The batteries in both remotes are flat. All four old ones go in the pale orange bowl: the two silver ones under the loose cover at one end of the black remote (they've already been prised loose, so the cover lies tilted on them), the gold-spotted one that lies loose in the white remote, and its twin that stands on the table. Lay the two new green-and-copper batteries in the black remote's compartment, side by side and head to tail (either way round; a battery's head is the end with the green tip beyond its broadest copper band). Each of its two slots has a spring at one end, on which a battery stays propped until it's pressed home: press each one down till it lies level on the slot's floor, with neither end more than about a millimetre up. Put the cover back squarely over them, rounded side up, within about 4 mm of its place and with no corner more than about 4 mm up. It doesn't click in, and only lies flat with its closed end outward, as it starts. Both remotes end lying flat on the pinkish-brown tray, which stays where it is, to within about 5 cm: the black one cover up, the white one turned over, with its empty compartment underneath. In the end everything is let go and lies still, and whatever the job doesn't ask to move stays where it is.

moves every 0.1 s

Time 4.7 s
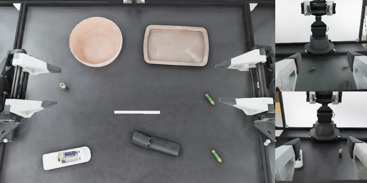C574 R536626289400492497498494600063 L458627290600497498497496400063

R493509496498499493491 L496509504500498507475
R487518493496497486491 L493518509500497515475
R481523488495496481494 L490522512500496519486
R478521487495496480500 L490521515500495520500
R477522486495497480500 L489519516499494519500
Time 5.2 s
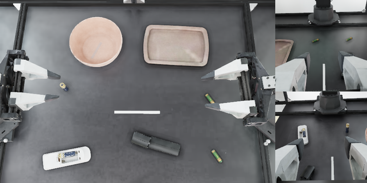C574 R530637286402517495494500600054 L454638293597523502502497400039

R477522485494497480500 L489518516499494519500
R477521485494498479500 L489518516499494519500
R477520485494499479500 L490517516499494520500
R477520485495499479500 L490518515498493520500
R476519485497499480500 L490519515498493520500
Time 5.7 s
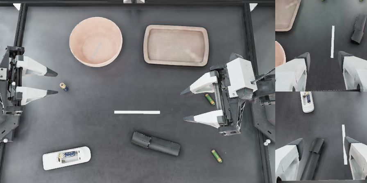C574 R521651281414550490495511599054 L448650299584553508511497401039

R476519485497500480500 L490519515498494520500
R476519485497501480500 L490519517498493520500
R476519485497501480500 L490519517497493519500
R476519485498501480500 L490519516496493519500
R476519485498502480500 L490519516496493519500
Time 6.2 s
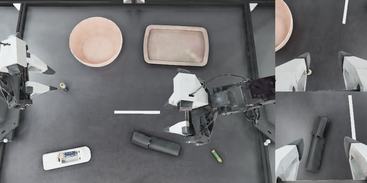C574 R513665276437577490503515599054 L442662305561578512521498402039

R476518484499503480500 L490519515496493519500
R477518484499503480500 L491520514495493519500
R477518484500503480500 L491520514495493519500
R478518486500504481500 L492520513495494519500
R479518486501504481500 L493520513494494519500
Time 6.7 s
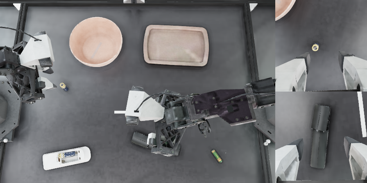C574 R504678272467594493514512598054 L437674309532594509530499405039

R486507489500502489500 L497511509496496512500
R489506491501502490500 L498510507497497511500
R490506492501503490500 L499512506497498511500
R490507492501503490500 L499513506497498511500
R492499494500501495500 L500506506498498506500
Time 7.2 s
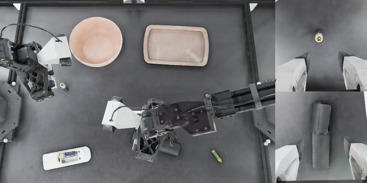C574 R502687270488599496521507598054 L434681310512599503533499406039

R494497495500501497500 L502503505499498505500
R495497495500502497500 L502503505499498505500
R495497495501502497500 L502504504498499505500
R495495495500502498500 L502503503499499504500
R495495495500501499500 L502502503499499503500
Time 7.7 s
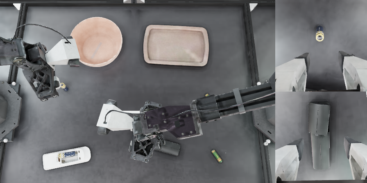C574 R502691270497600497524503597054 L434685311503600500534499406039

R495495496500501499500 L502502504499499503500
R495495496500501498500 L502502504499499503500
R494493495 L503501503499499502500
R494489496 L503498504
R495487496 L503496504
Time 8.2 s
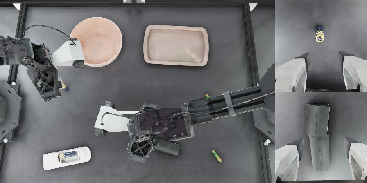C574 R502694270503600498525501597054 L434687311498600498534499406039

R494486496500500503500 L503495504
R494486496500500503500 L503495503
R495487496500500503500 L503495503
R496489496 L502496502
R497490497 L501497502
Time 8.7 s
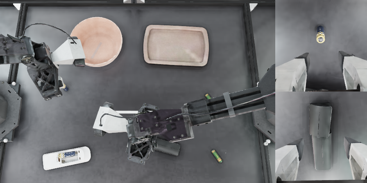C574 R501693269502600498526501597054 L434687311498600498534499406039

R498492499 L500498501
R498493499 L501498501
R499496500
R500498500
hold
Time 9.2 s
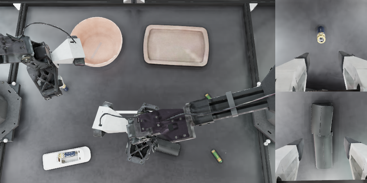C574 R500691268500600498525502597054 L434686311499600499535499406039

hold
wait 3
R499509498506503496500 L500509501
R497518495512506492500 L500518501
R496527493514506490500 L498526500
R498529495512504491500 L496527499
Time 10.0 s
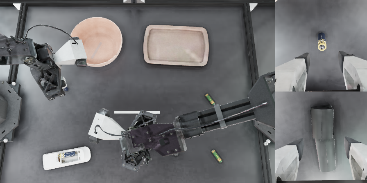C574 R499695267508599510532488594054 L436690312501600500535499406039

R499526499509503493500 L495525499
R500522502506502496500 L494521499
R501519504503501498500 L494519498
R501517504 L494516498
R503517504 L494515498
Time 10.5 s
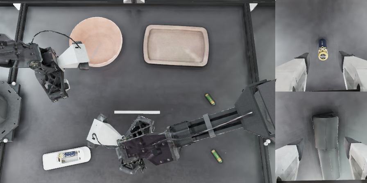C574 R498700266510598515533483593054 L436696313501600500535499406039

R505519505501500497500 L494514498
R507520505501500496500 L493514498499500503500
R507519506501500497500 L493514498499500503500
R506516505501500497500 L493511498
R506513505501500497500 L493508498
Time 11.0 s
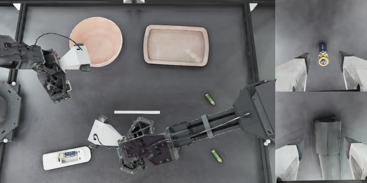C574 R498703266509598515533483593054 L436699313501600500535499406039

R506511505501501497500 L493506498
R506511505501501497500 L493506498
R506510504501500497500 L493506498
R505510504501500497500 L493506498
R504508504501501497500 L495505498
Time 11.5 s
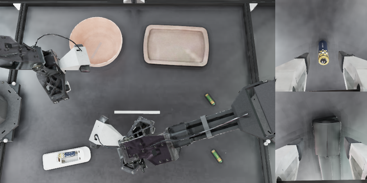C574 R499705267511598515533482593054 L435700312499600499535499406039

R503505503 L497503499
R502502503 L498502499
R500501502
R500501502
R500500502
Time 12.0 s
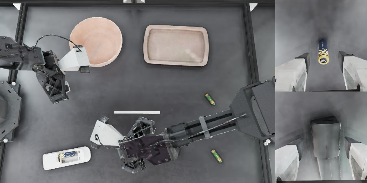C574 R500706267513598516533481593054 L435701312499600499535499406039

hold
hold
hold
hold
R500500500500500500476 L500500500500500500470
R500500500500500500476 L500500500500500500470
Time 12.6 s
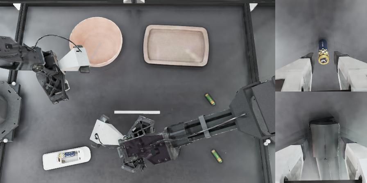C574 R500706267513598516533481592039 L435701312499600499535499406020

R500500500500500500486 L500500500500500500483
R500500500500500500495 L500500500500500500495
R500500500500500500495 L500500500500500500495
R500500500500500500495 L500500500500500500495
R500487495499500502505 L503486503500499499504
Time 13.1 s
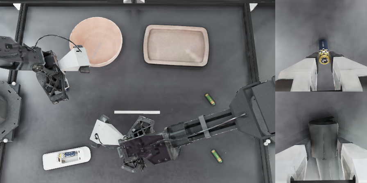C574 R500706268513598516533481592035 L434701312498600499535499406014

R501475489497500503500 L506472506500499498500
R506477476494500505500 L513462513501499494500
R511483464490499508500 L519459520503498490500
R515491455489498510500 L520460523503497489500
R510493466492498507500 L515471517502498492500
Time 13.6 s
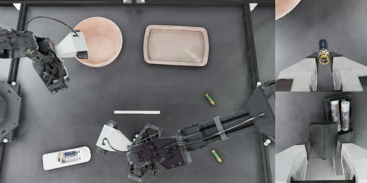C574 R503702258506600506535492593035 L438688318505600500536498407014

R507498473494498505500 L517476520502498491500
R506503479494499504500 L521476526503498489500
R507505477493499505500 L525473533504497487500
R505501481495499504500 L519479524504497490500
R503504486497498503500 L520487525504497491500
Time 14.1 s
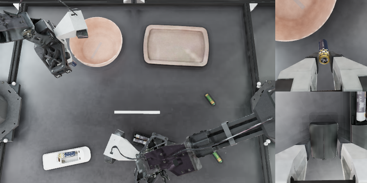C574 R506705251502600499534500594035 L445682327517599504539497408014

R501508491498498502500 L523492530504498490500
R501513493 L527494538505498488500
R501511494 L519494528503497491500
R502508494 L518504524504499490500
R502503494 L518515524506501489500
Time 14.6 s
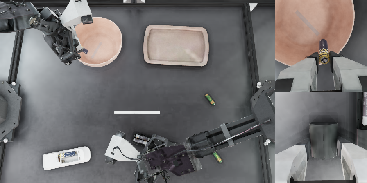C574 R505708250500600498535502594035 L453683338529595509539496408014

R502502494 L518521525507501488500
R502502494 L510515517504500492500
R502502494 L505514509503500493500
R502502495 L503516503503501494500
R501502498 L502517502503500495500
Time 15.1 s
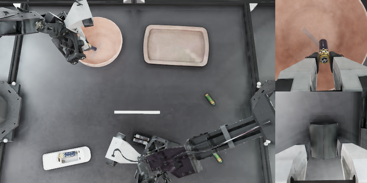C574 R506708249500600498534502594035 L457692343540591513536498407014

L502514503502500495500
L501511502502500496500
L501508503501499497500
L501507502501499497500
L500506502
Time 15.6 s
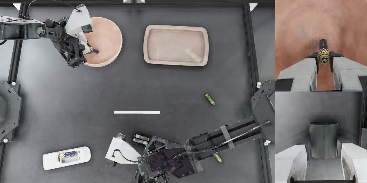C574 R506708249500600498533502594035 L457697343544589514534498406014

L500506502501500497500
L500506502501500497500
L500504502
L501501502
L501499502
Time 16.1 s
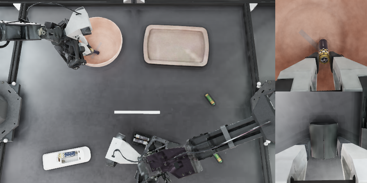C574 R506708249500600498533502594035 L457699343546588515533498406014

L500498502
L500498501
L500498502
L501498502
L500499501
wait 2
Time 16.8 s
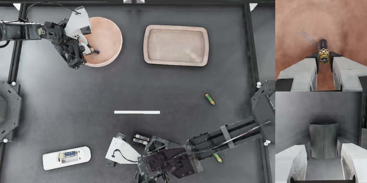C574 R506708249500600498533502594035 L457699344546587515534498406014

hold
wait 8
R501501500500500500514
R501501500500500500513
R501501501500500499509
R501501502
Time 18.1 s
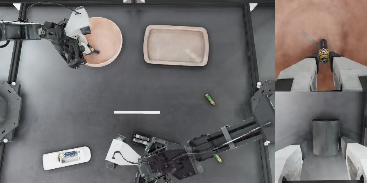C574 R506708248499600497532503595046 L457699344546587515534498406014

R501501502
R500501502
R501488504500498500500
R502475506500495500500
R506474511500488501478
R507475515499483502478
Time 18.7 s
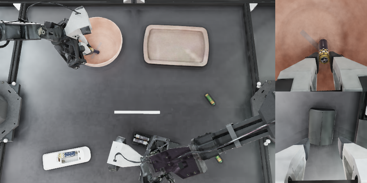C574 R509704250502600498520501598032 L457699344546587515534498406014

R510482519499481502487
R511487522499481502500
R511489521499480502500
R511490521499480502500
R512491520500480502500
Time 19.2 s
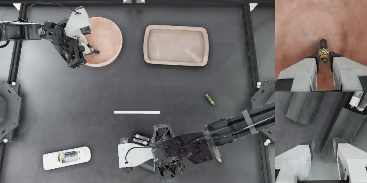C574 R516702258503600499485502599025 L457699344546587515534498406014

R512491520500480502500
R513492520499480502500
R513492521499480502500
R513493521499480502500
R513493521499480502500
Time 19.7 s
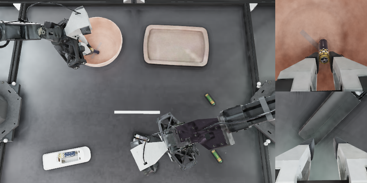C574 R523700266503600499451502587025 L457699344546587515534498406014

R513494520499480502500 L500500500500500500514
R514494520499480501500 L501499500500500500513
R514494521500481501500 L501486500498500507508
R515495521500481501500 L501473498495500513500
R514495520500482501500 L511466491496506515500
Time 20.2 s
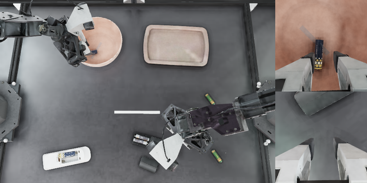C574 R530699274503600500424502565025 L457695343537592511536496407025

R513496518499483501500 L519468483497511515500
R510496515499487501500 L520475483498510511500
R509497514499489501500 L524484479498510507500
R509497513499489501500 L526492475497510505500
R510497514500488501500 L530495470497511504500
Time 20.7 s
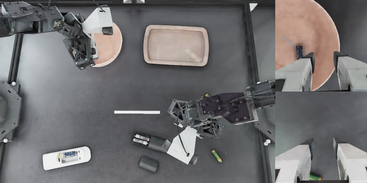C574 R535698280502600500410502544025 L465686333525597502522496402025

R507498510500493501500 L523497479497508503500
R507498510500493500500 L522498477498507502492
R509498512500490500500 L523500473497508503492
R510498515500488500500 L527500466497511503495
R508499511499493500500 L521500473498508503500
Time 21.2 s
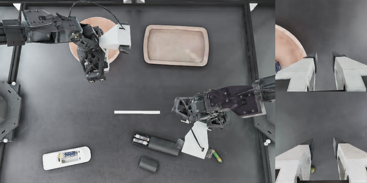C574 R539697284502600501404502528025 L473686321520598495508493401018

R508499511499493500500 L518501473498507503500
R510499512500490500500 L519503470498508503500
R512499514500488500500 L521504464498510503500
R508499511500492500500 L517503472498507502500
R509499511500493500500 L516503471498507503500
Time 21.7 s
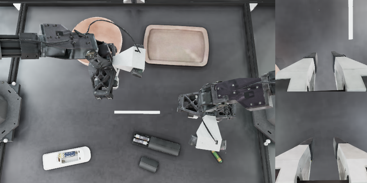C574 R543697288502600501401502511025 L479688308515598490496491401018

R511499513499490500500 L518503469498507503500
R512499515500488500500 L521504463498509504500
R509500512500493500500 L516503471498507503500
R509500511500493500500 L516503471499507503500
R511500512499490499500 L518503469499507503500
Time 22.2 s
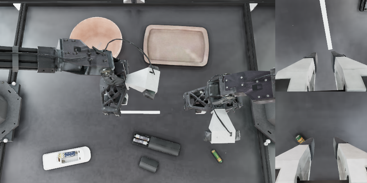C574 R547696292501600502400501493025 L485690296508599487486488402018

R513500515500488499500 L520504462498508503500
R510501512500493499500 L516502470499507502500
R510501511500492499500 L516503471499506503500
R512502512500489499500 L517504468499506504500
R513502513499489499500 L518504466499506504500
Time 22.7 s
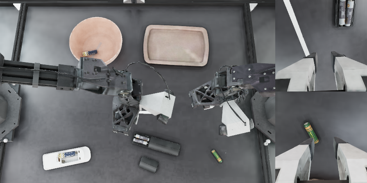C574 R551696297500600502403501474025 L491692283500599485476485404018

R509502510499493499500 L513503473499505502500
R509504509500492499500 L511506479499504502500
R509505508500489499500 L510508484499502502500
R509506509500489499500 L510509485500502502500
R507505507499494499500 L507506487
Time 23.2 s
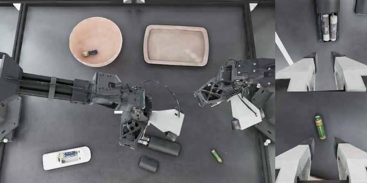C574 R554697300500600502409501458025 L494696275495599484472483406018

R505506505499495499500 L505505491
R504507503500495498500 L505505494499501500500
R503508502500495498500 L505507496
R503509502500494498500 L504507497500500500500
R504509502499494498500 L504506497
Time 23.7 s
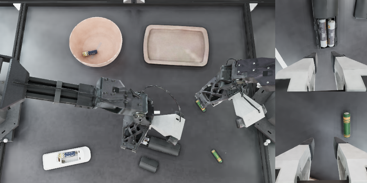C574 R554699301499600503414501448025 L495700274494598484472483406018

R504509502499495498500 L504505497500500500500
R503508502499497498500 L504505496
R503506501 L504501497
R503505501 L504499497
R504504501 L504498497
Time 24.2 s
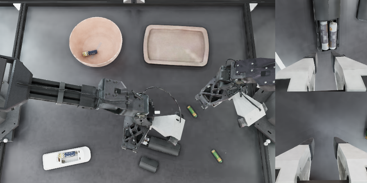C574 R554700301499600503417501444025 L495702274493598484472482406018

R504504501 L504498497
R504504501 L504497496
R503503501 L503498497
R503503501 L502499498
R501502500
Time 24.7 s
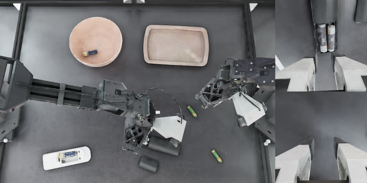C574 R555701302501600502417502445025 L496701273494598484471483406018

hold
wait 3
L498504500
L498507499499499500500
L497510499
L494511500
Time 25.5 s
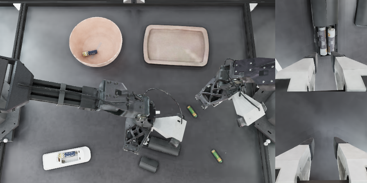C574 R555701302501600502417502445025 L496702272495598483472482406018

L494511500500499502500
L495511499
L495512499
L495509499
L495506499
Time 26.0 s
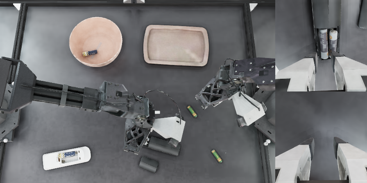C574 R555701302501600502417502445025 L496705272494598483473482405018

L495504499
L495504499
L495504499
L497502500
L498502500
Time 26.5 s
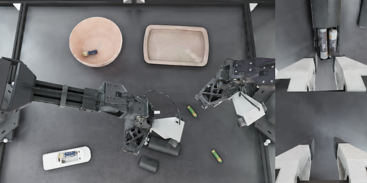C574 R555701302501600502417502445025 L495706272494598483473482405018

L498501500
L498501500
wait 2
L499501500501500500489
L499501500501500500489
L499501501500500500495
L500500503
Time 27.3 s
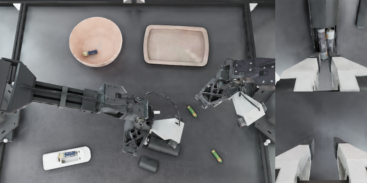C574 R555701302501600502417502445025 L495706271494598483473482405010

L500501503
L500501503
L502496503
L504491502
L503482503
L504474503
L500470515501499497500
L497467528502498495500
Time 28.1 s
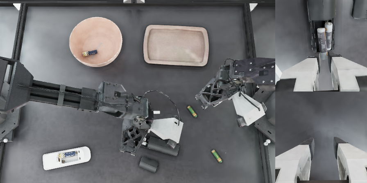C574 R555701302501600502417502445025 L493702272490598483473481406010

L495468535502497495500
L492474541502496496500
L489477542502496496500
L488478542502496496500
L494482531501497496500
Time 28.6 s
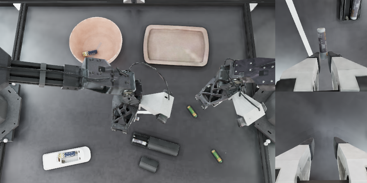C574 R555701302501600502417502445025 L487695287493599485478484404010

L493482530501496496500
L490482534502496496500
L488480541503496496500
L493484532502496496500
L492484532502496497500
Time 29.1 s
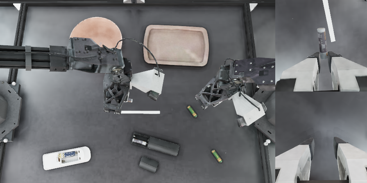C574 R555701302501600502417502445025 L482691300496599487483486402010

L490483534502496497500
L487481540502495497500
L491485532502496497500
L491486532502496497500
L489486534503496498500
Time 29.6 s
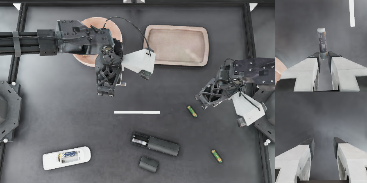C574 R555701302501600502417502445025 L477687312497599489488488401010

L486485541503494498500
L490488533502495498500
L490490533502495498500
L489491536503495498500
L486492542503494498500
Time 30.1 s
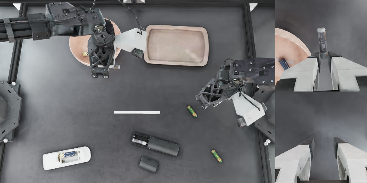C574 R555701302501600502417502445025 L472686325498600491495491401010

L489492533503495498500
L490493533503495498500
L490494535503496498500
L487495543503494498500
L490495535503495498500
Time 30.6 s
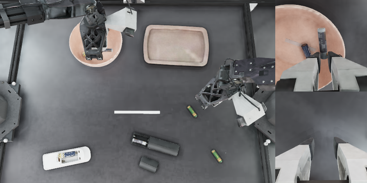C574 R555701302501600502417502445025 L466686339498600493503493400010

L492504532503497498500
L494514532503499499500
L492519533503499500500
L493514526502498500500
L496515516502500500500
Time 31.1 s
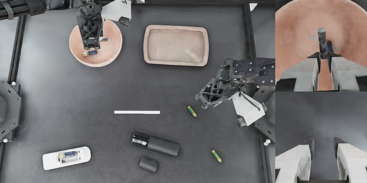C574 R555701302501600502417502445025 L463691349499600496505496400010

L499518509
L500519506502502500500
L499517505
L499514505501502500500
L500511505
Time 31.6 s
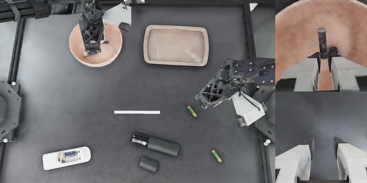C574 R555701302501600502417502445025 L463698350499600498503498400010

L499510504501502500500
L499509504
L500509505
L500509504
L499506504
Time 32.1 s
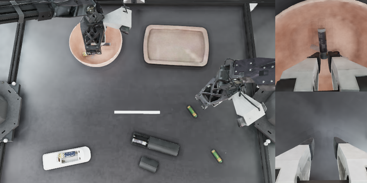C574 R555701302501600502417502445025 L463702350499600498502498400010

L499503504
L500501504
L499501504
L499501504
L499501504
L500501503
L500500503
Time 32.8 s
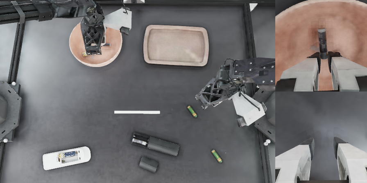C574 R555701302501600502417502445025 L463702350498600498501498400010

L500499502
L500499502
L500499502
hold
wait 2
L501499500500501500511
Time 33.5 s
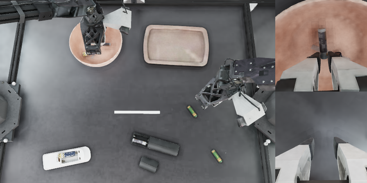C574 R555701302501600502417502445025 L463703351498600499501499400011

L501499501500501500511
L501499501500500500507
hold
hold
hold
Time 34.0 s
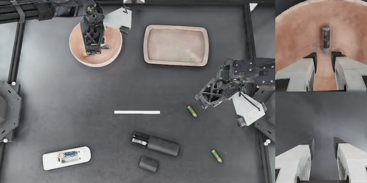C574 R555701302501600502417502445025 L463702351499600499500499400019

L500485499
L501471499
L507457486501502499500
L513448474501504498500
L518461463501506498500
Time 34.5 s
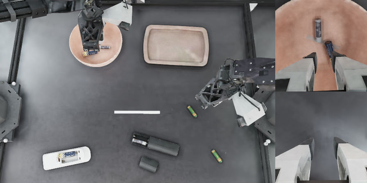C574 R555701302501600502417502445025 L464691346497600498499498400019

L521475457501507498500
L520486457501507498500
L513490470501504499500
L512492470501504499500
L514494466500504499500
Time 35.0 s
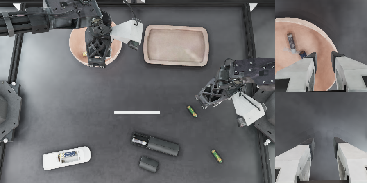C574 R555701302501600502417502445025 L471687332497600499491498400019

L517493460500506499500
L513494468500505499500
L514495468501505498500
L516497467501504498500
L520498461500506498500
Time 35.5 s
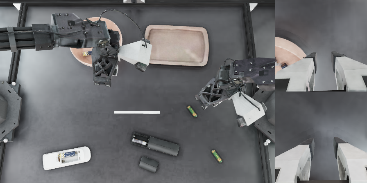C574 R555701302501600502417502445025 L476686318498600499485499401019

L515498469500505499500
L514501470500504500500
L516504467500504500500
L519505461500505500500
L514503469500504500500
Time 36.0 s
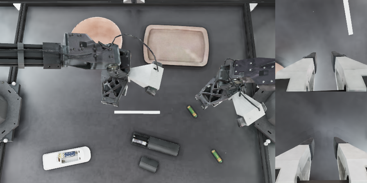C574 R555701302501600502417502445025 L483687305498600499478499402019

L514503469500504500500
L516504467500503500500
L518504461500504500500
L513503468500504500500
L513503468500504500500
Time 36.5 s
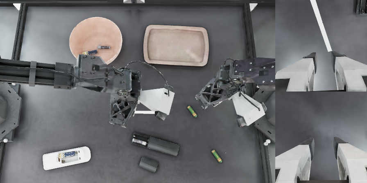C574 R555701302501600502417502445025 L489689292498600500473499404019

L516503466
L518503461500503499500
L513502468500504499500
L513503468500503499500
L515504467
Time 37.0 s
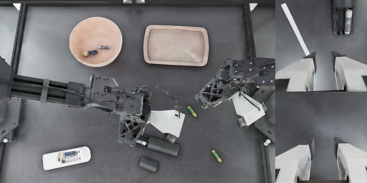C574 R555701302501600502417502445025 L495691280498600500471499404019

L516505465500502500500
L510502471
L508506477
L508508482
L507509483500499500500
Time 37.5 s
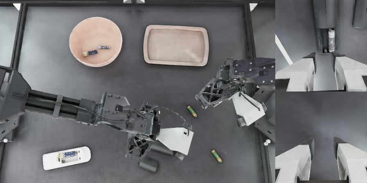C574 R555701302501600502417502445025 L500694271497600500470499405019

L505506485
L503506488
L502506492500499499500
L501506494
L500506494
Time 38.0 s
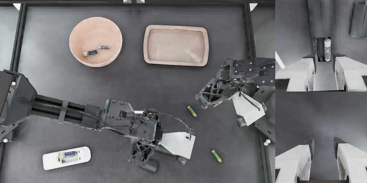C574 R555701302501600502417502445025 L501697268498600500472499404019

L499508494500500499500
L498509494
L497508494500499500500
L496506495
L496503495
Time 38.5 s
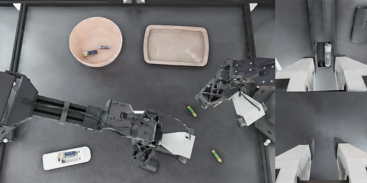C574 R555701302501600502417502445025 L502700268499600500473499404019

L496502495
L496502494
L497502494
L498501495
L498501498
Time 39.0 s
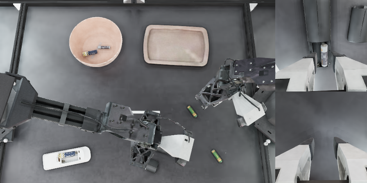C574 R555701302501600502417502445025 L501700267498600500473499404019

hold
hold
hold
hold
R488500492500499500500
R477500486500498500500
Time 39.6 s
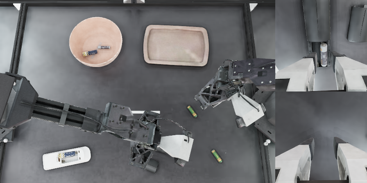C574 R554701301502600502417502445025 L501701267498600500473499404019

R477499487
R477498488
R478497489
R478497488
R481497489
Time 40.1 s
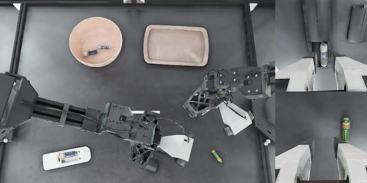C574 R546701295502600502418502443025 L501701267498600500473499404019

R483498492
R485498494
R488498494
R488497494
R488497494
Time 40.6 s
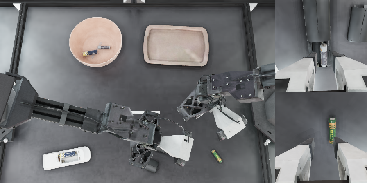C574 R542701293502600502418503443025 L501701267498600500473499404019

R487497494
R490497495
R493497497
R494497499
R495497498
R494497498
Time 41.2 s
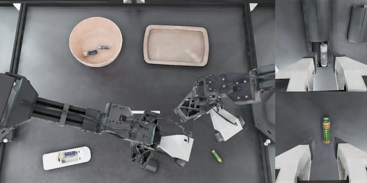C574 R540701292502600502418503443025 L501701267498600500473499404019

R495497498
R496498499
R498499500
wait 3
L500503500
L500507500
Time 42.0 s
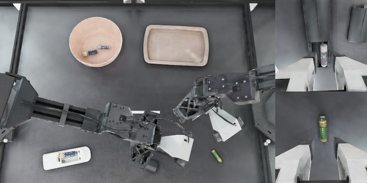C574 R539701292501600502418502443025 L501701267498600500473499404019

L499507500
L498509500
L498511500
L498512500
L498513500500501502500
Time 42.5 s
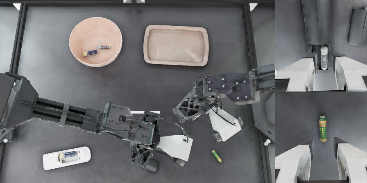C574 R539701292501600502418502443025 L501702267500600499473499404019

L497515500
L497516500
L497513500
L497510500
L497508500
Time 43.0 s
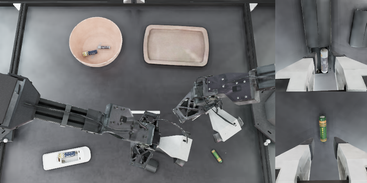C574 R539701292501600502418502443025 L501704267499600500473499404019

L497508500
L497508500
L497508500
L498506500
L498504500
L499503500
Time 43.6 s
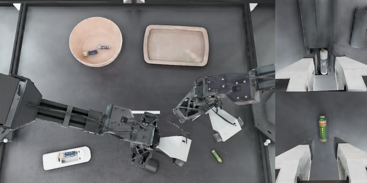C574 R539701292501600502418502444025 L500706267498600500472499404019

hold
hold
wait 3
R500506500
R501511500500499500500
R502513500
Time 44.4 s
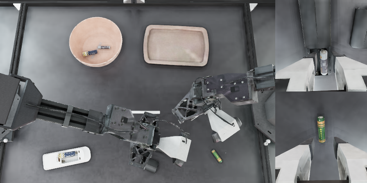C574 R538702292500600502417501443025 L500706267498600500472499404019

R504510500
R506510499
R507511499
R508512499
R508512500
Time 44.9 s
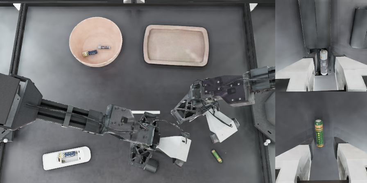C574 R537706292499600502418501443025 L500706267498600500472499404019

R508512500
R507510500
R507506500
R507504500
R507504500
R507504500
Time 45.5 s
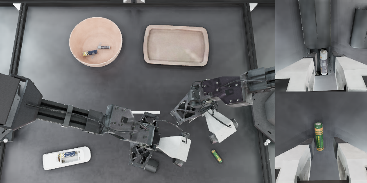C574 R537707292500600502418501443025 L500706267498600500472499404019

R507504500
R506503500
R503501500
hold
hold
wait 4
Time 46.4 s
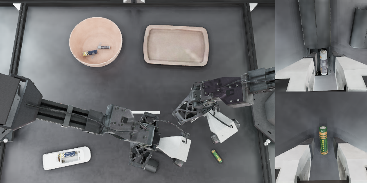C574 R539708292501600502418502443025 L500706267498600500472499404019

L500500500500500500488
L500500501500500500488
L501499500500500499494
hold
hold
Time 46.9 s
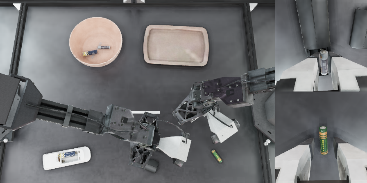C574 R539708292501600502418502443025 L500706267498600500472499404010

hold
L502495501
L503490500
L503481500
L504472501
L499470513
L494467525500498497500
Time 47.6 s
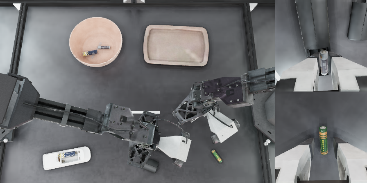C574 R539708292501600502418502443025 L499702268495600500471499404010

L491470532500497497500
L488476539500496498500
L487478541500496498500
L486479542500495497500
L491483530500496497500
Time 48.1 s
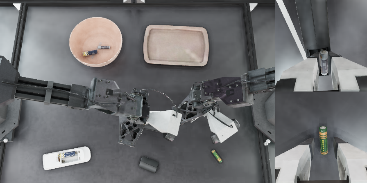C574 R539708292501600502418502443025 L493695282496600500476499403010

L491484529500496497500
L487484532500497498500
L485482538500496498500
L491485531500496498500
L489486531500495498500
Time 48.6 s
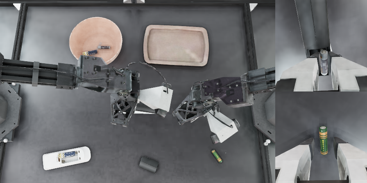C574 R539708292501600502418502443025 L487692294496600499481499402010

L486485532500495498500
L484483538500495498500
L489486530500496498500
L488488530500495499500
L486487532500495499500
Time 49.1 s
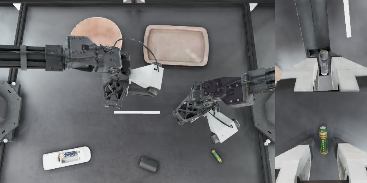C574 R539708292501600502418502443025 L482688306497600499486499401010

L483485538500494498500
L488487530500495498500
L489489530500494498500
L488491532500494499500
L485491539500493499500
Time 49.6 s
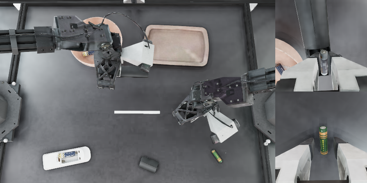C574 R539708292501600502418502443025 L476686319497600499493498400010

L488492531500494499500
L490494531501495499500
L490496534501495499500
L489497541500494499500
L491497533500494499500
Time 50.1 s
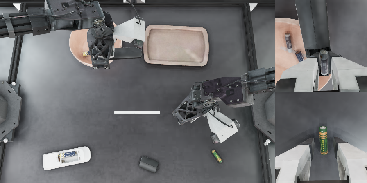C574 R539708292501600502418502443025 L471685333497600499501499400010

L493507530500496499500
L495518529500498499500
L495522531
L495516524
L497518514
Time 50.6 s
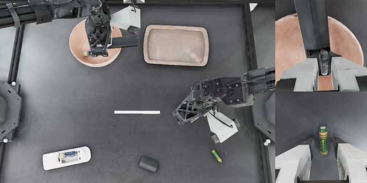C574 R539708292501600502418502443025 L470691344499600499503499400009

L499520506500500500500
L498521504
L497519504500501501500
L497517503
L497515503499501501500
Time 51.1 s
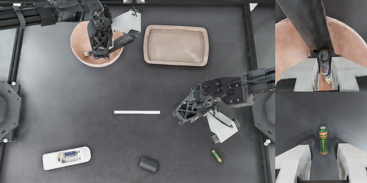C574 R539708292501600502418502443025 L470697344499600500501500400009

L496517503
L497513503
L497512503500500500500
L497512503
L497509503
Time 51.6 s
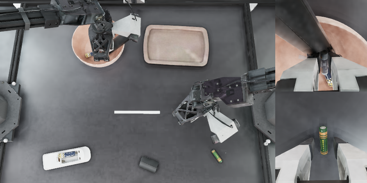C574 R539708292501600502418502443025 L470701344499600500500500400009

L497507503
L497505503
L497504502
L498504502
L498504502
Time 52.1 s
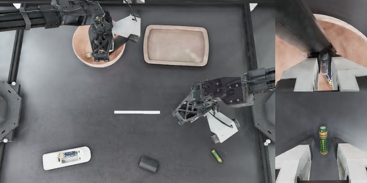C574 R539708292501600502418502443025 L470702345499600500500500400009

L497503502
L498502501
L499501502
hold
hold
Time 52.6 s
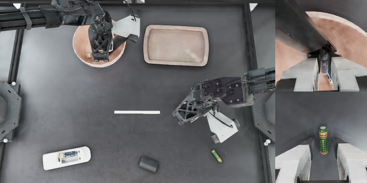C574 R539708292501600502418502443025 L469703345498600499500499400009

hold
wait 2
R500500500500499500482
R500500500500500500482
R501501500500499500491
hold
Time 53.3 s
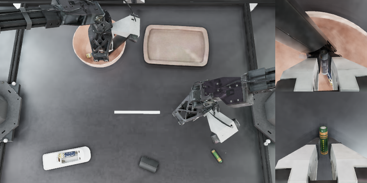C574 R539708292501600502418502442009 L469703345498600499500499400009

hold
hold
R499486499500502500500
R498473498500504500500
R490470495500512500500
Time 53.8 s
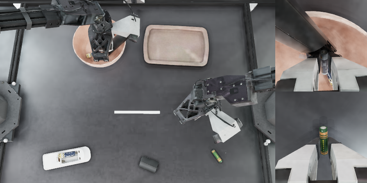C574 R539704291502600502416503446009 L469703345498600499500499400009

R483475492500518500500
R480484490500521500500
R479489489500521500500
R479495489500521499500
R479496489500522499500
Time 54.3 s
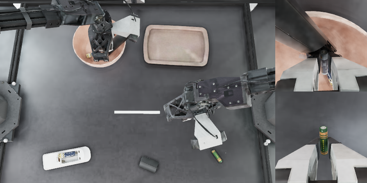C574 R533698288504600501403504476009 L469703345498600499500499400009

R479496489500522499500
R480496489500522500500
R479496489500522500500
R479497489500521499500
R479496489500522499500
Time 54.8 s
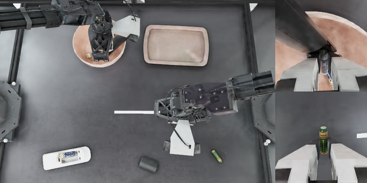C574 R526697284506600500401506511009 L469703345498600499500499400009

R479496489500522500500
R479495489500522500500
R479496489501522500500
R479495489501522500500
R479494489501521500500
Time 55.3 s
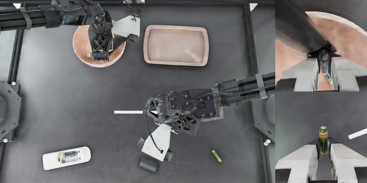C574 R519696280508600499411508545009 L469703345498600499500499400009

R479494489501521500500
R478494489501522500500
R478494488500522500500
R478494488500521500500
R479494489501522500500
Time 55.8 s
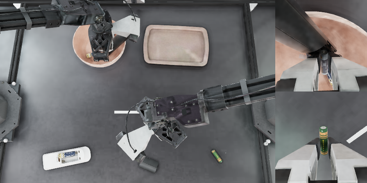C574 R513696276510599497432509573009 L469703345498600499500499400009

R479494489501522500500
R479493489501522500500
R478493489502522501500
R479494490502522501500
R480494490502521501500
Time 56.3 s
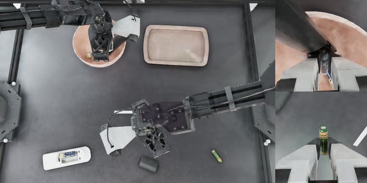C574 R506695272512599496462508592009 L469703345498600499500499400009

R481495490501521500500
R481496490501521500500
R482497491502522501500
R484497491502522501500
R486500493502521501500
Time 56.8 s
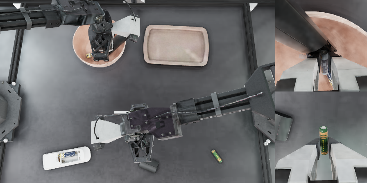C574 R501696269513599495496505600009 L469703345498600499500499400009

R488501494502519501500
R490499496501514501500
R492500496501511501500
R492500497501511502500
R493502497501511502500
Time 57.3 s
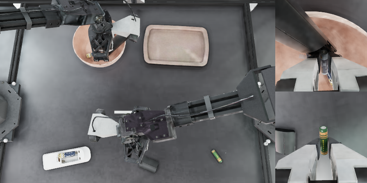C574 R500699268514599495518502598009 L469703345498600499500499400009

R493501497501511502500
R494499497500507502500
R494496498500503503500
R494494498500501503500
R494494498
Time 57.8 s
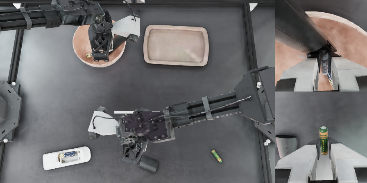C574 R499701268514599495525502597009 L469703345498600499500499400009

R495494499
R495494499
R495495498
R495494499
R497496499
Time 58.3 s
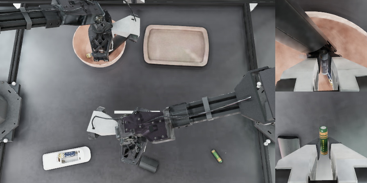C574 R499700267513599495526502597009 L469703345498600499500499400009

R498497500
R499497500
R500498500
R500498500
R500498500
R500498501
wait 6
L495496500
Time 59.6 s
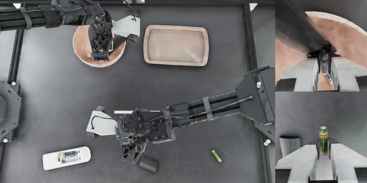C574 R498699267512599495526502597009 L469703345498600499500499400009

L491492500
L487490503
L484489507
L485492511
L487496512
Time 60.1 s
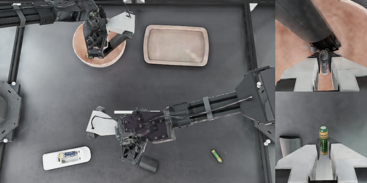C574 R498699267512599495526502597009 L465701347498600499500499400010

L490498510
L493498508
L494500506
L495502506
L495503506
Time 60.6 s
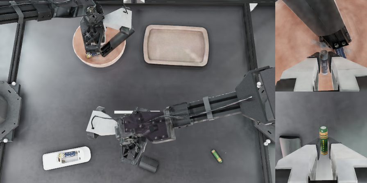C574 R498699267512599495526502597009 L463701351499600499500499400010

L495505506
L495505504
L495504501
L497503500
L496503500
L496504499
L496503500
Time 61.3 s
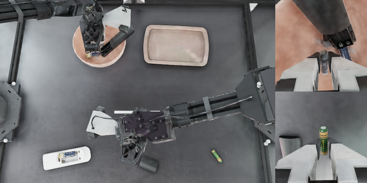C574 R498700267512599495526502597009 L463702352499600500500500400010

L497503499
L498502500
L498501500
L499500500
hold
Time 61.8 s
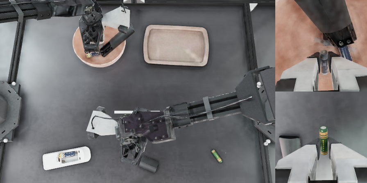C574 R498700267512599495526502597009 L462702352499600499500499400010

hold
hold
L500500500500501500511
L501500500500501500511
L501500500500500500507
hold
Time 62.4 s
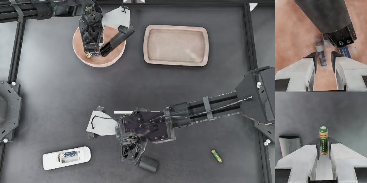C574 R498700267512599495526502597009 L462702352499600499500499400019

hold
hold
L501492500502494495500
L503484499504489489500
L505476500505486484500
L506472501505485482500
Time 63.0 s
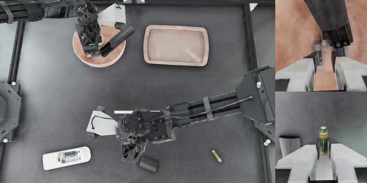C574 R498700267512599495526502597009 L463699351510599502512501401019

L507474500504485481500
L510476499504485481500
L514478498503486480531
L516481496502487479531
L515486496501490483518
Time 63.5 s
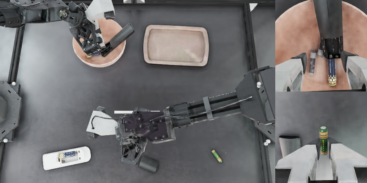C574 R498700267512599495526502597009 L468692350535593510532498405048

L512489497501493488500
L511492497500496491500
L511492496500497491500
L511491496500497491500
L510492495501497492500
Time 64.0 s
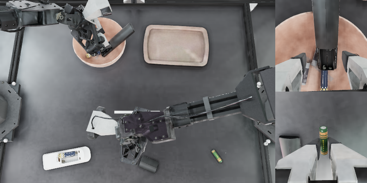C574 R498700267512599495526502597009 L471691349546588512540492409049

L507493496501499495500
L505494497501500497500
L503494498
L503495498
L503495498
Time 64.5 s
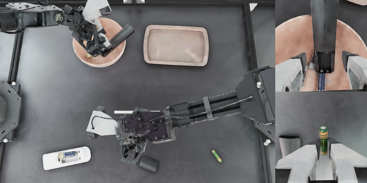C574 R498700267512599495526502597009 L472690349548587513541491409049

L503495498
L502496498
L501497499
hold
hold
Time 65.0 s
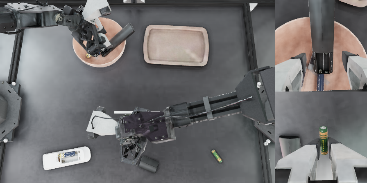C574 R498700267512599495526502597009 L473689348549586513540491409049

hold
L504505501
L507511502500501499500
L509517502
L508518503499500499500
L508516503
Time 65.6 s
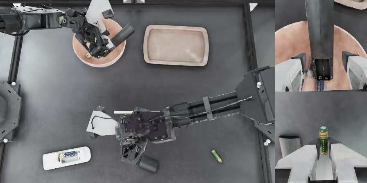C574 R498700267512599495526502597009 L475693349551585513539491408049

L506511503
L505509503
L505509503500499500500
L506511503
L507511503
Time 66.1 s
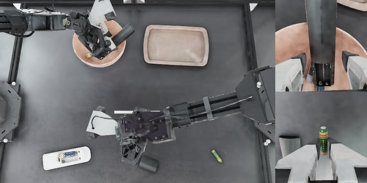C574 R498700267512599495526502597009 L477696349551585514539491409049

L507510503500500499500
L505507503
L503505502
L501505501
L501504501
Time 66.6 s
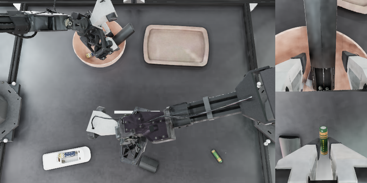C574 R498700267512599495526502597009 L478697349552584514539491408049

L501505501
L501505501
L501503501
L501501501
hold
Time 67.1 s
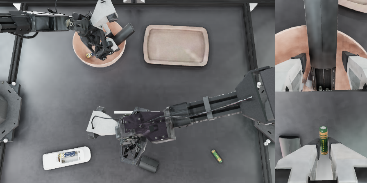C574 R498700267512599495526502597009 L478698350552584514539491408049

hold
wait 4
L500500500500500500477
L500500500500500500477
L500500500500500500487
L500500500500500500492
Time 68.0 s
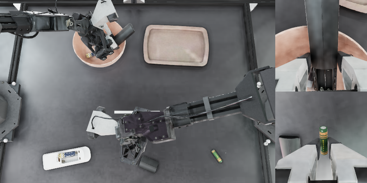C574 R498700267512599495526502597009 L478698350552584514539491408035

L500500500500500500491
L500500500500500500491
L500488500499500502490
L501476499
L504471496499501509490
L507468493498502514490
L509473490499505518490
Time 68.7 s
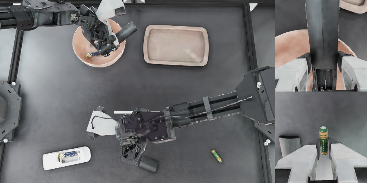C574 R498700267512599495526502597009 L479691348540591509541491409035

L508478490499505519490
L510485485498506520490
L514489481498507520490
L520494474499510515490
L524498469499512511490
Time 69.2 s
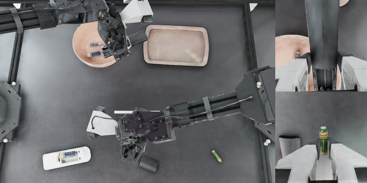C574 R498700267512599495526502597009 L485686339514599503532499405035

L523500472499512507490
L523502472499511505490
L522505471500512505490
L523506470500513505490
L522511468500513505490
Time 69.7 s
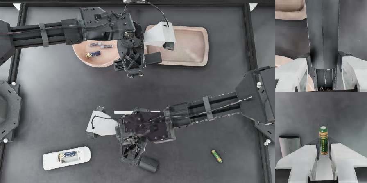C574 R498700267512599495526502597009 L495689326505600500515499401035

L520515469500512505490
L517516472500511504490
L511508483500507502490
L509508487501506502490
L508509490501505502490
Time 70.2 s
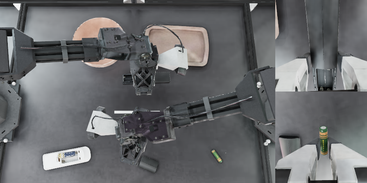C574 R498700267512599495526502597009 L501697316499600499502499400035

L507510490500505502490
L506507490500505501490
L505505493500504500490
L503504497
L502504498500502500490
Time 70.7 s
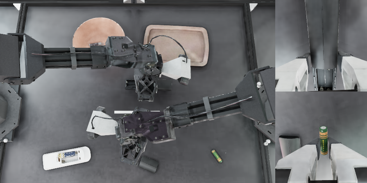C574 R498700267512599495526502597009 L502701313496600499498499400035

L502504498
L503503497500502500490
L503504497
L503501497500502500490
L502497499
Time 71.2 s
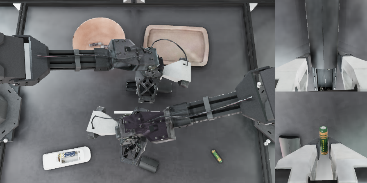C574 R498700267512599495526502597009 L502705312495600499496499400035

L501496500
L501496500
L501496500
L502494500
L501495500
L501496500
L501496500
L501496500
L501496500
L501497500
L501497500
L501497500
L500498500
L500498500
L501497500
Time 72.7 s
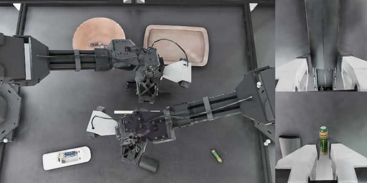C574 R498700267512599495526502597009 L503704312495600499495499400035

L501498500
hold
hold
L500505500
L500508500
L499510500
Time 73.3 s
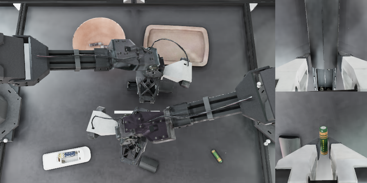C574 R498700267512599495526502597009 L504704312497600499495499400035

L498510500
L496513499
L495516499
L494519499500500503490
L494519499500500503490
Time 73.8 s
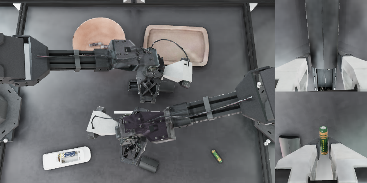C574 R498700267512599495526502597009 L505705312499600500495500400035

L494518499500499504490
L493517499499499504490
L493517499499500504490
L493516499499500504490
L493516499499499504490
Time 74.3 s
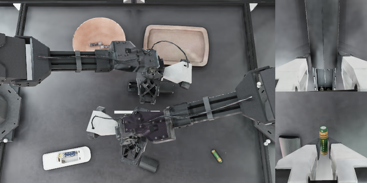C574 R498700267512599495526502597009 L504707312498600500495500400035

L495511499
L497507499
L497505500
L498502500
hold
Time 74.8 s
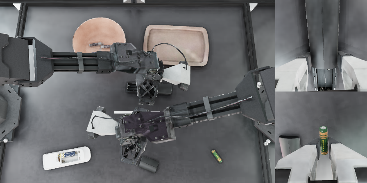C574 R498700267512599495526502597009 L503709312495600499495499400035

hold
hold
L500500501500500500514
L500500501500500500511
L500500501500500500508
hold
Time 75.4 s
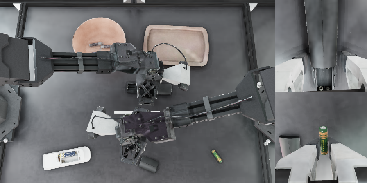C574 R498700267512599495526502597009 L503709312495600499495499400045

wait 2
L501485500
L502470500
L503471501
L493469502501497497500
L480467502501493496500
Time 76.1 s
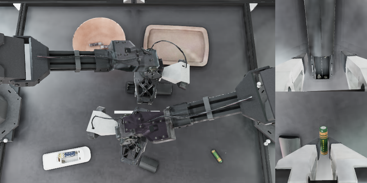C574 R498700267512599495526502597009 L500704311492600498497498400046

L471468503501491496500
L466475505501490497500
L463483505501490497500
L460488504501489497500
L471490503501492498500
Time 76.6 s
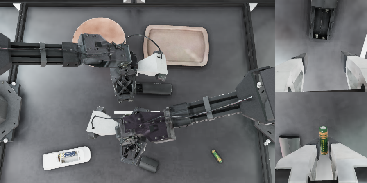C574 R498700267512599495526502597009 L484698312494600499512499401046

L471491503501492498500
L466492503501491498500
L461492504501489498500
L471493504501491498500
L470494504501491498500
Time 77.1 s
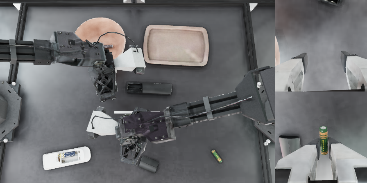C574 R498700267512599495526502597009 L469696312495600499525500403046

L465494503501490499500
L459495504501489499500
L470496503500491499500
L470496502500491499500
L464497500500489499500
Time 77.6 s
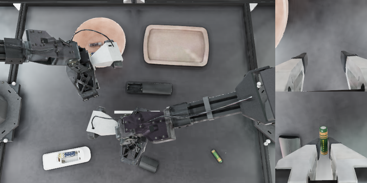C574 R498700267512599495526502597009 L455695312496600499539500408046

L459497500500487499500
L469498501500490500500
R502498507500499500500 L471498494500493500500
R504496516500498500500 L468498486500494500500
R505494523 L464497481501493500500
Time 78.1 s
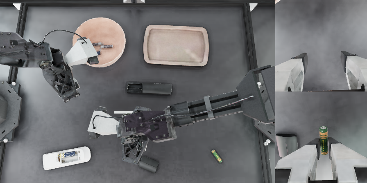C574 R499699269513599495523502597009 L440693310497600499552500415046

R503494521500499501500 L474499485500496500500
R502493528500499501500 L481500477500502500500
R504491532500497501500 L483500469500506501500
R505491540500497501500 L484499461500509501500
R503492532 L488500471500507501500
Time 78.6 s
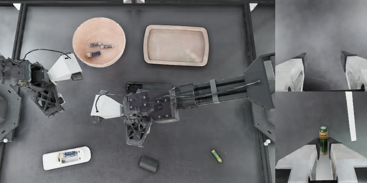C574 R501697281512599495519502598009 L432692298499600499548500412046

R501494532500499501500 L491500471500508501500
R499495533500497500500 L493501466500510501500
R497494539500497500500 L494501459500514501500
R497495532 L495501469500511502500
R490495530500499501500 L498502470500510502481
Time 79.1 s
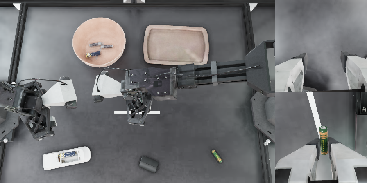C574 R502695294513599496515502599009 L430691285499600499535500406042

R486497531500497501500 L502502466500509501481
R484500534500496501500 L505502460500511501490
R488501529 L505502469500509501500
R490504523500498500500 L509503470501507501500
R491505517 L512504470501505500500
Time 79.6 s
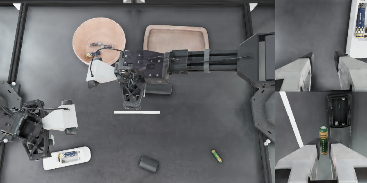C574 R497694305512599496510502599009 L431691271498600500523500403028

R492505515500497500500 L512504469500505500500
R493505514 L510503474500505500500
R494504512 L508503482501503501500
R495506509500498500500 L506506485
R496507507 L505508488
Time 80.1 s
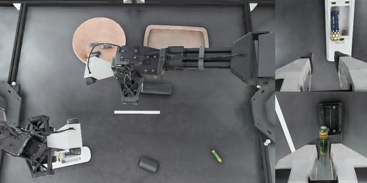C574 R496696308513599497507502600009 L434692262498600500519500402028

R497508506500498499500 L505509490
R496507507 L505508492
R496507507500499500500 L505508492500500500500
R497507506500498500500 L504507492
R497507507 L504507492
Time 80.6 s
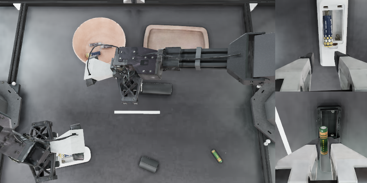C574 R495698309513599498504502600009 L436695259498600500519500402028

R497506506 L503506493
R497505505 L503504494
R498504505 L502503496
R498503505 L502502497
R497502505 L501502498
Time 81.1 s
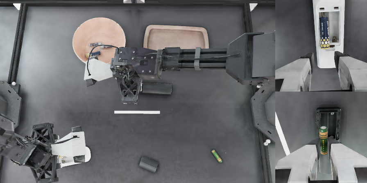C574 R495699310513599498503502600009 L436696258498600500519500402028

R498502505 L501502498
R498501503 L501502498
R499501502 L501501498
hold
hold
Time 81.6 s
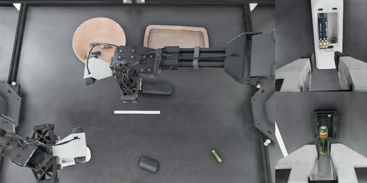C574 R494699311513599498503502600009 L436696258498600500519500402028

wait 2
R500505499
R500508498
R501511498
R501508497
R503508497
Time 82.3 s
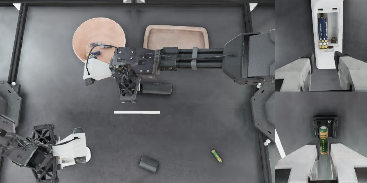C574 R493701311512599498503502600009 L436696258498600500519500402028

R504510497
R504509497
R505510497
R505511497
R506510497
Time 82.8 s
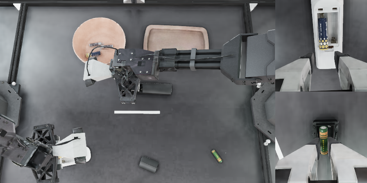C574 R493704311511599498503502600009 L436696258498600500519500402028

R506508497
R506505497
R506505496
R506505497
R505504497
R505504497
R505504497
R505503497
R505503497
R504503497
R504503497
R504503497
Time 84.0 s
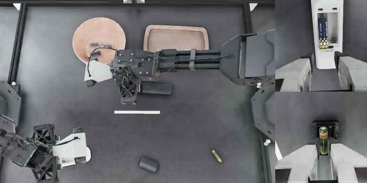C574 R494705311512599498503502600009 L436696258498600500519500402028

R504502498
hold
hold
R499499499
R498495499
R497492499
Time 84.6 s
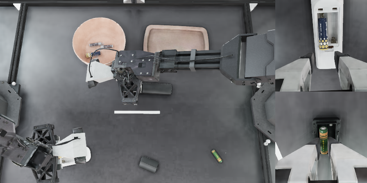C574 R495705310514599497504502600009 L436696258498600500519500402028

R496492500
R494492501
R494495501
R494498501
R493499500
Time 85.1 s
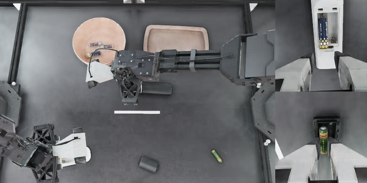C574 R495705310515599497504502600009 L436696258498600500519500402028

R494501500
R494500500
R495499501
R495499500
R495499500
R495498501
R495498501
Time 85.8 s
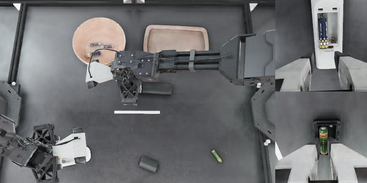C574 R495706310514599497504502600009 L436696258498600500519500402028

R496498501
R497499500
R498499500
hold
hold
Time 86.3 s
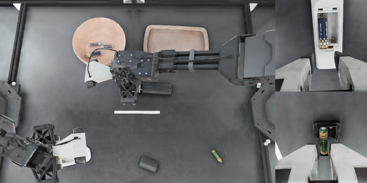C574 R494705310513599498503502600009 L436696258498600500519500402028

hold
R501500498
R503500498
R502499498
R503499498
R504499499500501500507
R504499500500501500507
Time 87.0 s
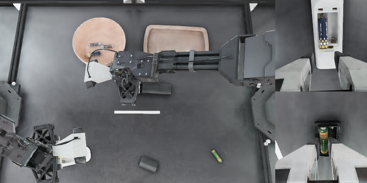C574 R493706310512599498504502600013 L436696258498600500519500402028

R504499499500500499505
R503498500
R502498500
R501498500
R500495500500500502500
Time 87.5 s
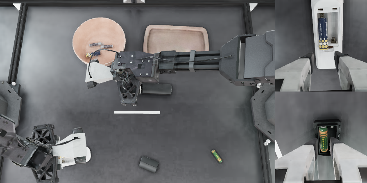C574 R494706310513599498504502600015 L436696258498600500519500402028

R498492501500501505500
R497493501500500505500
R499493501500501505500
R502493501500501506500
R501494502500501505500
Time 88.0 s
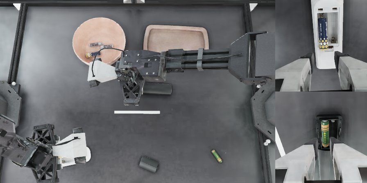C574 R495703309507600498504502600015 L436696258498600500519500402028

R501495501501501505500
R504497500501501505500
R503497500500500505500
R501499501500500503484
R499500502500500501484
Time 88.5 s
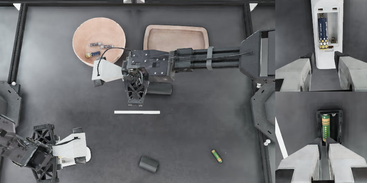C574 R496702309501600498505502600002 L436696258498600500519500402028

R499500502500500500495
R499500502
R499500502
R499500502
R499503501
R499506501
R499509501
R500512501
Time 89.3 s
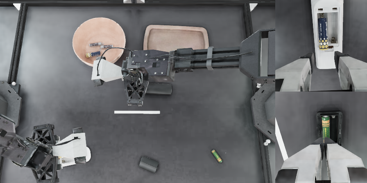C574 R495702309500600498505502600000 L436696258498600500519500402028

R502514501
R502516501
R503517501
R504518501
R504518501
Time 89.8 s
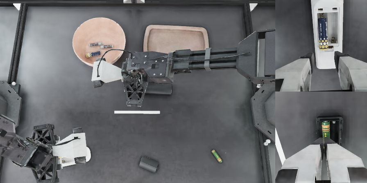C574 R495705309499600499504502600000 L436696258498600500519500402028

R504519501
R505521501
R506524501
R506525500500500497500
R500500500500500500500
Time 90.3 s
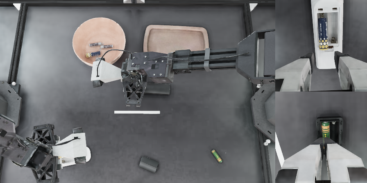C574 R493705309496600499504501600000 L436696258498600500519500402028

R500500500
R502503500
R501504500
R502499500
R502493500
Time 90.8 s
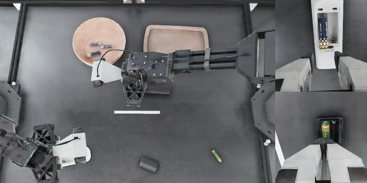C574 R494705309497600499504501600000 L436696258498600500519500402028

R503489500
R501484500
R501484500500500502525
R503486499500500502525
R503491500500500501518
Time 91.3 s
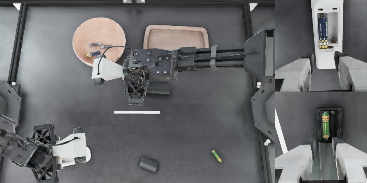C574 R495699309497600499504501600023 L436696258498600500519500402028

R503497500
R502500500
R502501500
R502501500
R509500493500504499500
R517499486500509499500
R524498479500513500500
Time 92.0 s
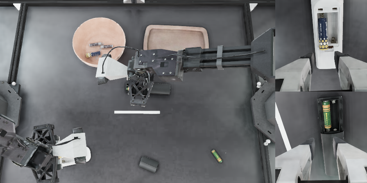C574 R499699307498600499512502599024 L436696258498600500519500402028

R528498472500514500500
R525499475499511500500
R526499475499511500500
R530501475499513499500
R529500474500513499500
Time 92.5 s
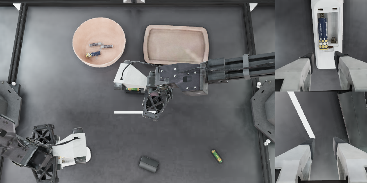C574 R511697296497600498533503594024 L436696258498600500519500402028

R529501473500512499500
R530501472500512499500
R532502473500513499500
R533502472500512499500
R533503472500512498500
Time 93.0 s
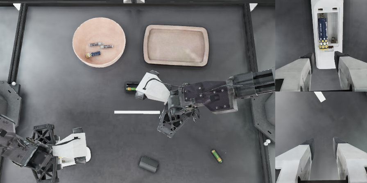C574 R524696284496600498552504586024 L436696258498600500519500402028

R533503472500511498500
R534504472500510498500
R534503473500510498500
R533503473500510498500
R534504473500509498500
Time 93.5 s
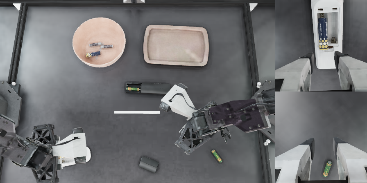C574 R538695271496600497566505575024 L436696258498600500519500402028

R534504473500508498500
R534504474501507497500
R533506476501506497500
R531507479501505497500
R526507482501505497500
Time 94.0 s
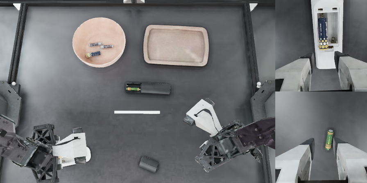C574 R551694259497600496574505567024 L436696258498600500519500402028

R521507486502504497500
R516508491502502497500
R512511495502503497500
R509514497502505498500
R508515497502505498500
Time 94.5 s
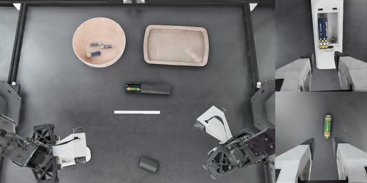C574 R555695255496600496578505562024 L436696258498600500519500402028

R508515497502504497500
R508515498502504497500
R509516499503504497500
R509517499503504496500
R508514500503503496500
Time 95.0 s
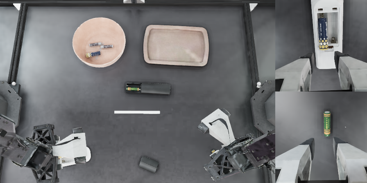C574 R557698253496600496582505558024 L436696258498600500519500402028

R506512502502502497500
R505510502502501497500
R505509503502500497500
R504509503503500497500
R504509503503500497500
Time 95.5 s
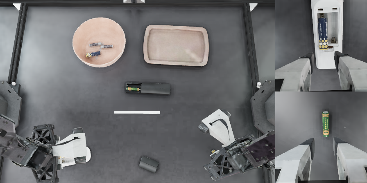C574 R557699253497600497582504557024 L436696258498600500519500402028

R503507502502500497500
R502504501
R501502501
hold
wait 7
R499506501 L500507500
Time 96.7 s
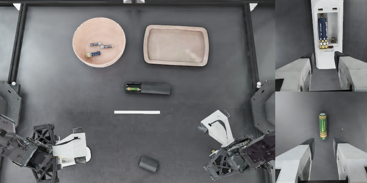C574 R558701254499600498582502557024 L436697257498600500519500402028

R499511502 L501511500500499500500
R499513503 L500513500
R499509503 L498511501
R499507502 L498510502
R499507502 L498510502500498500500
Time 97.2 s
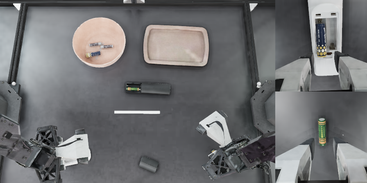C574 R558705254499600498582502557024 L437700257499600500519500402028

R499508502 L498511502
R499508502 L498511501
R499508502 L498511502
R499505502 L497508502
R499503502 L497505502
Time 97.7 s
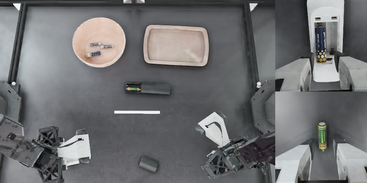C574 R558708254499600498582502557024 L438703257499600499520499402028

R499501502 L497503502
R499501502 L497503502
R499501502 L497503502
R499500502 L497503502
R500500502 L497502502
L498501501
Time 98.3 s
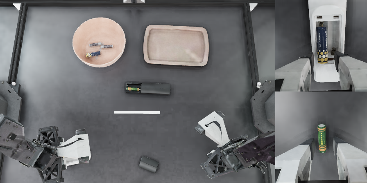C574 R558708254499600498582502557024 L437704257499600500521500402028

hold
hold
hold
L500500500500500500481
L501500500500500500481
L501500500500500500490
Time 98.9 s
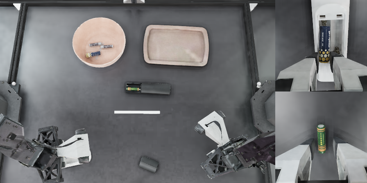C574 R558708254500600498582501557024 L437704257499600500521500402014

L500500500500500500495
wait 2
L501495500501500501505
L502490499
L504484498
L506479497
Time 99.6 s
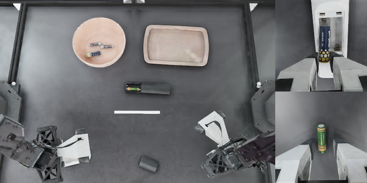C574 R558708254499600498582502557024 L436702258496600502521502402014

R499500500500500500482 L509472508499498497500
R499500500500500500482 L512468519498497497500
R500500500500500500491 L512475520499497497500
R499491501 L513481525499497498500
R497482502 L514485530499497498500
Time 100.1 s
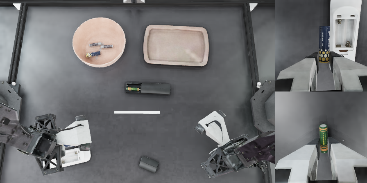C574 R558707255500600498582501557009 L438694266496600501524502403014

R496475502 L517485537499495497500
R494479500 L515487528499496497500
R484484507499498502500 L514487527499496498500
R473487516499496503500 L515486531499497498500
R466487522499496503500 L517485538499495497500
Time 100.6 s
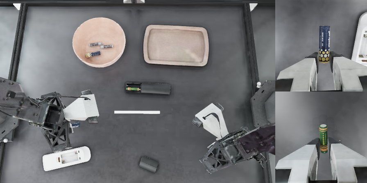C574 R554700260499600498580502560009 L443691280496600500530501405014

R473489516499498502500 L513487529499496497500
R473493517499497502500 L513487528500496497500
R470495519500494502500 L515486531500497498500
R465496524500494502500 L517485538500496497500
R472496518500496502500 L513489531500497498500
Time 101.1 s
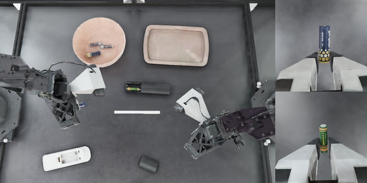C574 R543697269498600497576504565009 L447687294497600499537500407014

R472496519500495502500 L512490530
R469496521500493502500 L514489534500499499500
R464495525500492503500 L516488540500497498500
R472496519500495502500 L512490531500497498500
R471496519500494503500 L511491531
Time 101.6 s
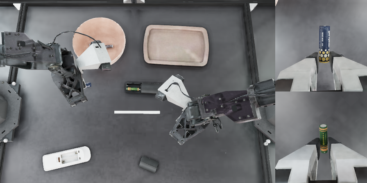C574 R533697279496600497568505573009 L451685307497600499539500408014

R469496521500491503500 L513490534
R464495525501489503500 L514489541
R471495520501493502500 L511491532
R472495519501492502500 L509493532
R468494521501489503500 L508494536
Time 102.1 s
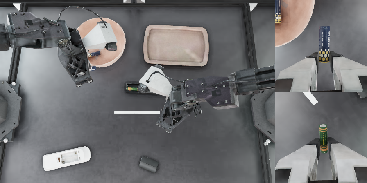C574 R522696288495600497556505582009 L454683321497600498539500408014

R463494526501488504500 L508495543
R471494521501492503500 L506495534
R472494520501492503500 L506495533
R468494521501489503500 L506496537
R464493526501487503500 L505496544
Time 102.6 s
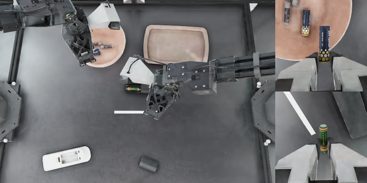C574 R511695298493600498541505591009 L456684336497600498539499408014

R472493520501492503500 L503496534
R473493519501491503500 L504503532501502498500
R469493520502488504500 L505510533501506498500
R466494523502487504500 L505515537501507498500
R472496520502489503500 L503520529501508498500
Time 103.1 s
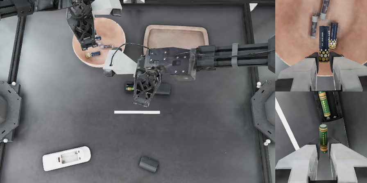C574 R501695308492600498524503597009 L456690349497600497533498406014

R479497514501491503500 L503523517501508498500
R484498509501493503500 L504521508502508498500
R485497507501494503500 L503518504501507498500
R487496506501496503500 L502515503501506499500
R488495505501497503500 L501512502500505499500
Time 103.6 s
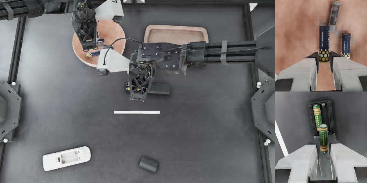C574 R497697311492600499514502599009 L457700352498600498523499403014

R489497504501496503500 L501505502500503499500
R490499503501495503500 L501500502
R490500503501495504500 L501498502
R491501502501495504500 L501497503
R492502502500496503500 L501496502
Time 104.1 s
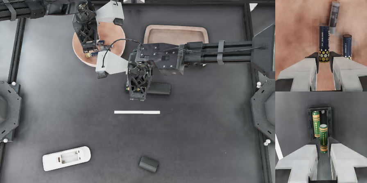C574 R495699312491600499506501600009 L457702352497600498521499402014

R494502502500497502500 L501496502
R495500501 L501497502
R495497500 L501497502
R496497500 L501497502
R496496500 L501497501
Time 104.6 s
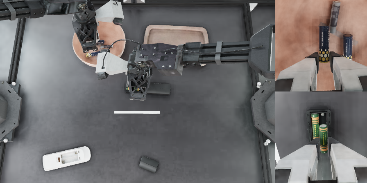C574 R495701313490600499504502600009 L457701352498600498521498402014

R496496500 L501497501
R496496500 L501497501
R496496500 L501497501
R496496500 L501497501
R497496500 L501497501
R497496500 L501498501
R497497500 L502498501
R498497500 L501499501
R499498500
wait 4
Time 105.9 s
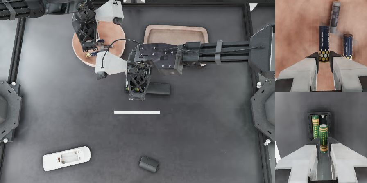C574 R494700313489599499504502600009 L457701352498600498521499402014

R500505500500499500500 L500500500501500500514
R501511500500498500500 L501500500501500500513
R501513500 L500490499500500500508
R504517500 L500481499
R506517499 L501483499
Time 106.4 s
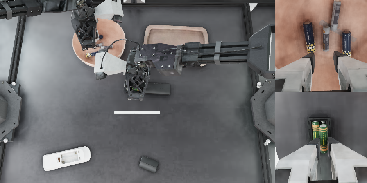C574 R492701313486599499502501600009 L457696353498600499521499402025

R508516500500500497500 L501485499
R508514499500500497500 L500486499
R508514499499500497500 L501485500
R508514499499500497500 L501488500
R508514499499500496500 L501490500
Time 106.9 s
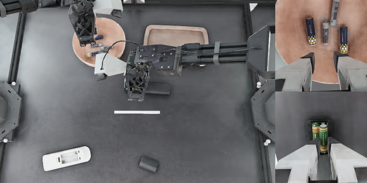C574 R492702313486599499502501600009 L457691353498600499521499402025

R508513500500500496500 L500491499
R508513500500500497500 L500491499
R507512500500500497500 L500492499
R508513499499500497500 L501493500
R506509500 L501495500
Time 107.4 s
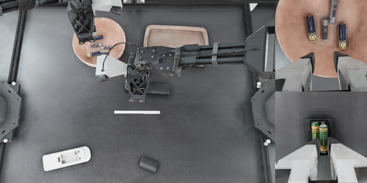C574 R493705313488599499502501600009 L457688353498600499521499402025

R504505500 L501498500
R503504500
R503504500
R503503500
R502503500
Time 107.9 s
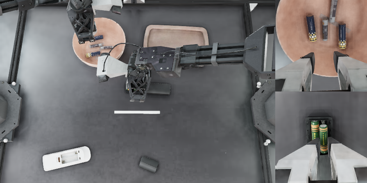C574 R494706313489599499502502600009 L457687353498600499521499402025

hold
hold
hold
R500501500500501500507
R500500500500501500507
R501501499500500499505
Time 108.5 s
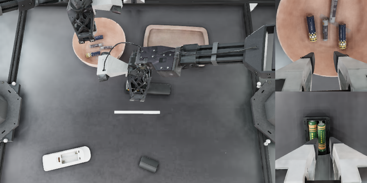C574 R494706313488599499502502600014 L457687353498600499521499402025

hold
hold
hold
R500497498500500497500
R499494499500501495500
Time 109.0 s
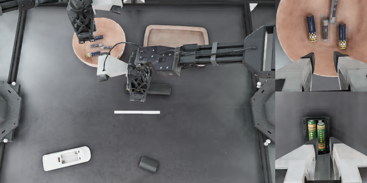C574 R495706313491600498503502600015 L457687353498600499521499402025

R498492499500501495500
R495490499500501495500
R491488498500500495500
R490487498500500496500
R491490498501500498485
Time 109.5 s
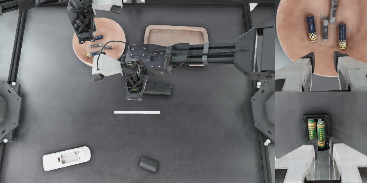C574 R495704314502600497505502600010 L457687353498600499521499402025

R492492498501499501485
R493493499501499502495
R493493499
R493492499
R495495498
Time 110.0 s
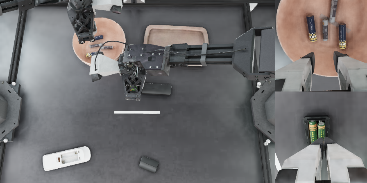C574 R494703313502600498504502600000 L457687353498600499521499402025

R497499498
R498503500
R498506501
R499508501
R500509501
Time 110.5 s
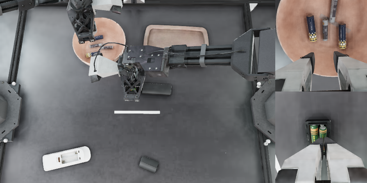C574 R493704313501600499504501600000 L457687353498600499521499402025

R501510500
R502511500
R503513500
R504514500
R505517500
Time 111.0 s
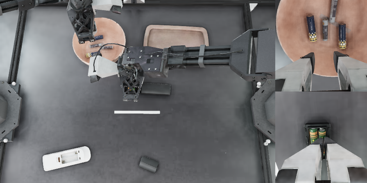C574 R492705313499600499504501600000 L457687353498600499521499402025

R506520499
R500500500500500500500
R500500500
R501503500
R501502500
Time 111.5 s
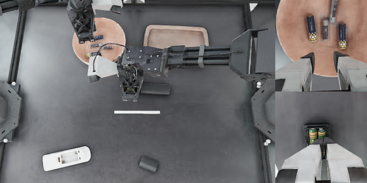C574 R491705314498600499504501600000 L457687353498600499521499402025

R502498500
R502492500
R503487499
R502483500
R502480500500500502525
R503479499500500503525
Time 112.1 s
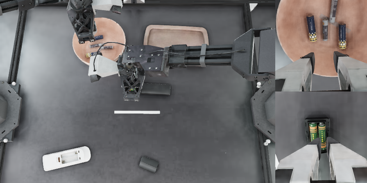C574 R493703313500600499504501600014 L457687353498600499521499402025

R502483499500500502518
R503490499
R503494500
R502494500
R502494500
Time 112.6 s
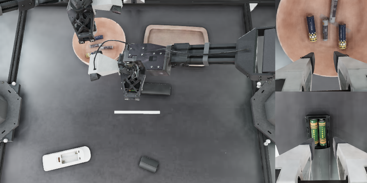C574 R493701313499600499504501600024 L457687353498600499521499402025

R502494500
R501495500
R502498500
hold
hold
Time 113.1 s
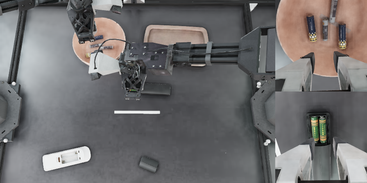C574 R494699313499600499504501600024 L457687353498600499521499402026

hold
hold
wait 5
R502499488500502500527
R505498477500503500527
R506497464500504500516
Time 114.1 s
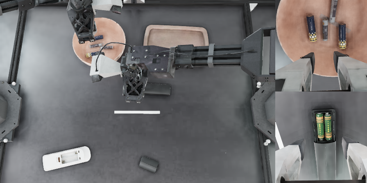C574 R495699309499600499507501600050 L457687353498600499521499402026

R507497457500504500500
R507498457500504500500
R508497458500504500500
R509498460500504500500
R509498459500504500500
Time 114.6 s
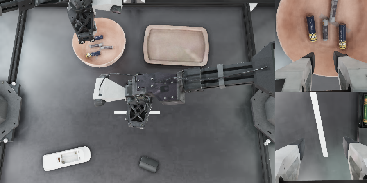C574 R498698291499600499513501599051 L457687353498600499521499402026

R506500472500503499500
R506499471500503499500
R508499468500504499500
R509499462500504499500
R507500471
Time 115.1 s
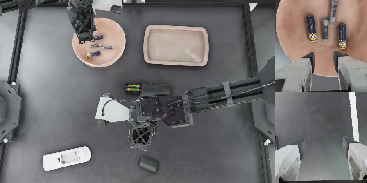C574 R500697276499600498517502599051 L457687353498600499521499402026

R507499471500502499500
R508499469500504499500
R509499462500505499500
R508500470
R506500473500502500500
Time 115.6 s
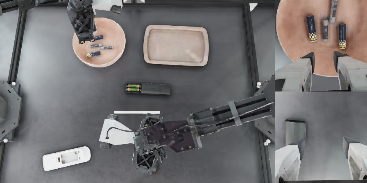C574 R504696262500600498521502598051 L457687353498600499521499402026

R505500475500504500500
R505500474500504500500
R504500475500503500500
R502501483
R499505489501504500500
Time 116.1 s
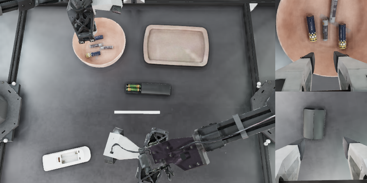C574 R506696253500600498525502597051 L457687353498600499521499402026

R497508492501505500500
R497510493500504500500
R498512493500503500500
R498512494501503500500
R500514495501504499500
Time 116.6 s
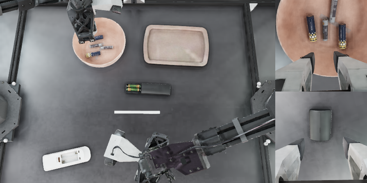C574 R506698250498600497531503595051 L457687353498600499521499402026

R501515495501504498500
R500513497501503498500
R500510498
R499508499
R499507499
R499507499
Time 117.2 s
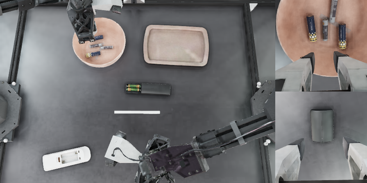C574 R506700249499600498533503594051 L457687353498600499521499402026

R499507499
R498504499
R498502499
hold
hold
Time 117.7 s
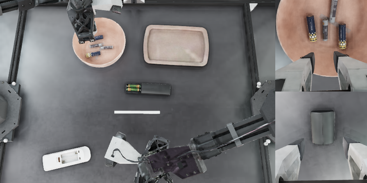C574 R506702249500600498534502594051 L457687353498600499521499402026

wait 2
R499505500
R498510500
R497512500
R498509500
R499507500
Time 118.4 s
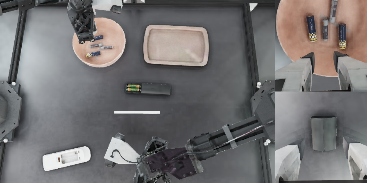C574 R505705249500600498534502594051 L457687353498600499521499402026

R499507501
R500508501
R500509501
R501508501
R501506501
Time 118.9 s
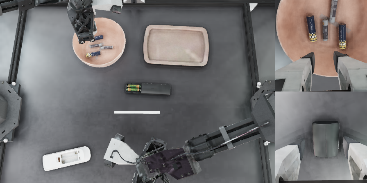C574 R504708249499600498534502594051 L457687353498600499521499402026

R502503502
R502502502
R502502502
R502502502
R502501502
R503502501
R503502501
R502501501
R502501501
R502501501
R502501500
R502501500500500500478
R502501500500500500478
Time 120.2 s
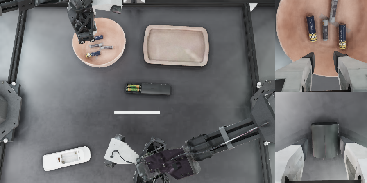C574 R505708249499600498534502594038 L457687353498600499521499402026

R502501500500500500486
R503501500500500499495
R502500500500500500495
R502500500500500500495
R501487501500500499505
R499473502
R495470515500499500500
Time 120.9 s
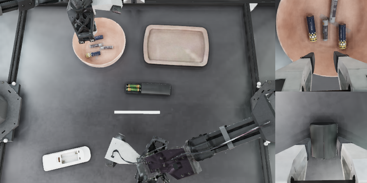C574 R506706250503600500533500594034 L457687353498600499521499402026

R487471527499497503500
R484476535498497504500
R484481541498498503500
R486485543499497502500
R488488542500496502500
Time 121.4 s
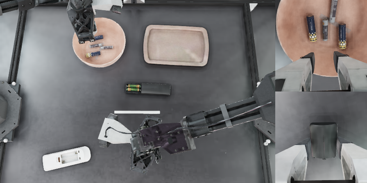C574 R502701265502600499527501596034 L457687353498600499521499402026

R489489542500496502500
R489489543499496502500
R489489543499497502500
R487488544500497503500
R486487543500496503500
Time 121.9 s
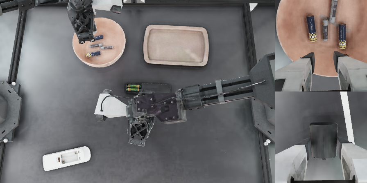C574 R500700283502600499520501598034 L457687353498600499521499402026

R485488543500496503500
R486490543500496502500
R487494543500496501500
R488495539500497501500
R491495528
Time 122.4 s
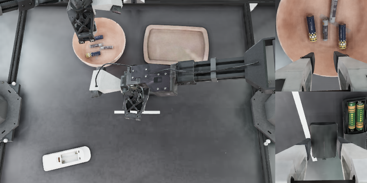C574 R496698299502600499513501599034 L457687353498600499521499402026

R492496524500498502500
R492497521500496502500
R491497520500497501500
R492496519500498501500
R493495515
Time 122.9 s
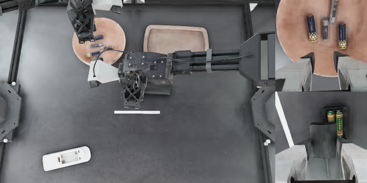C574 R494699307502600499508501600034 L457687353498600499521499402026

R494498511500498502500
R494500509
R494502509500497502500
R495503510500497501500
R495502510
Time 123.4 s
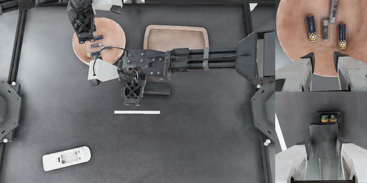C574 R494701309502600499504501600034 L457687353498600499521499402026

R495499508
R495497506
R494495505
R495495504
R495496504
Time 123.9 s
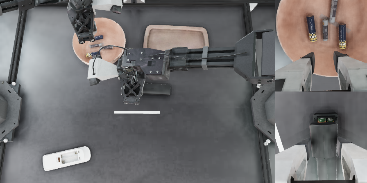C574 R493701310502600499504501600034 L457687353498600499521499402026

R497496504
R498497502
R499498500
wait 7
R500504499500499500500
R499508499
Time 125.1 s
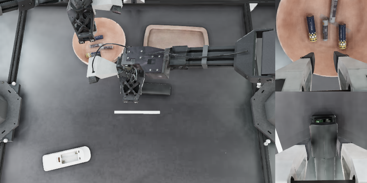C574 R493701311500600499504501600034 L457687353498600499521499402026

R499509499500498500500
R500511499
R501512499
R502511499
R503511498
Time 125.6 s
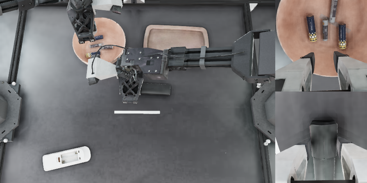C574 R491703311499600499503501600034 L457687353498600499521499402026

R503513498
R504512498
R505510498
R505507498
R505507498
R505507498
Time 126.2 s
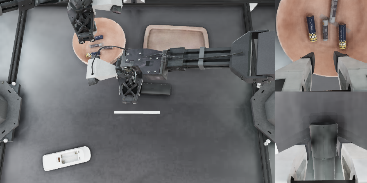C574 R491704311499600499502501600034 L457687353498600499521499402026

R506508498
R504506498
R503504499
R501502499
hold
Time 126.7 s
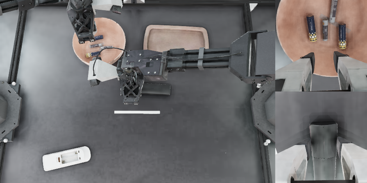C574 R492706311501600499502501600034 L457687353498600499521499402026

hold
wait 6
R500499500500500500515
R500499500500500500515
R500499500500500500510
hold
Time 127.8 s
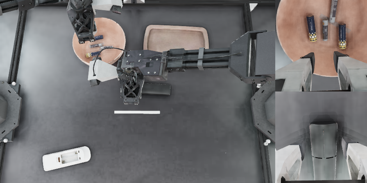C574 R492706311501600499502501600048 L457687353498600499521499402026

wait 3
R509501500
R517500499
R514497499
R511493501
R511493501500501503500
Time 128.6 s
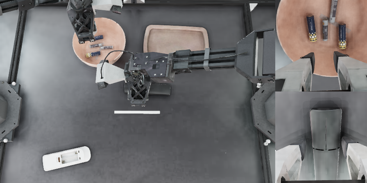C574 R499708310502600498502502600048 L457687353498600499521499402026

R511494502
R509493503
R508494503
R504494503
R504496503
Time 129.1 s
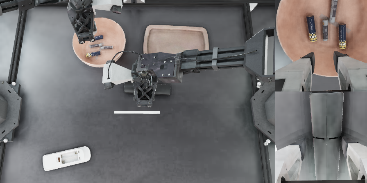C574 R502708309501600498502502600048 L457687353498600499521499402026

R504498503
R505499504
R504498504
R503497504
R502497504
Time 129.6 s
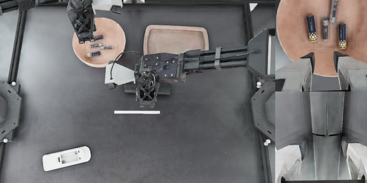C574 R504708309501600499502501600048 L457687353498600499521499402026

R501497504
R500497504
R500497504
R500497503
R500497501
hold
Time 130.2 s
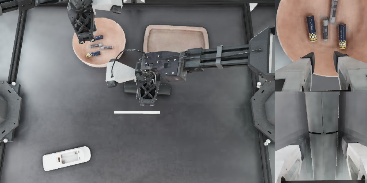C574 R504708310500600498503502600048 L457687353498600499521499402026

hold
hold
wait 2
R500500499500501500478
R500500499500501500478
R500500500500500500487
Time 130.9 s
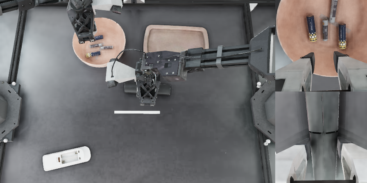C574 R504708310500600498503502600035 L457687353498600499521499402026

R500500500500500500491
R500500500500501500491
R500500499500500500491
R499486501
R498472502
R503469514
R507473526500501501490
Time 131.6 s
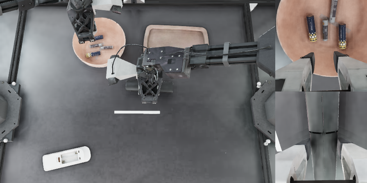C574 R506701312501600498503502600035 L457687353498600499521499402026

R510479534
R514487538
R516493538501501501490
R519497537
R513499525
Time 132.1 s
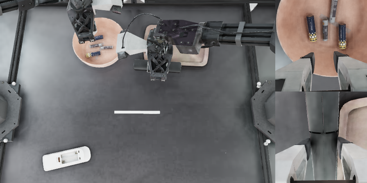C574 R513696327500600499505501600035 L457687353498600499521499402026

R514498526500501500490
R516499529
R519499536500501500490
R514500527
R514499526 L497499490500499500500
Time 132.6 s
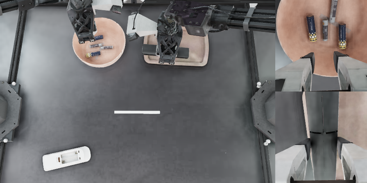C574 R520696339500600498507502600035 L457687353498600499521499402026

R516499528500501499490 L495498481500498500500
R519499535 L494496475500497499500
R515499527 L497496481
R511500524 L495496475500499500500
R508500522 L491496467500498500500
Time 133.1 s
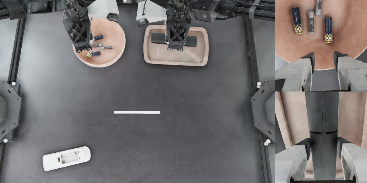C574 R527696350501600498508502600035 L454687344498600498525499403026

R509501525 L490495459500498500500
R506501522 L493496470
R504507516 L490498471500498500500
R501513510500497500490 L486498467500497500500
R500516509500496500490 L484498461500497500500
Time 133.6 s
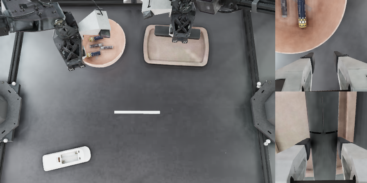C574 R530696356500600499507501600035 L450685330499600499529499404026

R501514507 L489499471
R502511504 L486501472
R501508502 L481503469500498501500
R501508501 L478503463
R501508501 L484503473
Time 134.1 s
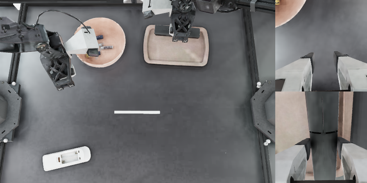C574 R530698358499600499506501600035 L443684316500600499532499405026

R501508501 L485504473
R501505501 L483506468
R500502501 L482505462
L487505472
L490506472500504502537
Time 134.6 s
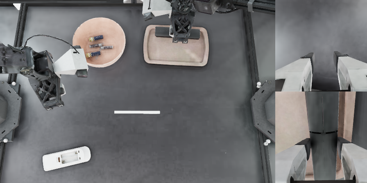C574 R530700358501600498505502600035 L437684303500600499531499405032

R499499501 L492508467500505502537
R499499501 L493509459500507502524
R498498501 L495508471500506501505
L498508471500506501500
L501509468500505502500
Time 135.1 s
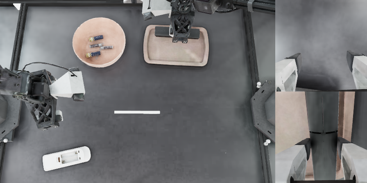C574 R530700358500600499505501600035 L437686290500600499524499403062

L503510460500507502500
L503509471500505502500
L506508472501504502500
L510508468501503502500
L512509461501505501500
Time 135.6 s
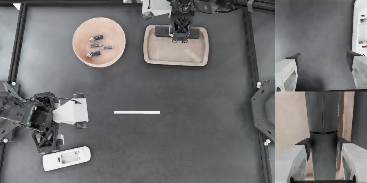C574 R530699358500600499505501600035 L439688275499600499518499402062

L509508472501504501500
L509509474
L509510474
L509510472
L507509476
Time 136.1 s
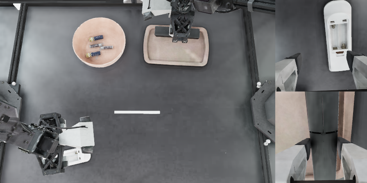C574 R530699358500600499505501600035 L442691263499600500516500401062

L505507485
L504510490500499501500
L503513493
L503513494501498501500
L501512494
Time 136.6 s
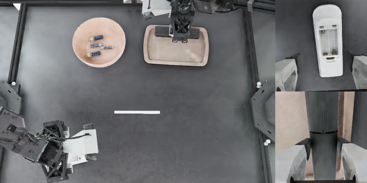C574 R530699358500600499505501600035 L444694259499600499518500402062

L501511495501498501500
L501511495
L501511495501499501500
L501510496
L501507497
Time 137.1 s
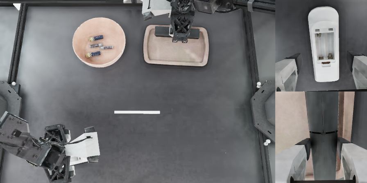C574 R530699358500600499505501600035 L444697257499600499521500402062

L500505499
L500504499
L500504499
L500504500
L500503499
L500502500
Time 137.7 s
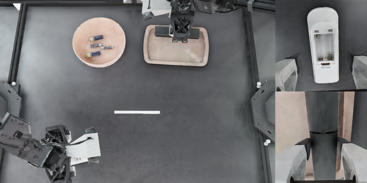C574 R530699358500600499505501600035 L444698257498600500521500402062

hold
hold
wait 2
R500506500 L500508500500498500500
R501512500 L499515499
R501514498 L499517499
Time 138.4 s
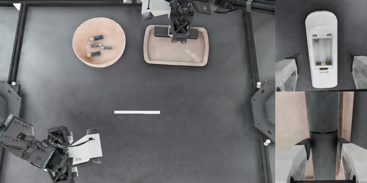C574 R529701358499600499505501600035 L445701256499600500522500402062

R503514497 L496517500
R504513496 L495515501500499501500
R504512496 L495513502
R504511495 L495512502
R505510495 L495511502
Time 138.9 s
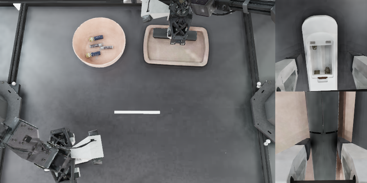C574 R529704359499600500505500600035 L445706256499600499522500403062

R505511495 L495511502501498501500
R505510496 L494510502
R505508496 L494507502
R505506496 L494505502
R505505496 L494504502
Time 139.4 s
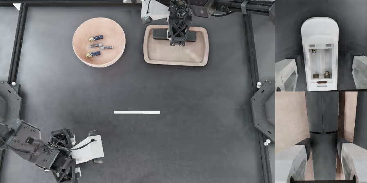C574 R529706359499600500505500600035 L445708256499600500524500403062

R505504496 L494503503
R505504496 L495502502
R504503497 L495502502
R503502498 L496502502
R502502499 L497501501
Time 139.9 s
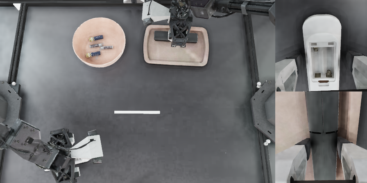C574 R530707358500600499505501600035 L444708256498600500524501403062

hold
hold
hold
R501501499499500499514 L500500500500500500476
R501500499499500499509 L500500500500500500476
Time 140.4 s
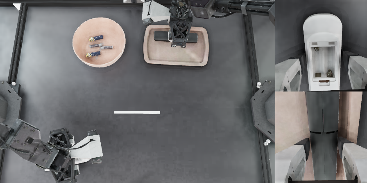C574 R530707358500600498505502600041 L444709256498600500524501403050

R500500500500500500505 L500500500500500500486
L500500500500500500491
L500500500500500500491
L500500500500500500492
R498485499 L501485500
R496471497502500502500 L501470501
R492464488507500509519 L511460505496500492490
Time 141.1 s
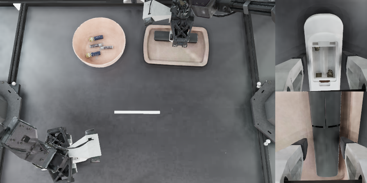C574 R531704357500600499506501600047 L443704257498600501524501403047

R487463479511499516519 L522458508493500484490
R485472469512498519511 L528466514492500480490
R486479466512498520500 L529475518493500479490
R487482466511498521500 L529480519494501478490
R488483467510498521500 L528481519495501477490
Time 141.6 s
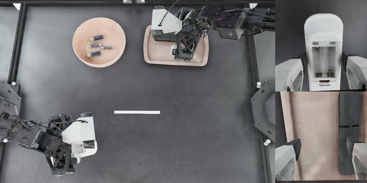C574 R525694344473595515507486599061 L454692262526596490520484403047

R488484467508498521500 L528481519496501476490
R488485467507498522500 L529482519497501476490
R488485467506497522500 L529481519499501476490
R488484468506497522500 L529481519499500477490
R489485467504496522500 L528480519501501477490
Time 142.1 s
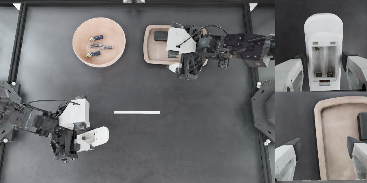C574 R520688330444579523511479597061 L466686269556581485511475404047

R489486466504495522500 L528480520502500476490
R489486467503495522500 L528480520503500476490
R490486468501496522500 L527480519503500476490
R491486468499497522500 L527481519505500476490
R491487468499495522500 L526484520505498477490
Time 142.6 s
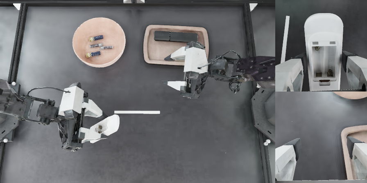C574 R515682316419555520511481598061 L478678276581557487500477403047

R491487468499494522500 L526484521505498478490
R491489468498494521500 L525484521506498478490
R492491467496493520500 L525484521507498478490
R492491468496493520500 L525484520508497478490
R495495479497495513500 L516490514505498486490
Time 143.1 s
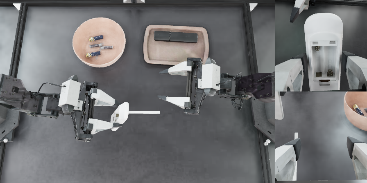C574 R510676303404527511508488599061 L488671283595531492497486401047

R496497481497496511500 L515488513505498487490
R496497481497496511500 L517488514505498487490
R497497479497495511500 L518486514506497486490
R499499485498496507500 L514488512504497489490
R499500490498497505500 L512489509503498491490
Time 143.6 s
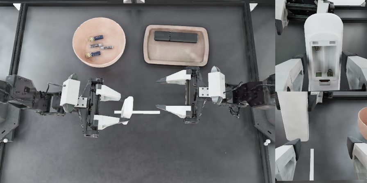C574 R508673296401512505504493600061 L493669286599516495497492400047

R499500490497497505500 L511489510503498491490
R499500489497497505500 L511490511504498492490
R499501488498497505500 L511490510504498492490
R498501489498497505500 L510490509504498492490
R498500490498497505500 L510491509503498492490
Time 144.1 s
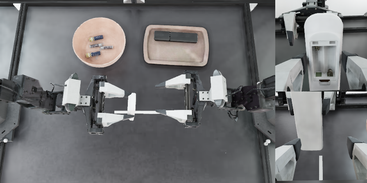C574 R508672292400504501501496600062 L496666288600507497497496400047

R498499491498498504500 L509491509503498493490
R498500493499498503500 L507492508502498495490
R498500495 L505493506502498496490
R498501498 L504494506501498497490
R498501498 L504494506501498497490
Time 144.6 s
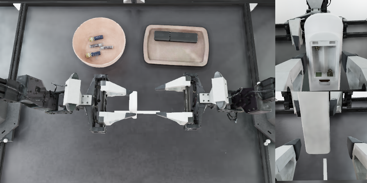C574 R508671291400501499499497600062 L497666289600504498498498400047

R498501498 L504495506
R498501498 L504494505
R498500498 L503496504
L502498502
L501499502
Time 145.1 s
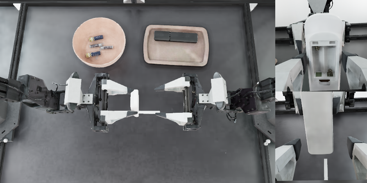C574 R507672291400500499499497600062 L498664290600502499499499400047

hold
hold
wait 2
R491502499
R482504497
R484503497
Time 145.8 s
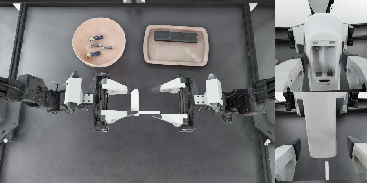C574 R503672290400500499499498600062 L498664290600502499499499400047

R485503498
R485503500
R485503500
R489501500
R490500500
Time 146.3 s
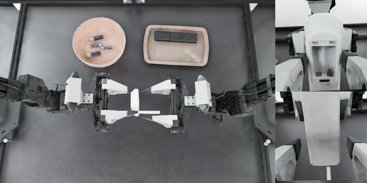C574 R498673289400500499499498600062 L498664290600502499499499400047

R491501500
R491501501
R492500501
R492499501
R492500501
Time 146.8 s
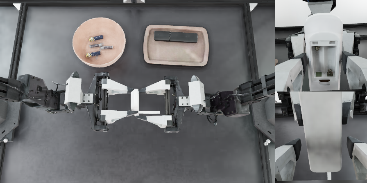C574 R494673289400500499499498600062 L498664290600502499499499400047

R495500501
R498500501
hold
R499499502
R499499501
hold
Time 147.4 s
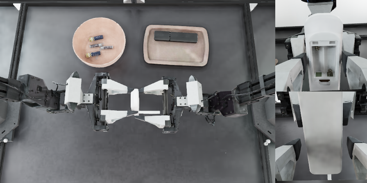C574 R493674289400501499499498600062 L498664290600502499499499400047

hold
hold
hold
R500498501
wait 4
R500499500500500500476
R500499500500500500476
R500498500500500500486
R500498500500500500491
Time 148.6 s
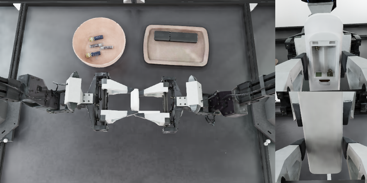C574 R493674289400501499499498600048 L498664290600502499499499400047

R500499500500500500490
R500499500500500500490
L500501500500500500517
L500501500500500500517
L500500500500500500512
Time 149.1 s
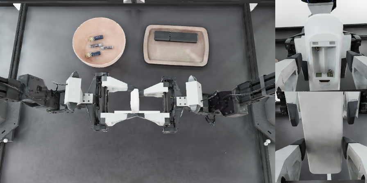C574 R493674289400501499499498600048 L498664290600501499499499400062

hold
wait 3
L491497500
L482495500
R513500502501501499490 L470492500
R526501504501501498490 L462491501
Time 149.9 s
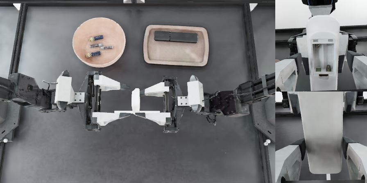C574 R495673289400501499499497600048 L491661290600500499499499400062

R526502503 L469495500
R523508510502503492490 L468495500
R523511517504504486490 L464496501
R521512519504505486490 L467496501
R518513521503505485490 L466497500
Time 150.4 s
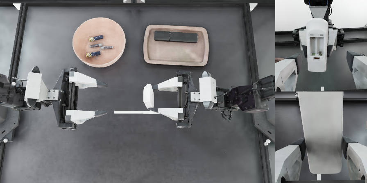C574 R503673293401513503502493600048 L478655290600499499499499400062

R516516522503505483490 L462497500500500503500
R514515520503505484490 L466499500500500503500
R515516522503505483490 L480505500500500504500
R518518524503505480490 L492509500500500504500
R519518529503506478490 L497511500500500504500
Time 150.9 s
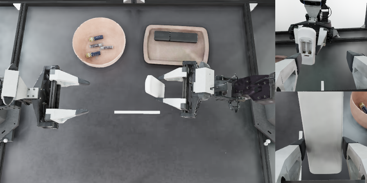C574 R509678302407536511506486599048 L468651290600499499499499400062

R518517530502506477490 L498510500500500503500
R516515530501506478490 L498510501
R515514529501506478490 L498510501
R515514529500506478490 L499508501
R515513528498506478490 L500506501
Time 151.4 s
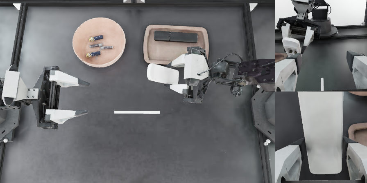C574 R518684314426564518506479598048 L468653290600501499499499400062

R513511526495505481490 L500504501
R510508520497506486490 L500502501
R510508521499505484490
R512510525500503481490
R515513530498504478490
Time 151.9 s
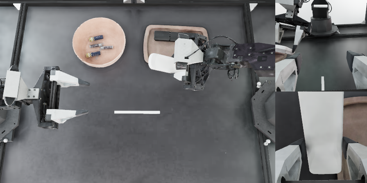C574 R523686324446582520507481598048 L468654291600501499499499400062

R517516531495505478490
R517516530494505478490
R517515529492504478490
R516514527491504479490
R511511518493503486490
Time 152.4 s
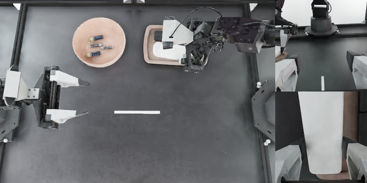C574 R531691336474596514507488599048 L468654291600502499499499400062

R509511515494502488490
R508511514494501488490
R509512514493502487490
R507509511495502491490
R504510507495501492490
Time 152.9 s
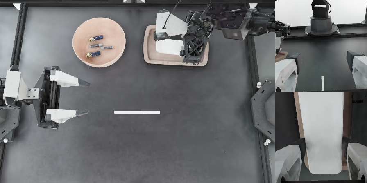C574 R534694340489599507507494600048 L468654291600502499499499400062

R503511505495500493490
R503512504495500493490
R504511504495500493490
R504511504496500493490
R503511504496500493490
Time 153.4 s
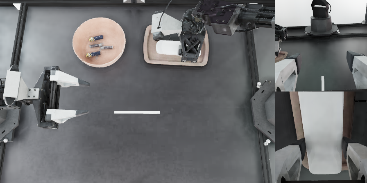C574 R535697341498600501505499600048 L468654291600502499499499400062

R503508503497500495490
R503505503498500497490
R502504503
R502503502
R502503501
R502503501
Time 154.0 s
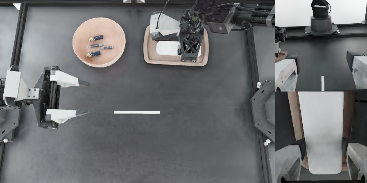C574 R535699342500600499505501600048 L468654291600502499499499400062

R501503501
hold
hold
hold
hold
R499505500
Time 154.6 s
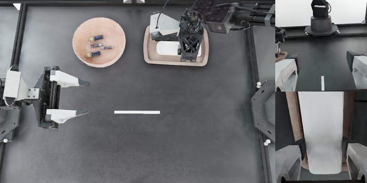C574 R535699342501600499505501600048 L468654291600502499499499400062

R500509500
R500513500
R501514499
R503516498
R504517498499499500490
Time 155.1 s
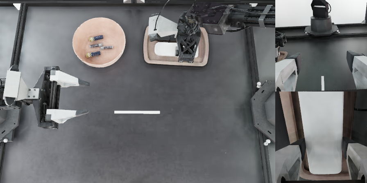C574 R534704343500600499505501600048 L468654291600502499499499400062

R505513497
R506508497
R506505496
R505504496
R505504496499500498514
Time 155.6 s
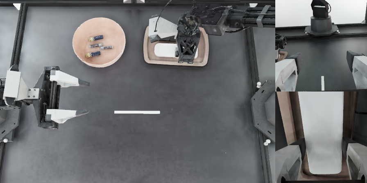C574 R534705343499600499504501600049 L468654291600502499499499400062

R505504496499500498508
R505503497
R503502498
R502501499
hold
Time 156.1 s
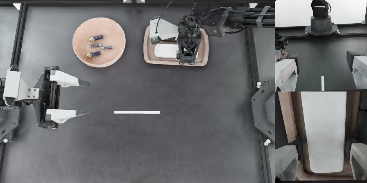C574 R535706342500600498504502600056 L468654291600502499499499400062

R501485497
R500469495
R504467484501502501500
R505471474502503502500
R508477464501502502500
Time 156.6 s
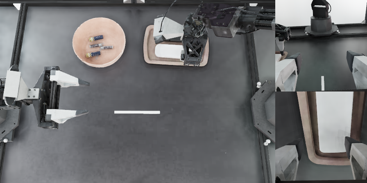C574 R539698336502600498507502600056 L468654291600502499499499400062

R506484472
R507488472
R510489468500501501500
R511487462500501501500
R508490471
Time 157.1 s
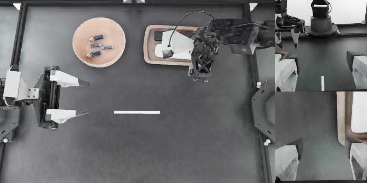C574 R543693323501600498509502600056 L468654291600502499499499400062

R509491471
R511490467
R512489463
R509492470
R508493475500497501500
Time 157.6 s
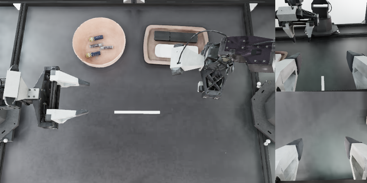C574 R548689309501600498508502600056 L468654291600502499499499400062

R507494478
R506494479
R505496482500498500500
R504497486
R503497488
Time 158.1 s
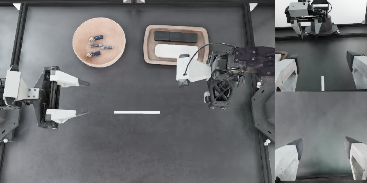C574 R551688303500600498506502600056 L468654291600502499499499400062

R503497489500499500500
R503498490
R502498490
R502498490500498500500
R501499492
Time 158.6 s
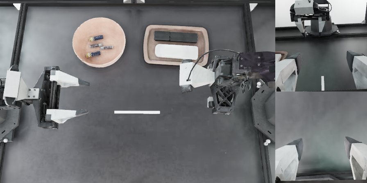C574 R552686299500600498505502600056 L468654291600502499499499400062

R500500495
R500500498
R499500498
R499500498
R499500498
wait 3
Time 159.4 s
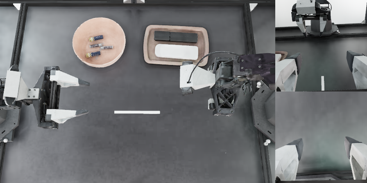C574 R552686298500600498504502600056 L468654291600502499499499400062

hold
hold
hold
hold
hold
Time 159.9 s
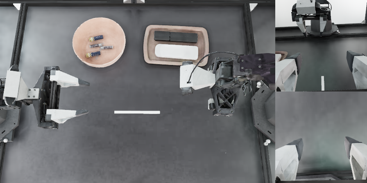C574 R552686298500600498504502600056 L468654291600502499499499400062

hold
hold
hold
hold
hold
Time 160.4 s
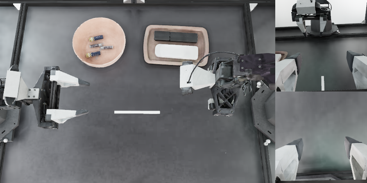C574 R552686298500600498504502600056 L468654291600502499499499400062

done
